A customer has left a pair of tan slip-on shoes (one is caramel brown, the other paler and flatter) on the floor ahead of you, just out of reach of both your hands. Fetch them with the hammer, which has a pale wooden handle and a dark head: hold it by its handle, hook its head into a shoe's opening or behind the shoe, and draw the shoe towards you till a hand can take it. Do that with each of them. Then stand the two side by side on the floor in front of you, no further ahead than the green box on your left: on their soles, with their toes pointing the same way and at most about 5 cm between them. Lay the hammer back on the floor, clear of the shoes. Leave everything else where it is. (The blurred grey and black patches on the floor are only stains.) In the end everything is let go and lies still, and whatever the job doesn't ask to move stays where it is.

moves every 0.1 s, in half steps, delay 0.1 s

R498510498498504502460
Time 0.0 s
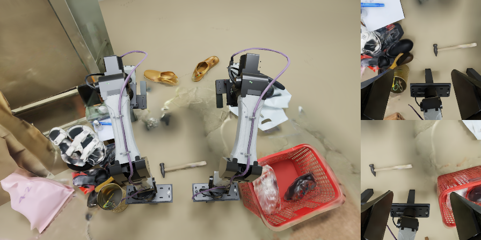C561 R550667365499587550600498506087 L453671362499589546600499503087

R496520496496508504460
R491550491490518507472
R485566489489528511500
R485548491495526510500
R486544495497530510500
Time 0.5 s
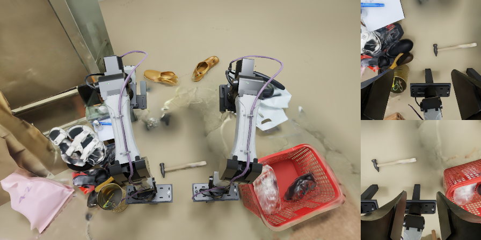C561 R548677362498591540600503500045 L453671362499589546600499503087

R486548497499534510500
R486548495497532510500
R484556493493534510500
R484558497495538510500
R486552495495532510500
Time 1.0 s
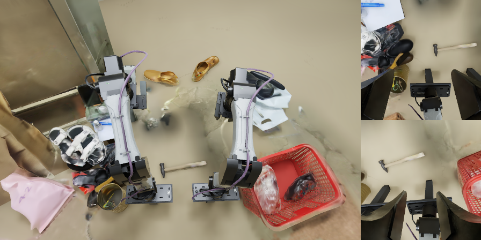C561 R545689360498594533598508482045 L453671362499589546600499503087

R484556493495534510500
R484560495495538512500
R484554495495534510500
R484558495493534510500
R480562497493536512500
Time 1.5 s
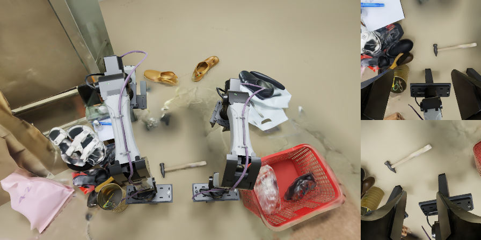C561 R543703358498597525592512463045 L453671362499589546600499503087

R482556495493532510500
R480562493491534511500
R478566497489536513500
R480562495489532513500
R478570493487534515500
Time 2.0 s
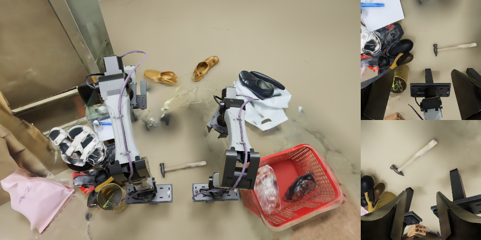C561 R540716355497598518583513445045 L453671362499589546600499503087

R474574492487536517500
R476566493487532515500
R474568492485534517500
R474572494487536517500
R476564493487532515500
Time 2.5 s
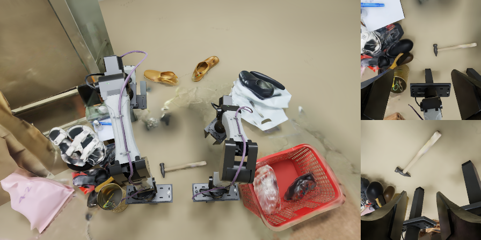C561 R538730353493599510571512430045 L453671362499589546600499503087

R475570488485534517500
R474572492485536517500
R477564491487532517500
R477568489485534517500
R477570491487538517500
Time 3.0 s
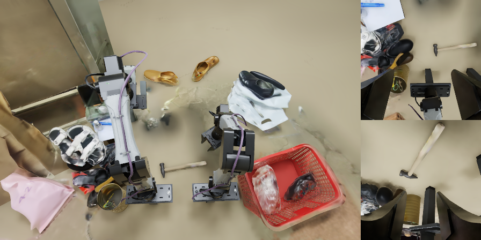C561 R534744351487599503556510418045 L453671362499589546600499503087

R479566491487534517500
R477572487485534517500
R474574492487534517500
R473576488487534515500
R475570488487532515500
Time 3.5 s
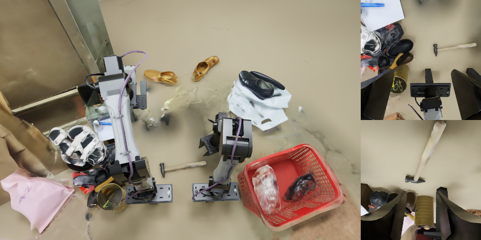C561 R531759349480598497540506409045 L453671362499589546600499503087

R478558493491528513500
R480548497493524514500
R482540493493520512500
R485532491491518511500
R485526489491516509500
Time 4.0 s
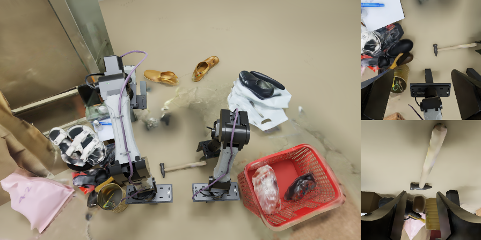C561 R528770348475597496529504404045 L453671362499589546600499503087

R487514485492512508500
R487512483492512508500
R487512479489510509500
R485518475487510509500
R486518473487510509500
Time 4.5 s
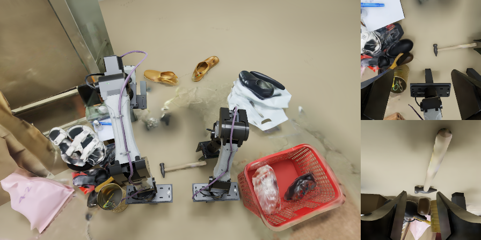C561 R528774349473596498524504403045 L453671362499589546600499503087

R487516475487510509500
R487510477490508507500
R489504479490508507500
R491500479490506507500
R489500477490506507500
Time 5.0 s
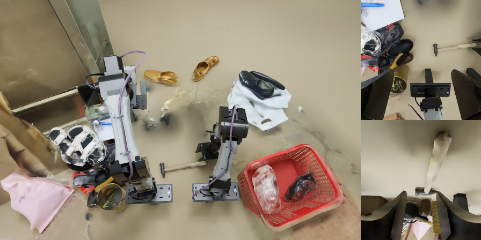C561 R527776349472596498522504402045 L453671362499589546600499503087

R489500477490506507500
R491500477490506507500
R491500477490504505500
R495498482492502504500
R497498486494502502500
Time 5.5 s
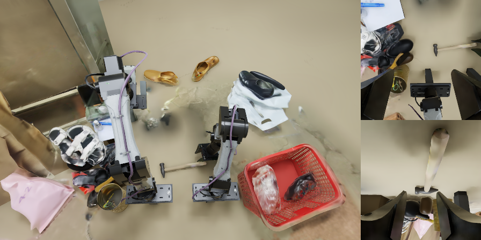C561 R526777347470595496520503402045 L453671362499589546600499503087

R497498488494500502500
R499498488494500502500
R498498492
R500500492
hold
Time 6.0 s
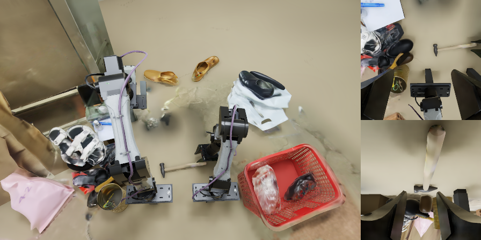C561 R526776346469595495519501402045 L453671362499589546600499503087

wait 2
R502500504
R502500504
R502500506
R500500506
R500500506
R500500504
R500498504
R500500504
R500500504
hold
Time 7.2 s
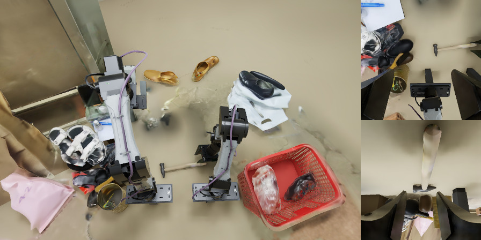C561 R526776345469595493519499402045 L453671362499589546600499503087

hold
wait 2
R506518492
R511536485
R513558485502502498500
R512564493506502498500
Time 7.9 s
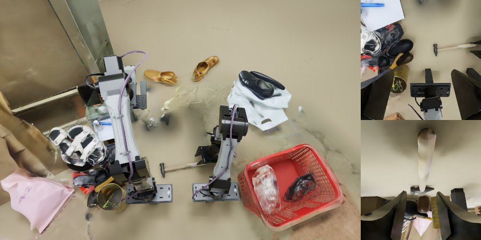C561 R526779343468594490519496402045 L453671362499589546600499503087

R512560501510500497500
R512540507512500497500
R511534515514500497500
R509532519512500497500
R507534512510500497500
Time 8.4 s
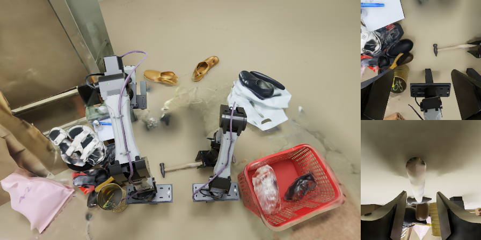C561 R527788341468594490518496402045 L453671362499589546600499503087

R507530514510500497500
R507522520510500497500
R507520520510500497500
R507522518510500497500
R507520514508500496500
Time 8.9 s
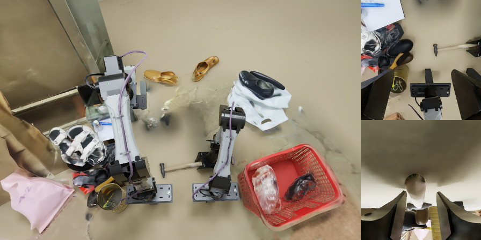C561 R527793341468594490518496402045 L453671362499589546600499503087

R505518512508500496500
R507516514508500496500
R507514514508500496500
R507514514508500496500
R509514515508500494500
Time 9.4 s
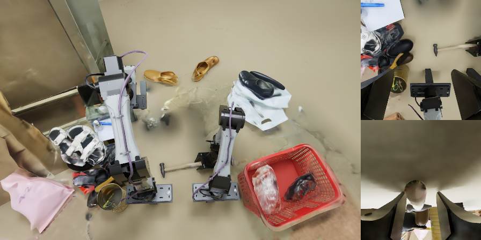C561 R527794341467594490519497402045 L453671362499589546600499503087

R509512515508500494500
R511512515508500494500
R511512513508500492500
R511512515508500492500
R509512513508502494500
R509512515508502494500
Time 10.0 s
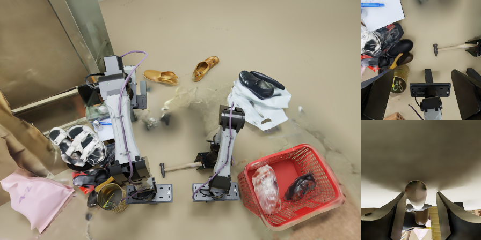C561 R527794341466594491519497402045 L453671362499589546600499503087

R509506515508502494494
R509500515508500492494
R509500511506500492487
R509500509504500492487
R510500507504502492487
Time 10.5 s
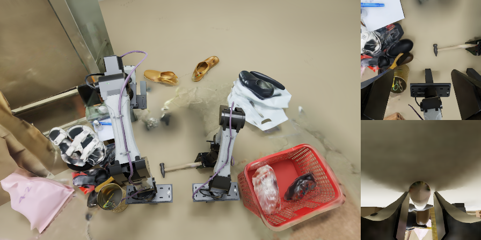C561 R527794342466594492518499402033 L453671362499589546600499503087

R510500505502502494487
R510492505502502494487
R508482502502500494488
R504460504502500492488
R502438508502500492494
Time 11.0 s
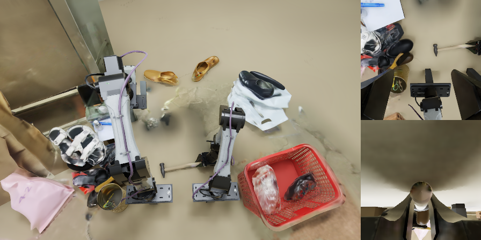C561 R527794342467594493519500402021 L453671362499589546600499503087

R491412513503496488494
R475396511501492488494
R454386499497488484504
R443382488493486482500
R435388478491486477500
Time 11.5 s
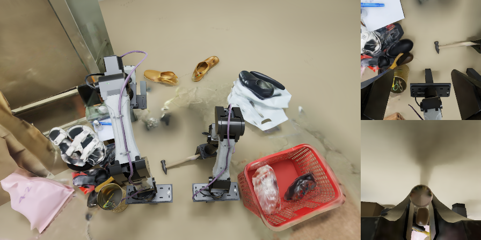C561 R525778350480598501528507404021 L453671362499589546600499503087

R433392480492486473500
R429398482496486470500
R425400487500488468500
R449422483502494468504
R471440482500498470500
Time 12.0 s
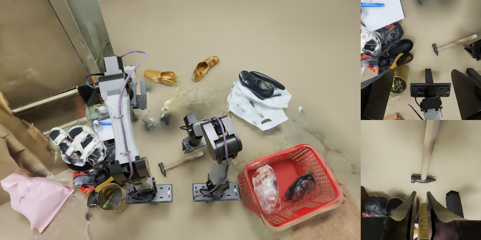C561 R507758350494600503547505412015 L453671362499589546600499503087

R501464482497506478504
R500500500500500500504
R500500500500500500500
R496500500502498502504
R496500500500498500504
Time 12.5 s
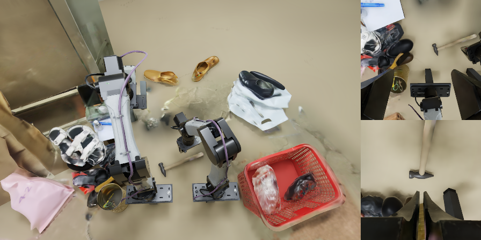C561 R504754348502600502549501413005 L453671362499589546600499503087

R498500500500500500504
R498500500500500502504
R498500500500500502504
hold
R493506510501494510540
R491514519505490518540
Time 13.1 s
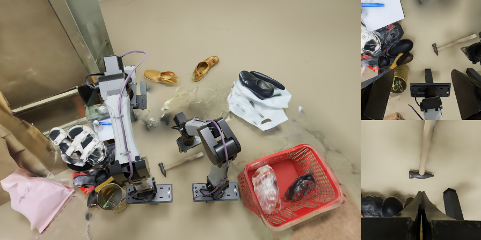C561 R504755348502600502549501413006 L453671362499589546600499503087

R508536527502490528534
R528554530500492532508
R529550522498492528500
R529548518498494528500
R531548520500494528500
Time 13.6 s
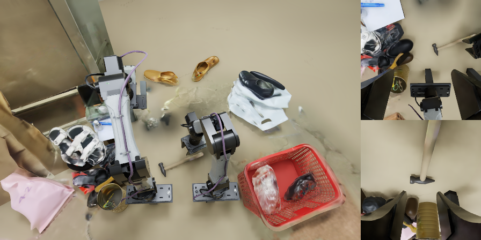C561 R509762352490600499548503413046 L453671362499589546600499503087

R539556514496498526500
R547562511495502524500
R543562513495502522500
R535554518497504520500
R528558530501504516500
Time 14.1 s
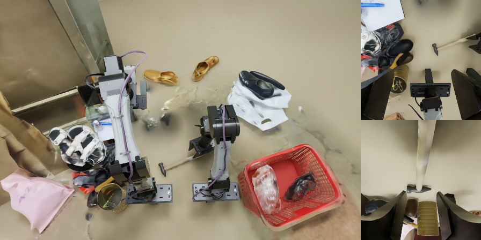C561 R520775352478597490544501410046 L453671362499589546600499503087

R522558535505506512500
R514546531508504508500
R507542522506502506500
R501538520508502504500
R499542520506502504500
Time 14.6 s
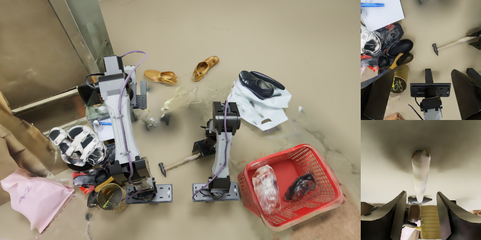C561 R524786354474596488540500408046 L453671362499589546600499503087

R499530514506502502500
R499524514504502504500
R499518514504502504500
R499520510
R498516506
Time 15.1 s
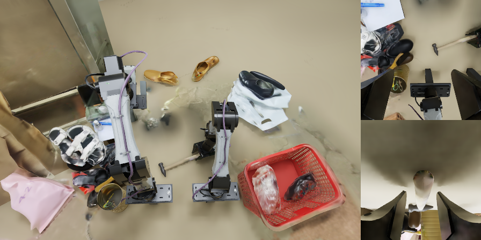C561 R524792354474596488540500408046 L453671362499589546600499503087

R498514504
R498516506
R498514506502502504500
R498514504
R498512504500502502500
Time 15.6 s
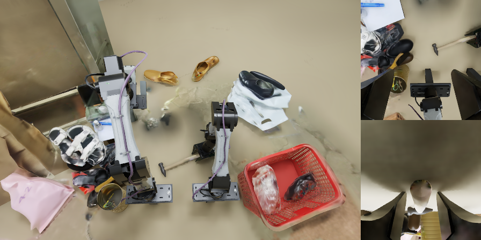C561 R524794353473596488540500408046 L453671362499589546600499503087

R500512502
R502512502
R502512502
R502512502
R504512502
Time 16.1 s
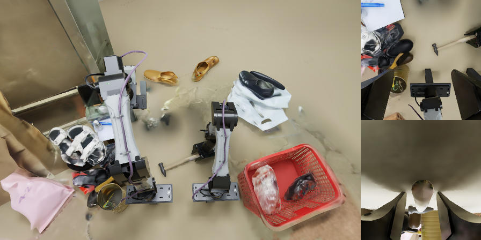C561 R524794354472595488540500408046 L453671362499589546600499503087

R504512502
R504512502
R504512502
R500508502500500498494
R496502500500500500494
R498502500500500500487
R500504498498500500487
R500504498498500498487
R500504498498500498487
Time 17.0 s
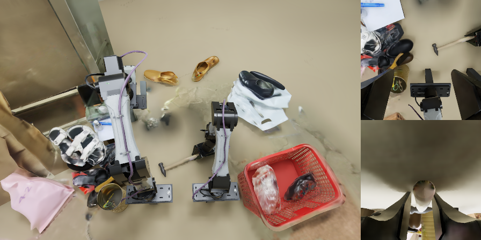C561 R524794354472595488540501408029 L453671362499589546600499503087

R500502498498500500487
R500502498500502500487
R498498494496500500488
R496494492494498502494
R495484490492496504494
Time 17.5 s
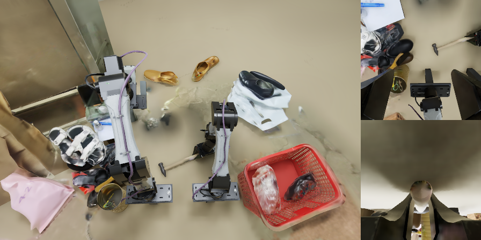C561 R524794354472595488540500408021 L453671362499589546600499503087

R491474487490492507494
R487464487485490511504
R481454485483486517500
R475444488481482521500
R467438488478480527500
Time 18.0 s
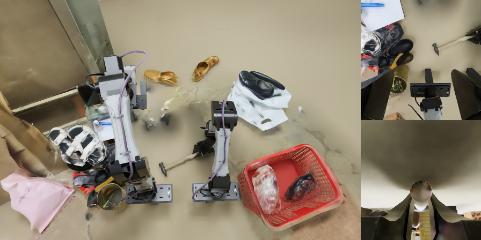C561 R524793356472595485544499410021 L453671362499589546600499503087

R463434490476480531500
R459432487474480534500
R455434483472482534500
R453436479468482534500
R456442473470484532500
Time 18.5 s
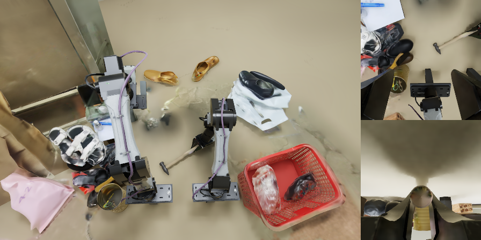C561 R521787363468592479555500417021 L453671362499589546600499503087

R460446472470488528500
R464450468472492526500
R468454466475494523500
R470460470477498521500
R472464472479500519500
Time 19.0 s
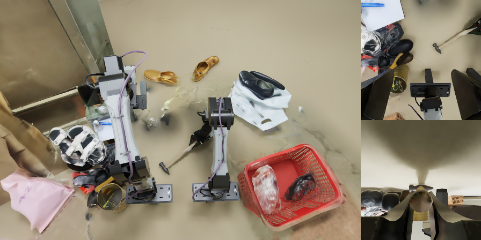C561 R518784366464589472562501422021 L453671362499589546600499503087

R473468478483500517500
R475470480483502517500
R475470480485502515500
R477470479485502515500
R477470477485504515500
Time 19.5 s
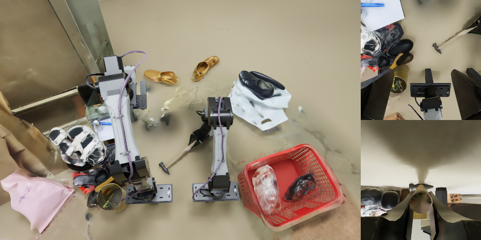C561 R517784367463588471564501423021 L453671362499589546600499503087

R477470477485504515500
R477470477485504515500
R477470477485504515500
R479472477485502513500
R485476481487502511500
R489480485490502507500
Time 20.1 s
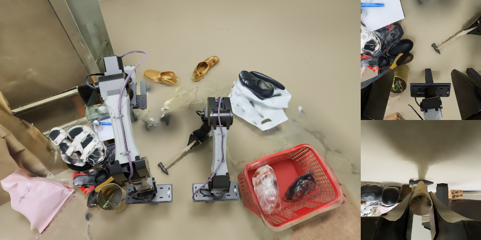C561 R516782365459586469563501422021 L453671362499589546600499503087

R496488492494500504500
R500494496
hold
hold
hold
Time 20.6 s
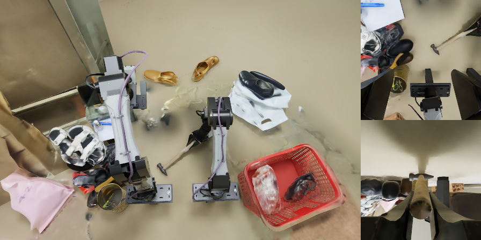C561 R514780364457583466562500422021 L453671362499589546600499503087

hold
R502498504505500490490
R504494508509502483490
R496474508518500471490
R492456508525498459490
R485444511533496456490
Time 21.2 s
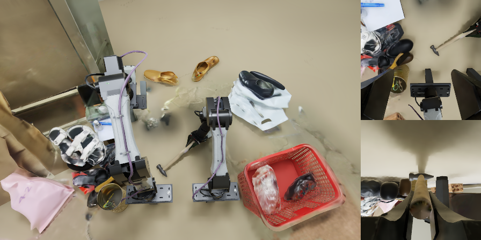C561 R513778362462586465563497423021 L453671362499589546600499503087

R483444521539498458490
R483448519540502460490
R483450515540502460490
R479452513542502461490
R477454515544502461490
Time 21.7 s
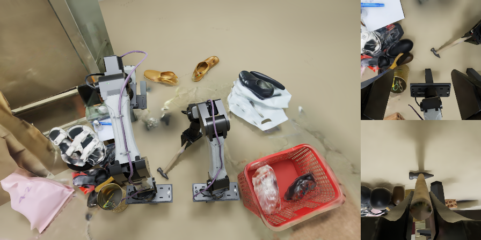C561 R507765358485596477569494428021 L453671362499589546600499503087

R477456511544506461490
R482458507546510461490
R484458501546514461490
R486460497548516461490
R486462493548516461490
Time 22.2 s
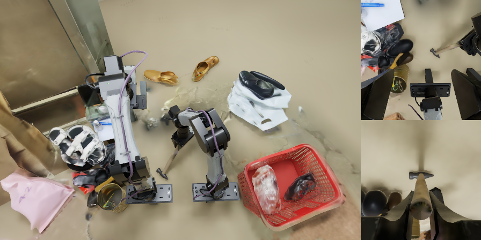C561 R498754352504600496572494431021 L453671362499589546600499503087

R487464491550516461490
R487468489550516461490
R487470489550516463490
R498482506542516472490
R497486510538512476490
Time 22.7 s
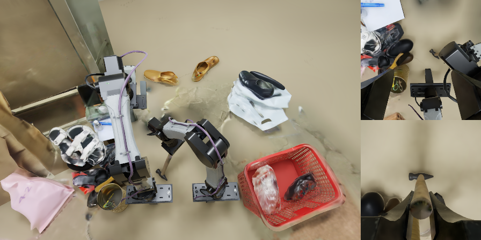C561 R490747343523596515570494429021 L453671362499589546600499503087

R495490512535508480490
R487488511535504480490
R489490515533502480490
R491496519527502486490
R493500524523500491490
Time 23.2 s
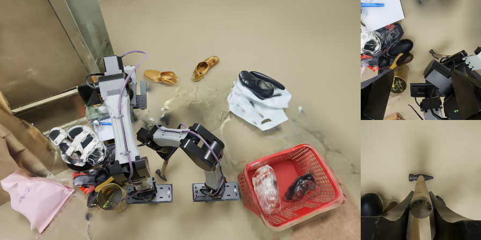C561 R487745339532592524569495428021 L453671362499589546600499503087

R490504525520498493490
R486504525520496495490
R483504523518494495490
R481506523518494497490
R483508523516496499490
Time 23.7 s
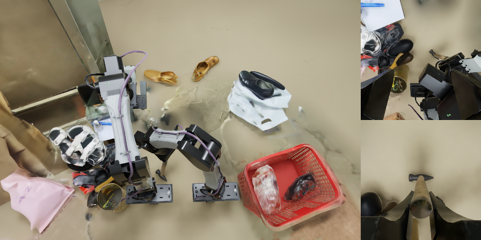C561 R485744338534590527571495429021 L453671362499589546600499503087

R487508523516498501490
R488508525516498501490
R488510525516498501490
R488508525516498501490
R488510525516498501490
R488508525514500501490
R490510525514500501490
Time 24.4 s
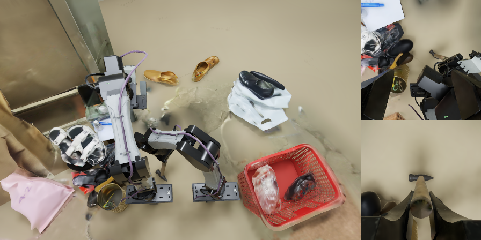C561 R484744337534589529572495431021 L453671362499589546600499503087

R489508523512502503490
R491508523512502503490
R491508523512502503490
R499492524512500499490
R507474524512498497490
R519450551522496499490
R531424578530496502490
R541404615544500507490
R546388639553504515490
R546390659563508522490
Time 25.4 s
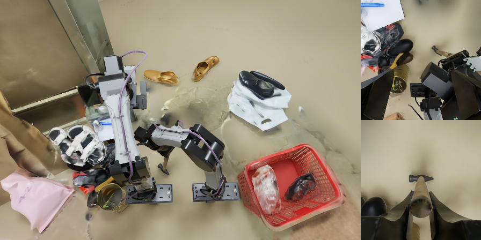C561 R488738345535587535571500430021 L453671362499589546600499503087

R542398673568512528490
R535406684574516531490
R528404694578518535490
R514400701582520537490
R501392708588524541490
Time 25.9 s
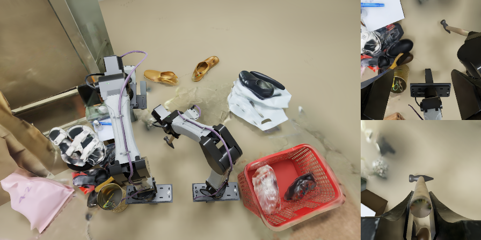C561 R500729370530580552562524426021 L453671362499589546600499503087

R493386714590526542490
R489388718590528542490
R489396720586526539490
R486386726586526539490
R482374731588524541490
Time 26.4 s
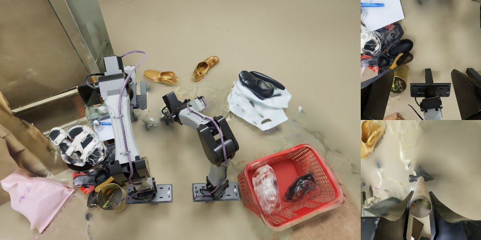C561 R503729397529569566548549428021 L453671362499589546600499503087

R480366733590524542490
R482366727588524541490
R485368719586522539490
R488368696580520535490
R493366676576520533490
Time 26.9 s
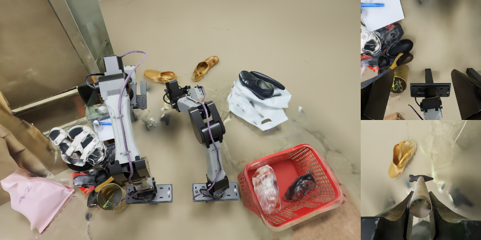C561 R502733428529559576536567435021 L453671362499589546600499503087

R496362640568516530490
R497358616564516528490
R498356592561514526490
R499354582559512526490
R502356574559512524490
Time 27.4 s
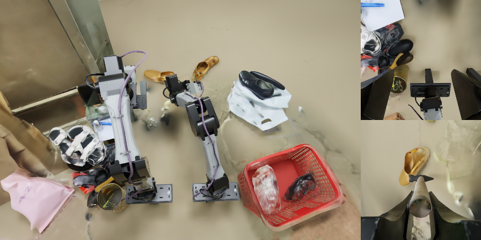C561 R501735440530554578532572438021 L453671362499589546600499503087

R502356572559512524490
R502356572559512524490
R502356572559512524490
R502360570557512523490
R498370562553512523490
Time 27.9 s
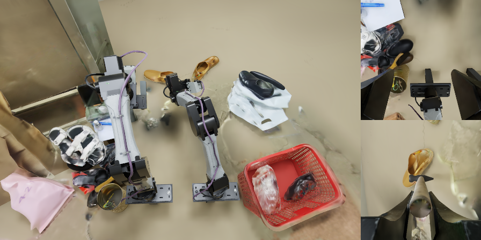C561 R501732442530552580530574440021 L453671362499589546600499503087

R495390548545508519490
R490410535537504516490
R486426527531500514490
R487434523527498512490
R487440519523498509490
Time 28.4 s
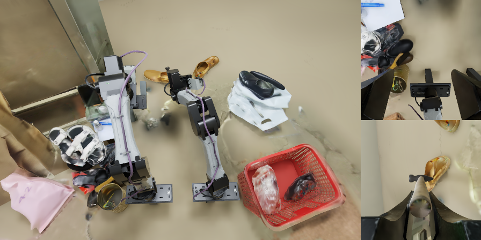C561 R502725447532543584524582448021 L453671362499589546600499503087

R489448515519498509490
R491458509514498507490
R494472506510498505490
R494488504
R496504500
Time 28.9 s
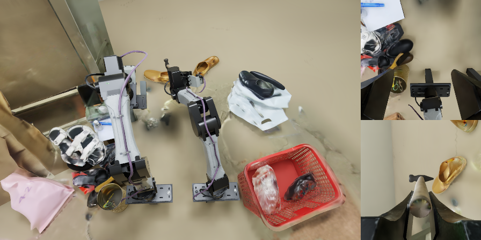C561 R501717450530536588520588457021 L453671362499589546600499503087

R496514498
R498514498
R498514498
R498514498
R498514498
R498514498
R498514498
R496524502498500500490
R494534508498502500490
R489560519500508500490
R486586533504512500490
R486590533504512500490
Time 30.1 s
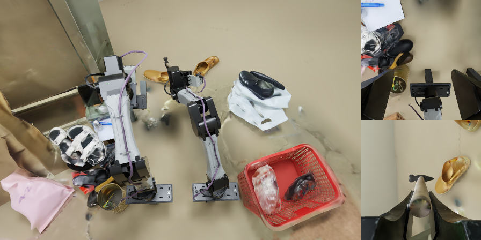C561 R501717451530535589519589458021 L453671362499589546600499503087

R484598531504514500490
R484592533506516500490
R486570539512518503490
R488572537512518505490
R492580532510518503490
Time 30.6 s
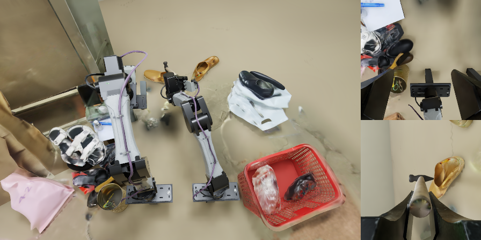C561 R497734457535535587517589458021 L453671362499589546600499503087

R497568524508516502490
R501580510504512500490
R504588500500510498490
R504592498500508498490
R504598496500508496490
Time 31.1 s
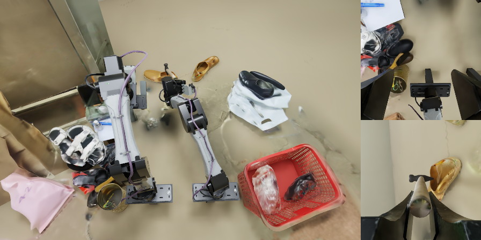C561 R496746461538533586514590459021 L453671362499589546600499503087

R509584483500508496490
R512566471500506498490
R517542449502506498490
R522532429500506498490
R521520411494504494490
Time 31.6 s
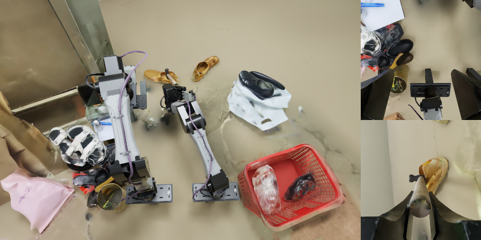C561 R497756457538532587511591461021 L453671362499589546600499503087

R518512401489500487490
R515512417487500487490
R515514415487500485490
R516516409485500485490
R518516407485500485490
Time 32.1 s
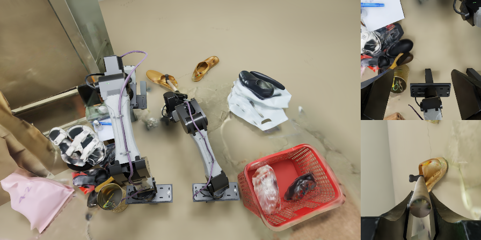C561 R498755442536533587511591461021 L453671362499589546600499503087

R516514403485500485490
R518516401485498485490
R518518405485498485490
R516518403483498485490
R514520399483498485490
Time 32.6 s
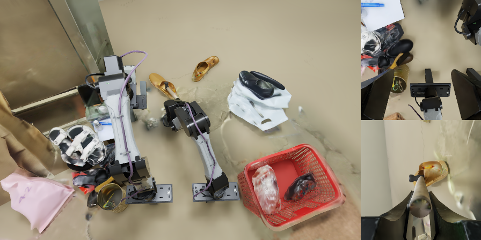C561 R499753427534535587514590458021 L453671362499589546600499503087

R518522403483498485490
R520520399483498485490
R522520397483498485490
R524522401485500485490
R524522399485500483490
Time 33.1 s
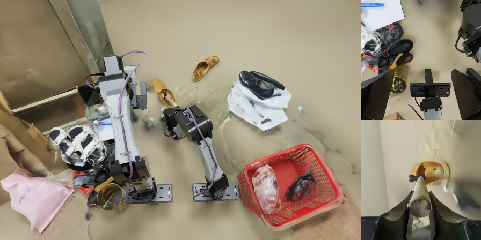C561 R499751411530538587517588455021 L453671362499589546600499503087

R524522397485500485490
R526522407487502485490
R527522421489504485490
R522514469491506485490
R522506505491506485490
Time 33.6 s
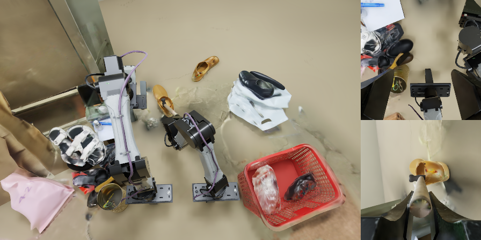C561 R499750398528540587519587454021 L453671362499589546600499503087

R519474523491506485490
R514442533491506485490
R518414537491506487490
R520404537491506487490
R537428548489508485490
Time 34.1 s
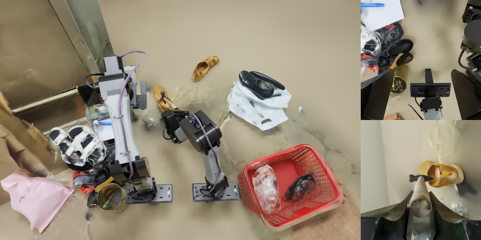C561 R498737404529538588518588456021 L453671362499589546600499503087

R555460555483510481490
R566498560479512481490
R570518560479512481490
R562528560481510483490
R542542541481504485490
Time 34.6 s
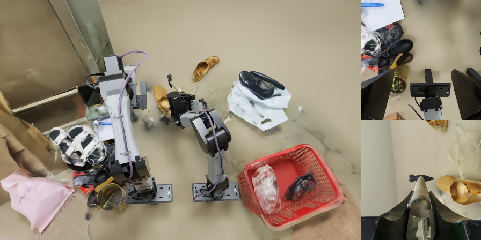C561 R507721419536536586514589457021 L453671362499589546600499503087

R538550542481504485490
R541550549479504487490
R548542565483508489490
R543538551485508489490
R545536551485508489490
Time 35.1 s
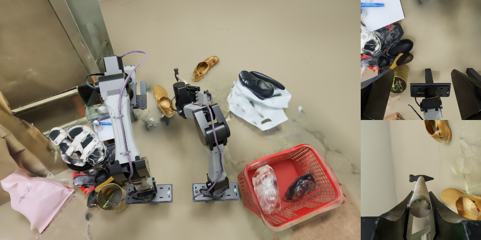C561 R514721431540536584513589456021 L453671362499589546600499503087

R543540553483508489490
R548542565483508491490
R543544549483508491490
R547544547483508491490
R547546551483508491490
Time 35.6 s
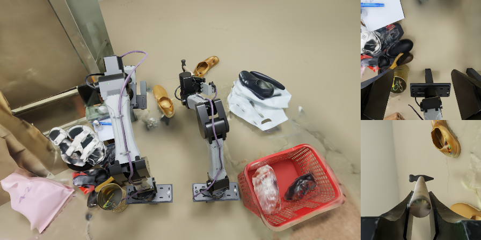C561 R522718443545535582510590457021 L453671362499589546600499503087

R548546565483508491490
R541548549482508493490
R545546549482508493490
R547548551482508493490
R550546565482510493490
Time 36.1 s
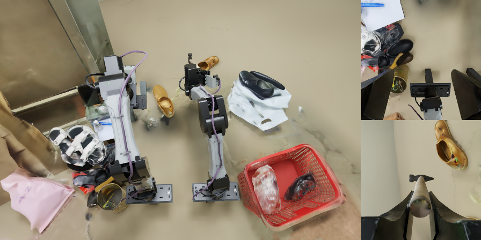C561 R529716455550534580508590457021 L453671362499589546600499503087

R543550547482508493490
R544552539480508493490
R538556532480506493490
R534556536480506493490
R532556530482506495490
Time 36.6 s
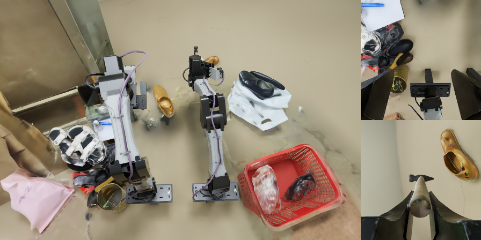C561 R536714467554533578506591458021 L453671362499589546600499503087

R531556524480506495490
R529556518480504495490
R525556514480504495490
R521558509482504495490
R519558509482504495490
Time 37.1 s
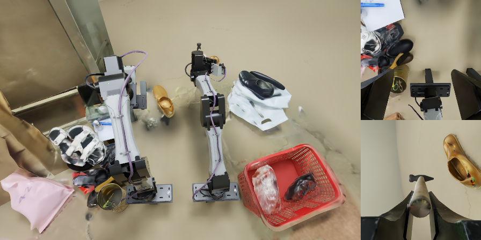C561 R540713473556533576505590458021 L453671362499589546600499503087

R519560509482504495490
R521558509482504495490
R520558503482504495490
R518556497482504495490
R516558495482502495490
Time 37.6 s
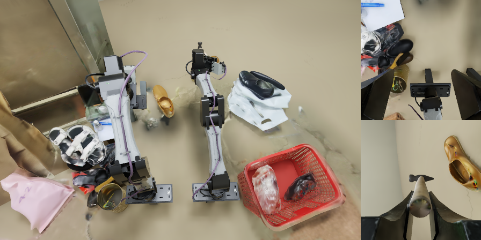C561 R541714475556533576504590457021 L453671362499589546600499503087

R514556495484502495490
R514554497486502495490
R514554497486502495490
R512550495486502495490
R508536494488502497490
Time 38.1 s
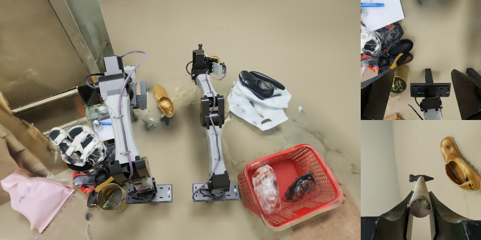C561 R542717475557535574505589454021 L453671362499589546600499503087

R504516496494502498490
R500494500
R500484502
R500484502
R500486502
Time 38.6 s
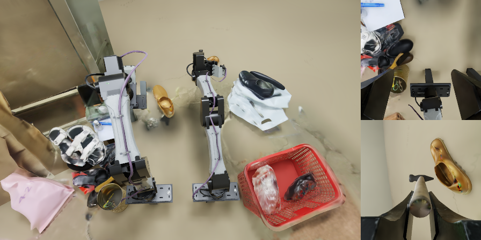C561 R543723474558539572506586449021 L453671362499589546600499503087

R500486502
R500486502
R500488502
R498488502
R498488502
R498488502
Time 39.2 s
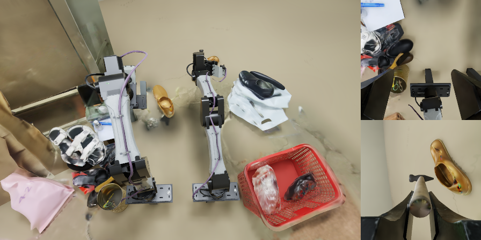C561 R543722474558538572506586449021 L453671362499589546600499503087

R500488502
R500490502
R500490502
R498490502
R498492500
R500494500
R500496500
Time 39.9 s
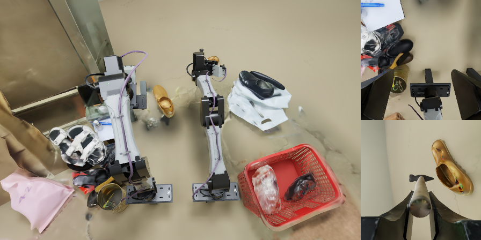C561 R543722474558537572506587450021 L453671362499589546600499503087

R500496500
R500496500
R504510494504500500490
R507524490506498500490
R511558483512498501490
R517576477516498503490
R517572483516498503490
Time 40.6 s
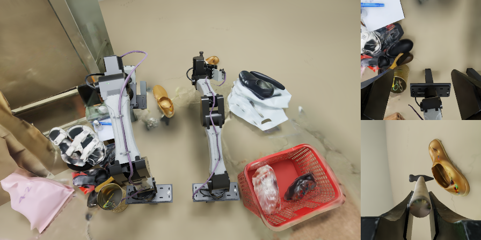C561 R544730472558536573506587452021 L453671362499589546600499503087

R514558493516498501490
R510542507516498501490
R502558508512496503490
R497586488
R496614468490496499490
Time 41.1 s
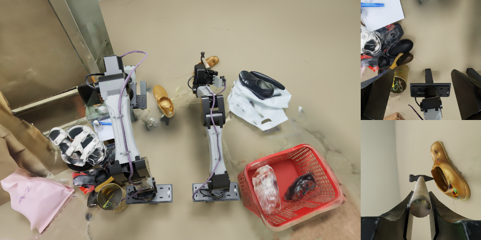C561 R546734472559528576504593462021 L453671362499589546600499503087

R490616441482496499490
R484600427482496499490
R481570409486498499490
R474522402492498500490
R466494392492496498490
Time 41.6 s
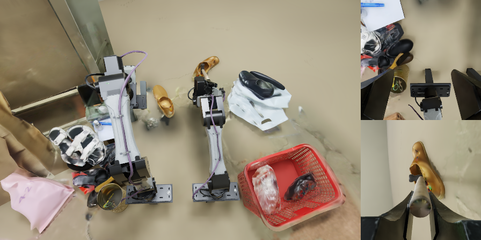C561 R546749460559532574504591458021 L453671362499589546600499503087

R465502382488496497490
R469512376488496499490
R476512374488498499490
R478510374490500499490
R480510373490502499490
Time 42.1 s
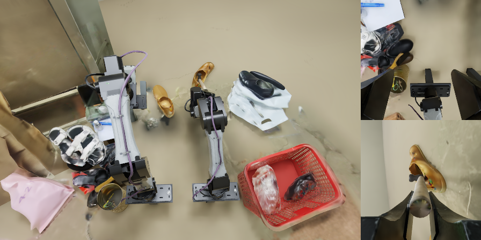C561 R541747438558535574506588454021 L453671362499589546600499503087

R480512371490502499490
R480514369488502497490
R482516367488502497490
R486518365488504497490
R492520363486504497490
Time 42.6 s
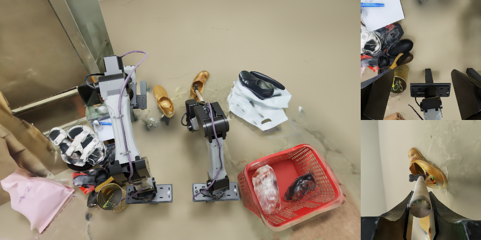C561 R535745415556538574506587451021 L453671362499589546600499503087

R494522361486506497490
R498522374486506495490
R503526384486508495490
R515526417484508493490
R524526439485508491490
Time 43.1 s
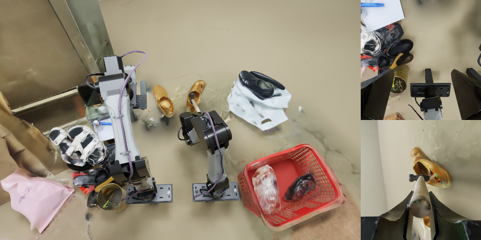C561 R529743396554539575505587451021 L453671362499589546600499503087

R532514476483508489490
R536504496483508489490
R534472506481506489490
R529438514481504489490
R524422501479496489490
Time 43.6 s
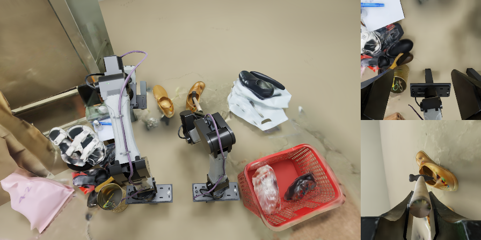C561 R531736398557538573503588453021 L453671362499589546600499503087

R519428489473490488490
R527470460459478483490
R530506438445468481490
R533538416435454478490
R530558398429444478490
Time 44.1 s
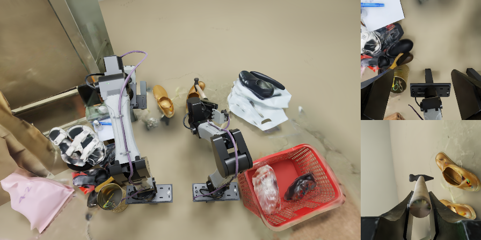C561 R536712400552536577507589454021 L453671362499589546600499503087

R525576387425438477490
R517584387423432477490
R507586390425428477490
R499586392427426478490
R494586393427426478490
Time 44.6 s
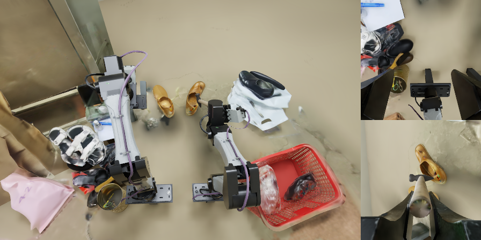C561 R545709386536549579531573440021 L453671362499589546600499503087

R490586393429424478490
R490578395431424478490
R488562399435424480490
R486550407441424480490
R485544411445424479490
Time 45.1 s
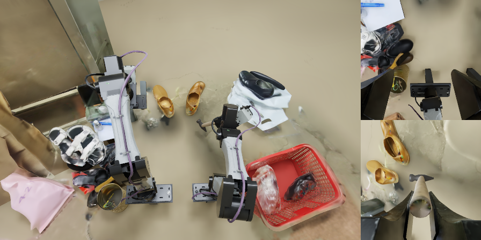C561 R551716372522567571562546437021 L453671362499589546600499503087

R485550411447424477490
R486560407445424475490
R488564407447426475490
R490566407447428475490
R489562411451432477490
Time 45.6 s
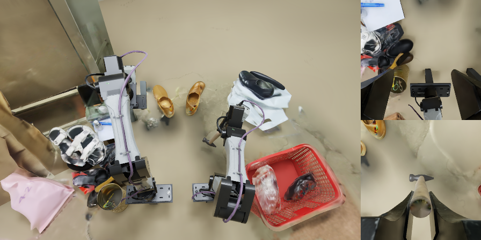C561 R554719364515576563588519456021 L453671362499589546600499503087

R487564413451436479490
R485562417455448487490
R481562421456458493490
R478560427460470502490
R476560430462478506490
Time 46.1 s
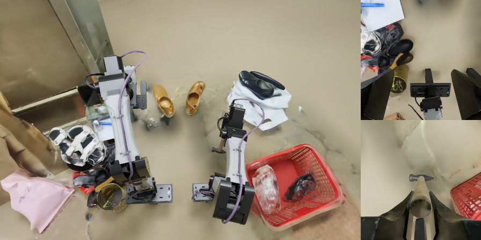C561 R557720360514579560598499478021 L453671362499589546600499503087

R474560432463482510490
R472560432463484510490
R472560432463486512490
R474556434465488512490
R479544445469492510490
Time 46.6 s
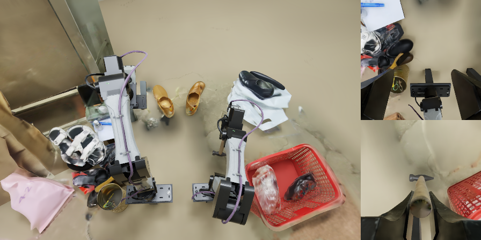C561 R556723357512581557599497484021 L453671362499589546600499503087

R485530457476496507490
R490520469482498505490
R493514478488500503490
R495508486492500502490
R498504492
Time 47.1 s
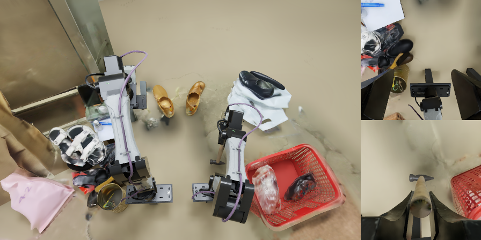C561 R554727352507587549599499487021 L453671362499589546600499503087

R500502496
hold
hold
hold
hold
R502506506504502498490 L502510508500498500463
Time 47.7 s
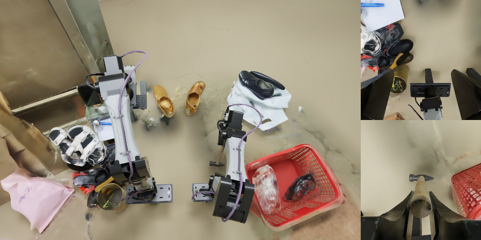C561 R553727351507588547599499487021 L453671362499589546600499503087

R503512510510500499490 L503522518500498500463
R504536504510500499490 L507552543502494500477
R506552502512500497490 L512574565504490500500
R506550504512502497490 L515588587508486502500
R508542508512502497490 L510590601514482505500
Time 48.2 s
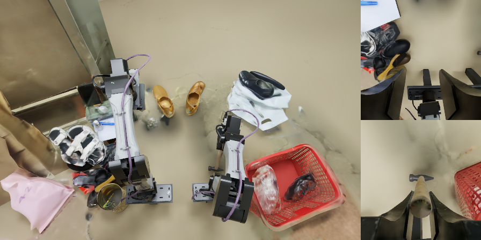C561 R553736347506590544599500487021 L455680366501590543600498503050

R510528529502502498490 L507594613516480505500
R511524543490502499490 L505602619514478505500
R515522557476502503490 L507602621516478505500
R516512571468502502490 L507600619516478505500
R517506585466502502490 L509600617516478505500
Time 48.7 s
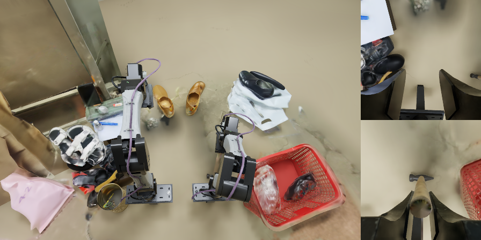C561 R553746347503596529599501487021 L459701382496590544599499511050

R513512579458502501490 L509600617516478505500
R509526555448504503490 L509604613516478505500
R504534530438504504490 L509606609514478505500
R503536512432504506490 L509604609514478505500
R502536504428504506490 L509604609514480505500
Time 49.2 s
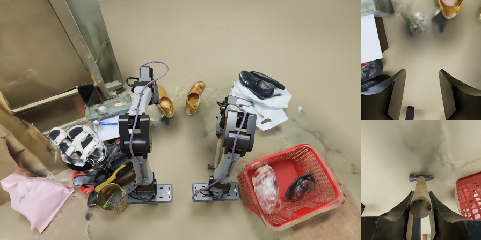C561 R556753369500600508599501488021 L463723400491588546598500520050

R500536494426504505490 L511598613516480505500
R499534486422504505490 L511586621520480505500
R497536480421502507490 L513582623520480505500
R497536476421502507490 L513586619518480505500
R497544480432502506490 L511588609516480505500
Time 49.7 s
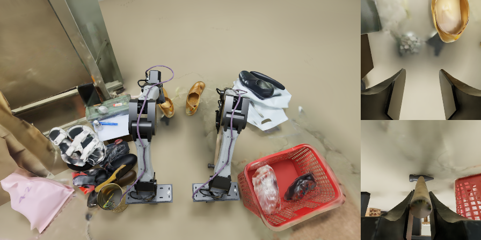C561 R558765382495597476599502487021 L466746418486587546596501528050

R497552486442502502490 L512590601514480505500
R498560492462500500490 L507568579512482503500
R500568498478500497490 L504548560512486503500
R500560492488500495490 L498522536510488505500
R500556492492500496490 L496506528508492504500
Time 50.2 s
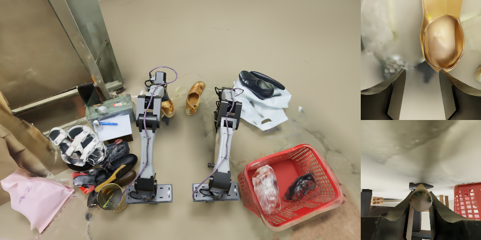C561 R559780388493592461599502486021 L468761431482586548594500535050

R501548488492500496490 L497502522508494504500
R501548490494500496490 L499506516506494504500
R499538484492500496490 L499512510504494504500
R499528480490500495490 L497512510504494504500
R499518478490500495490 L499512510
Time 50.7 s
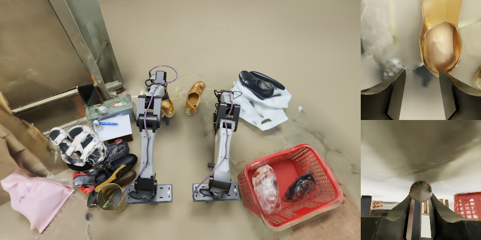C561 R559787390493592462599502486021 L468760434480584550593500537050

R499514478490500495490 L498506508
R499512478490500495490 L498500506
R499512476488500495490 L498496506
R499512478490500495490 L500496504
R499512478490500495490
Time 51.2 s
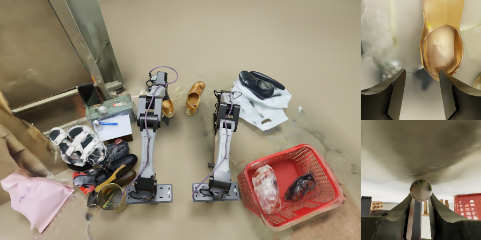C561 R559788390493592462599502486021 L468762434478583551592501538050

R499512478490500497490
R499510478490500497490
R499508478490500497490
R499502482492500500490
R499502482492500500490
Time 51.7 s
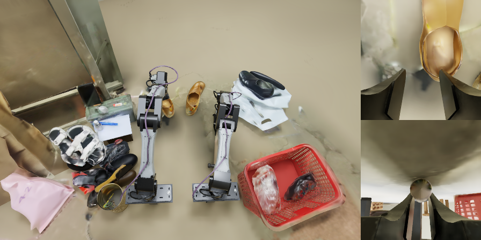C561 R559789389494592461599500486021 L468762435478583551592501539050

R499502482492500500490
R499502482492500500490
R499502482492500502530
R499502482492500502530
R497502484494500502523
R496494492
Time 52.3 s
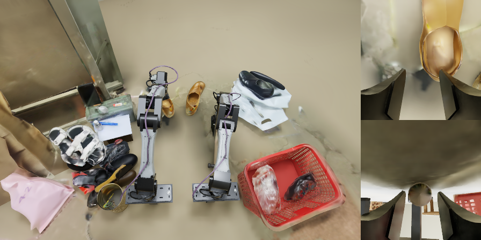C561 R559790388495591459599499487049 L468762435478583551592501539050

R498492496
R496492494
R496492496
R496492494
R498492494
R496478496
R496464496
R496428496
R496390502
R491370523508502500500
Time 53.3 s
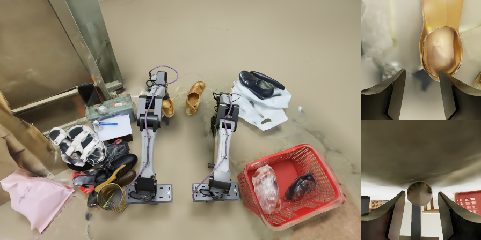C561 R559789385495590457599499487049 L468762435478583551592501539050

R485354549522502497500
R473370575536504496500
R463392588544506495500
R471428574538506496500
R469448582544506497500
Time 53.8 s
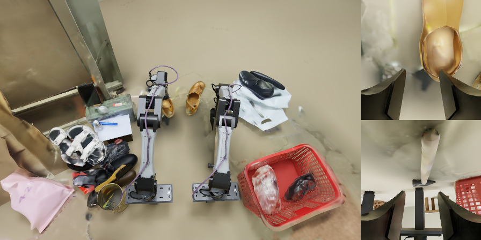C561 R555772391498594465599497486049 L468762435478583551592501539050

R466450596552508495500
R474450591548508497500
R469436612556506495500
R469432622562506494500
R476438603554506495500
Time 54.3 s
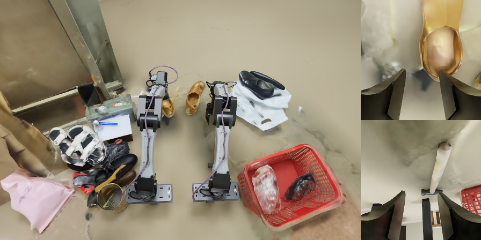C561 R550771399501598480598495483049 L468762435478583551592501539050

R471436610558506496500
R468434624562506494500
R477436613556506495500
R471434622560506496500
R468434628562506494500
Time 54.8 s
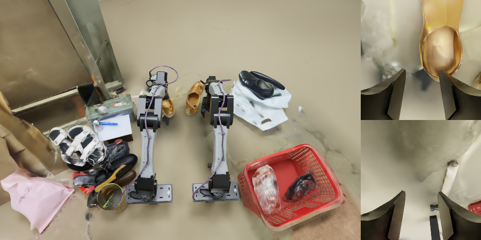C561 R544769410506600500598494480049 L468762435478583551592501539050

R473434621558506496500
R466432628562504496500
R466432632562504496500
R470430628560506496500
R470428626560504496500
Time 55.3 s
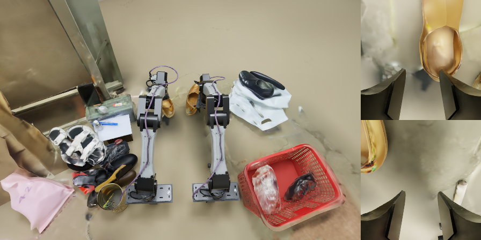C561 R538770421511598518597493477049 L468762435478583551592501539050

R475428619556504497500
R479430611552504499500
R482434601546504501500
R484436595544502501500
R485438589540502500500
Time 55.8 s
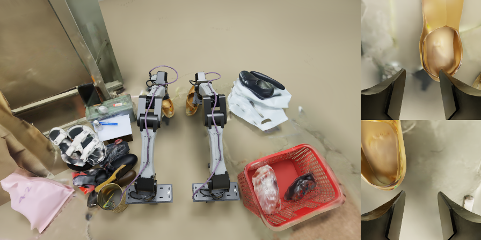C561 R534769430515593533596494474049 L468762435478583551592501539050

R483440587540502500500
R483442585538500502500
R483442587538500502500
R485444583536500502500
R487446579534500502500
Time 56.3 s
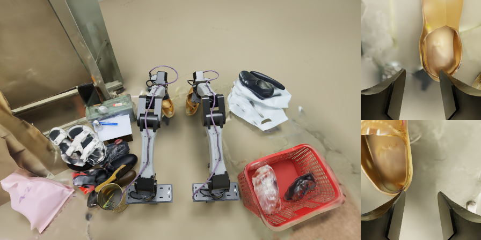C561 R533767434517591539596494473049 L468762435478583551592501538050

R490450572532500504500
R490452566530500504500
R490452564528500504500
R490454562526500504500
R490454560526500504500
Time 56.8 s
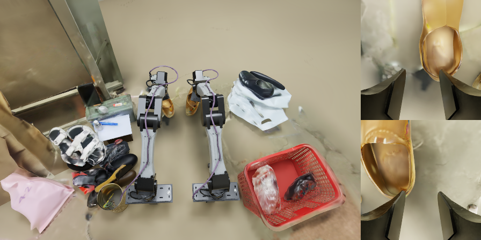C561 R532766436517589542596494473049 L468762435478583551592501538050

R491458556524500503500
R494468540520498503500
R496478526512498503500
R497484514508500500500
R498488506
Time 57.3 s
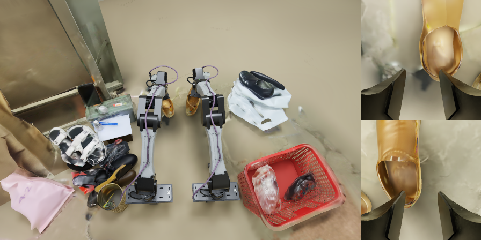C561 R531763443516585550596498472049 L468762435478583551592501538050

R500490504
R500490502
R500492500
R500492500
R500492500
R500492500
R500492500
R500492500
R500494500
R500494500
R500494500
R500494500
R500494500
R500494500
R494516494 L498510502
R489538487 L496520504498502500500
R491562489 L493548510
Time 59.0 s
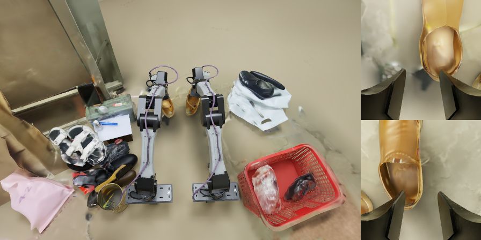C561 R531763443516584551596498472049 L468762435478583551592501538050

R496584494 L489574515
R502594502 L489588523500504500500
R508610500 L490574531506504500500
R509620489492500500500 L490542539512504499500
R509610487490500499500 L489522545516502499500
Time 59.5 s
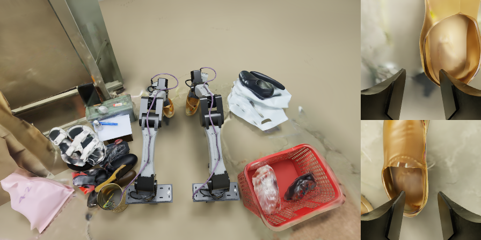C561 R529768444516583554596500473049 L469777432479587545593503537050

R508584492 L487516545514502501500
R508566500 L485520541512500501500
R508562500 L486520535510500501500
R508564496 L484518529510500501500
R509568491 L484510529510500501500
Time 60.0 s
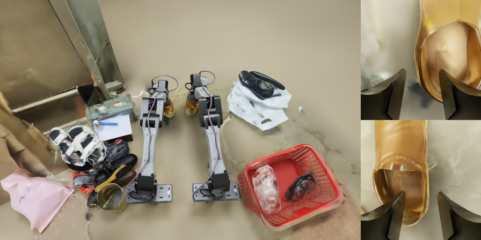C561 R529774445516583553596499473049 L469782435480586547593502536050

R509566489494500500500 L484508531510500501500
R509562489 L484510531510500501500
R507560488 L484514529510500501500
R509560489 L484512527510500501500
R507554486494498500500 L484508525508500500500
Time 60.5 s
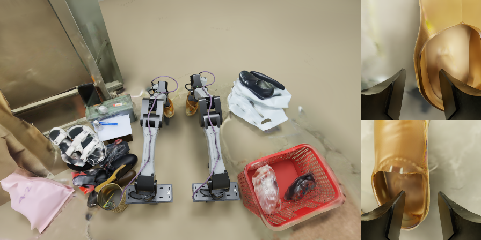C561 R529776445516583554596499473049 L469784435480586548593502536050

R505538488 L487506523508500500500
R504514496 L487504523508500500500
L487502521508500502500
L487502521508500502500
R502502496 L487502521508500500500
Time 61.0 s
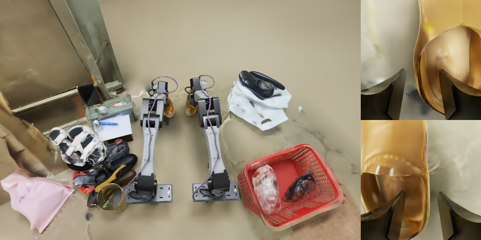C561 R529782444516584552596499473049 L468785436480585548593501536050

R500502496 L487500519506500500500
R498502494 L489498515
R498502494 L493496512
R498502494 L500498504
R498502494
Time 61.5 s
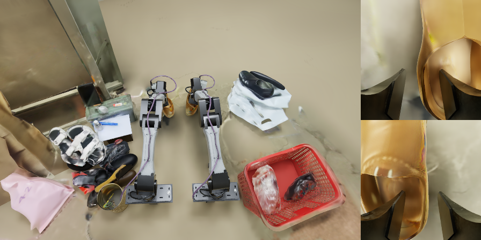C561 R530782444515584553596499473049 L466785439480584551593500536050

R500502494
R500500496
hold
R500496502
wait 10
R500496500500502500460 L500502498500500500460
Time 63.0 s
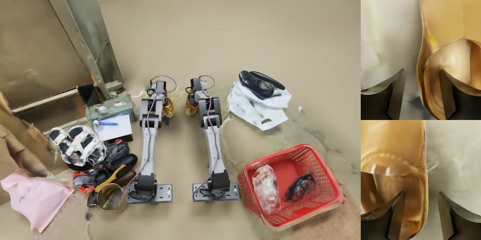C561 R530783443515584552596499474049 L466785439480584551593500536050

R500498500500502500460 L498502498500500500460
R500498500500502500466 L500502498500500500466
R498496502500500500489 L498502498500500502485
R496498502500500502491 L500502496498500500488
R496496502500500502492 L500502496498500500490
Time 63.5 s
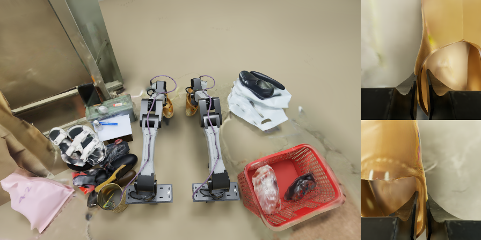C561 R530783443516584552596498473009 L466785439479583551593500537011

R496496502500500502492 L500502496498500500491
R496496502 L502502496498500500491
R498496502 L500502496
R498498502 L500502496
R498498502
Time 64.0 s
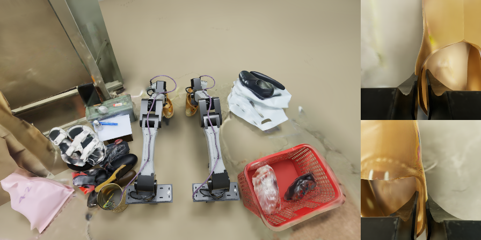C561 R530783443516585551596498473008 L466785439479583551593500537009

R498498504 L500502496
R498492500 L498496494
R500486498 L499490490
R500468492 L499470486
R501448486 L501452480
R501440486 L501442478
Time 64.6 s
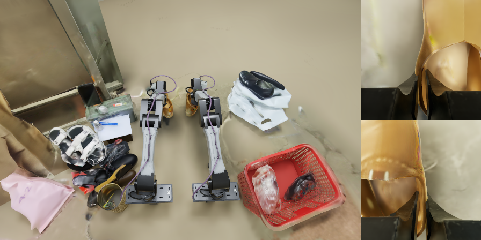C561 R530782442515585550596498474008 L466785439479583551593500537009

R498432492 L499432484
R498438508508502500493 L498436494
R499444514510502501493 L500440500
R501450516512502501493 L500442504
R501454516512502501493 L500442504
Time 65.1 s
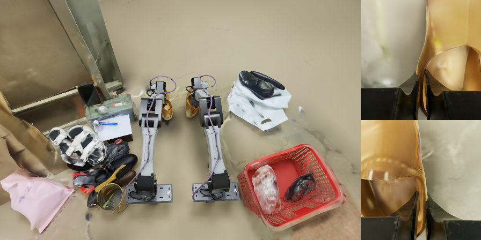C561 R530780439515587547596497474008 L466784436479584549593501537007

R499454516512502501493 L500442504
R499452520512502501493 L500444504
R499454522514502501493 L500446508
R499464522512502501493 L499454514508500500494
R501482514508500500493 L501462522510500501494
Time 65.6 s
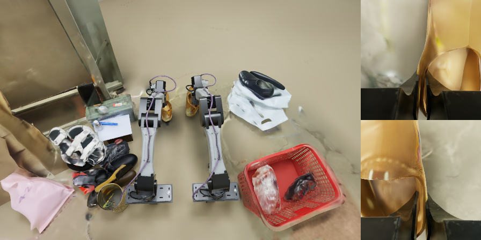C561 R530775439515586549596498473008 L466781433479586546593503537007

R501500510 L500468528514500499494
R502508504 L500470532514500499494
R500510502 L500476530514500499495
R500508502 L502482526512500499495
R500508500 L503488522510500499495
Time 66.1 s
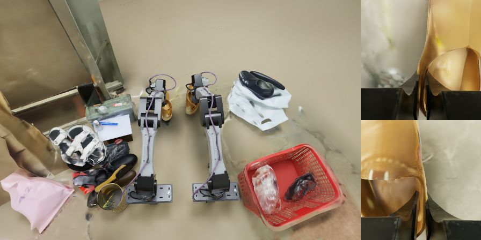C561 R530773441515585551596499473008 L466778433479586547593502537006

R502508500 L503492516508500500495
R502508498 L501494512
R502508498 L500496508
R500510496 L500498504
R500508496
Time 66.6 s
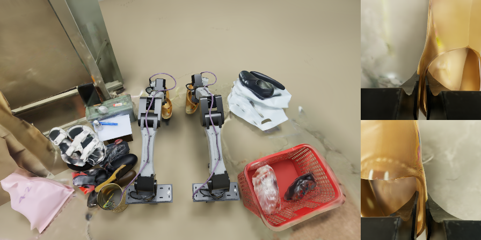C561 R530772441515584552596500473008 L466777436479584550593501537006

R500508496
R502508496
R502508496
R500508496
R500508496
R500508498
R496500498506498500493 L500492500506502500495
R492494498512496501493 L502486500512506499495
R486488469512492501493 L502482472514510499495
R479464453516490501493 L503482448512512499495
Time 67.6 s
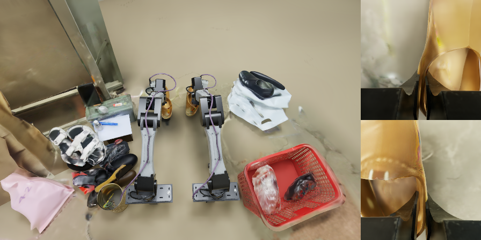C561 R530778437515585551596499474008 L466776435480583553593500536006

R474432474522490503493 L505486452510512499495
R465414490526490506493 L505490452508512498495
R465420490526490506493 L505494448508512498495
R466434464520488505493 L504498428504514498495
R469448446514488505493 L505500422502514498495
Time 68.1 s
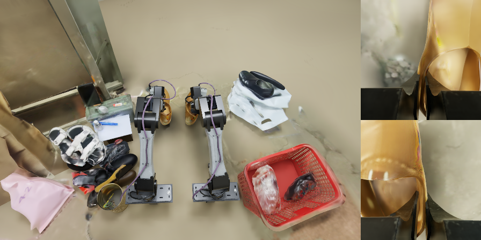C561 R528777423513584553598498478008 L466773421482581556595500530006

R469456442512488505493 L505500424504514496495
R467456446514488505493 L505500424504514496495
R465454448514488507493 L505502424504514496495
R465454450516488507493 L505502424502514496495
R465456450516488507493 L505502424502514496495
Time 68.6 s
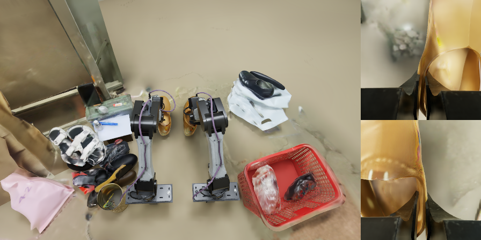C561 R525776404510585552599497485008 L466771404485581557597501524006

R465458448514490507493 L503504420502512496495
R465462444512490507493 L501504418502512498495
R467464446512490507493 L499506418500512498495
R469468442514492507493 L499508420502510496495
R470472440513492509493 L499510422502510496495
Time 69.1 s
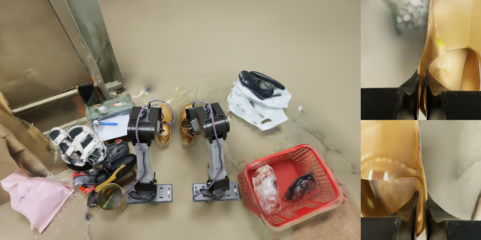C561 R521774387506584553600498492008 L466770387489581558598502517006

R471474452513494509493 L498512432502508496495
R474488464513498509493 L502526442502506496495
R473502476513500509493 L503540452502504496495
R481500491513502509493 L504536466
R486512495510504507493 L504550468
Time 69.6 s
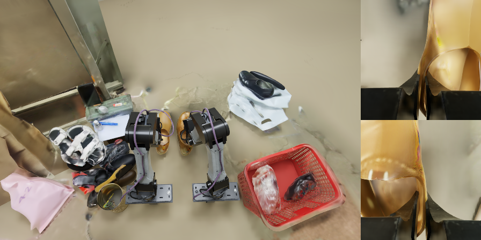C561 R518774374501583555600499499008 L465770376490579561599501515006

R494524496506504504493 L504564464492502496495
R497534490 L505576454486502495495
R499536482498504500493 L505574450482502495495
R499528486 L505564454484502495495
R498522494498504500493 L505558458486502495495
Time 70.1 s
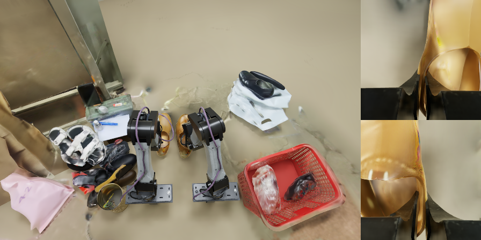C561 R517779372500583556600500499008 L465775374490578562599501515006

R500518496 L505556458484502495495
R500516496 L507552458484502495495
R500516494498504500493 L505552456482502495495
R502516494 L505552454482502495495
R502516492496504500493 L505552454482502495495
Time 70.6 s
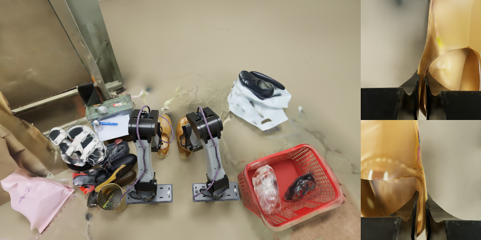C561 R517782371501584555600500500008 L465778373490579561599501515006

R502512494 L505550456482502495495
R500508496 L505544458484502495495
R500506498 L506542462484502495495
R500506498 L504540462486502495495
R500506498 L504540462484502495495
R500506498 L504542462484502495495
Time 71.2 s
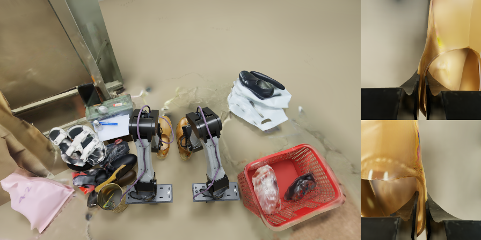C561 R518783370501584554600499500008 L465780372490580559599501514006

R500506498 L504538464486500497495
L502526472490500497495
L501512484
L501508488
L501508488
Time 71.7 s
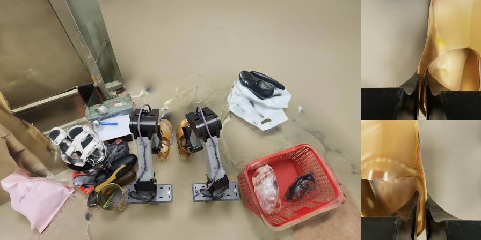C561 R518784370501584554600500498008 L466783369492582556599500514006

L501506488
L501506488
L501506488
L501506488
L501506488
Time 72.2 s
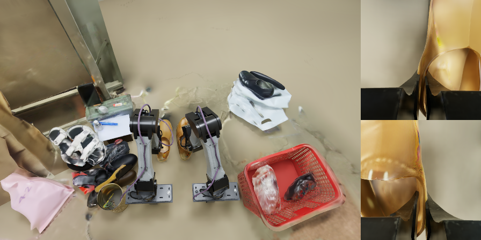C561 R518784371501584554600500498008 L466784369492582556599500514006

L501506488
L501504488
L501504490
L501504490
L501504490
L500504492
L500504492
L498504492
L498504492
R500506498500500500540 L498506494496500502540
R500510500500500500540 L500508494496500502540
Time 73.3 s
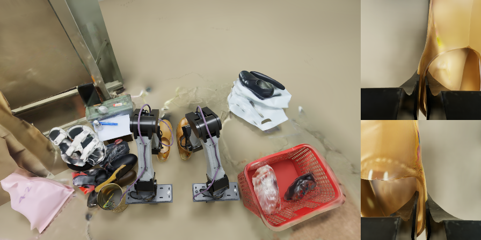C561 R518784370502584554600500498012 L466784368492583556599500514010

R500510498500500500534 L498504498498500502535
R502508496500500500505 L498500508502500500507
R502492494 L497484512
R502480492 L499472512506500500500
R503446486 L500442508506500500500
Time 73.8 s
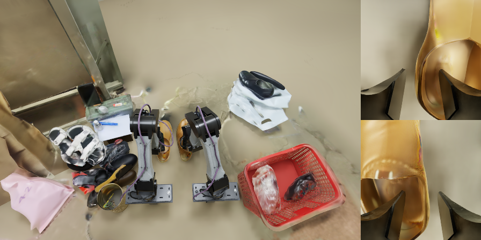C561 R517784371502584554600500498049 L466786365492585552599501514050

R503412480 L499408510510500501500
R516390467 L495378516512500501500
R531392454490500495500 L492372508510500501500
R558406433482500493500 L481378487
R579416423477500491500 L470384466
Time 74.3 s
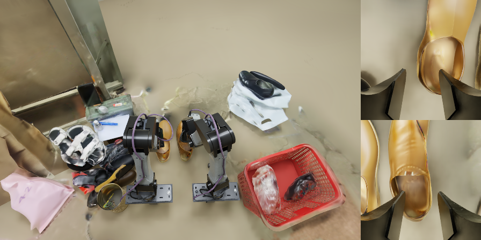C561 R516762375498578563600504498049 L466768366493582556599499514050

R597420416475498490500 L459386455494500502500
R597422414473494490500 L455384451492502502500
R590430411470490492500 L457388455492504502500
R581434415470488494500 L460384466494506502500
R556448431474486496500 L471404476498508502500
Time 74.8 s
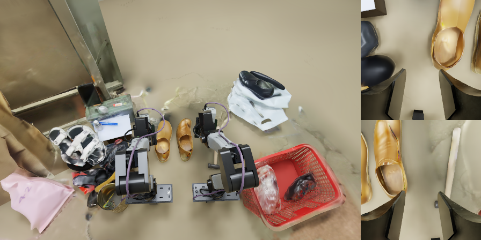C561 R534740369505578562600500491049 L457746359491583555599499517050

R533460444478484501500 L481426483498508502500
R511488453480484501500 L491454489500508502500
R500502460484486503500 L494466502502506502500
R494504472488488503500 L493466514508504502500
R495500480492490504500 L493462524514502503500
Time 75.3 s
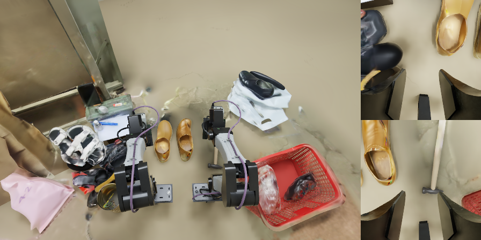C561 R541734363505582556600498494049 L455739353493587549599500515050

R495496484496492504500 L490460529516502503500
R497496486496494504500 L490458531518502505500
R497496490498496504500 L490462527516500505500
R496498494 L495476518510500503500
L497490510
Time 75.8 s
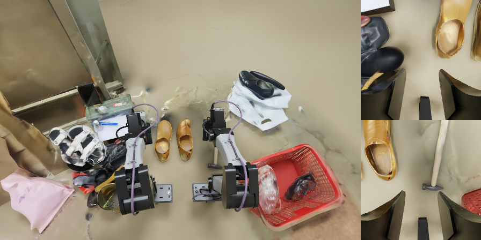C561 R540734361502584554600499497049 L454735356493584553599500514050

L498498504
R500496502
R502496504
hold
hold
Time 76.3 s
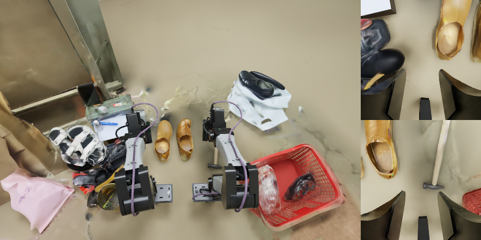C561 R540733361501584554600500498049 L454734356492584554599500514050

hold
hold
hold
hold
hold
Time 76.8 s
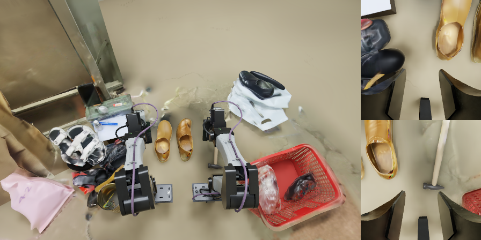C561 R540733361502584554600500498049 L454734356492584554599500514050

hold
hold
hold
hold
hold
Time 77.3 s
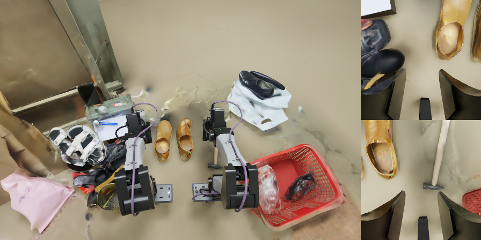C561 R540733361502584554600500498049 L454734356492584554599500514050

hold
hold
hold
hold
hold
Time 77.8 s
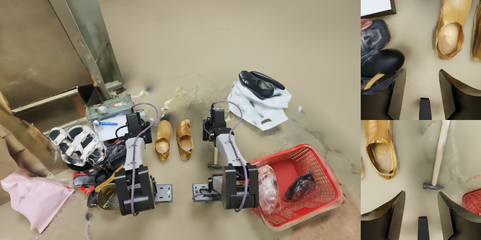C561 R540733361502584554600500497049 L454734356492584554599500514050

done
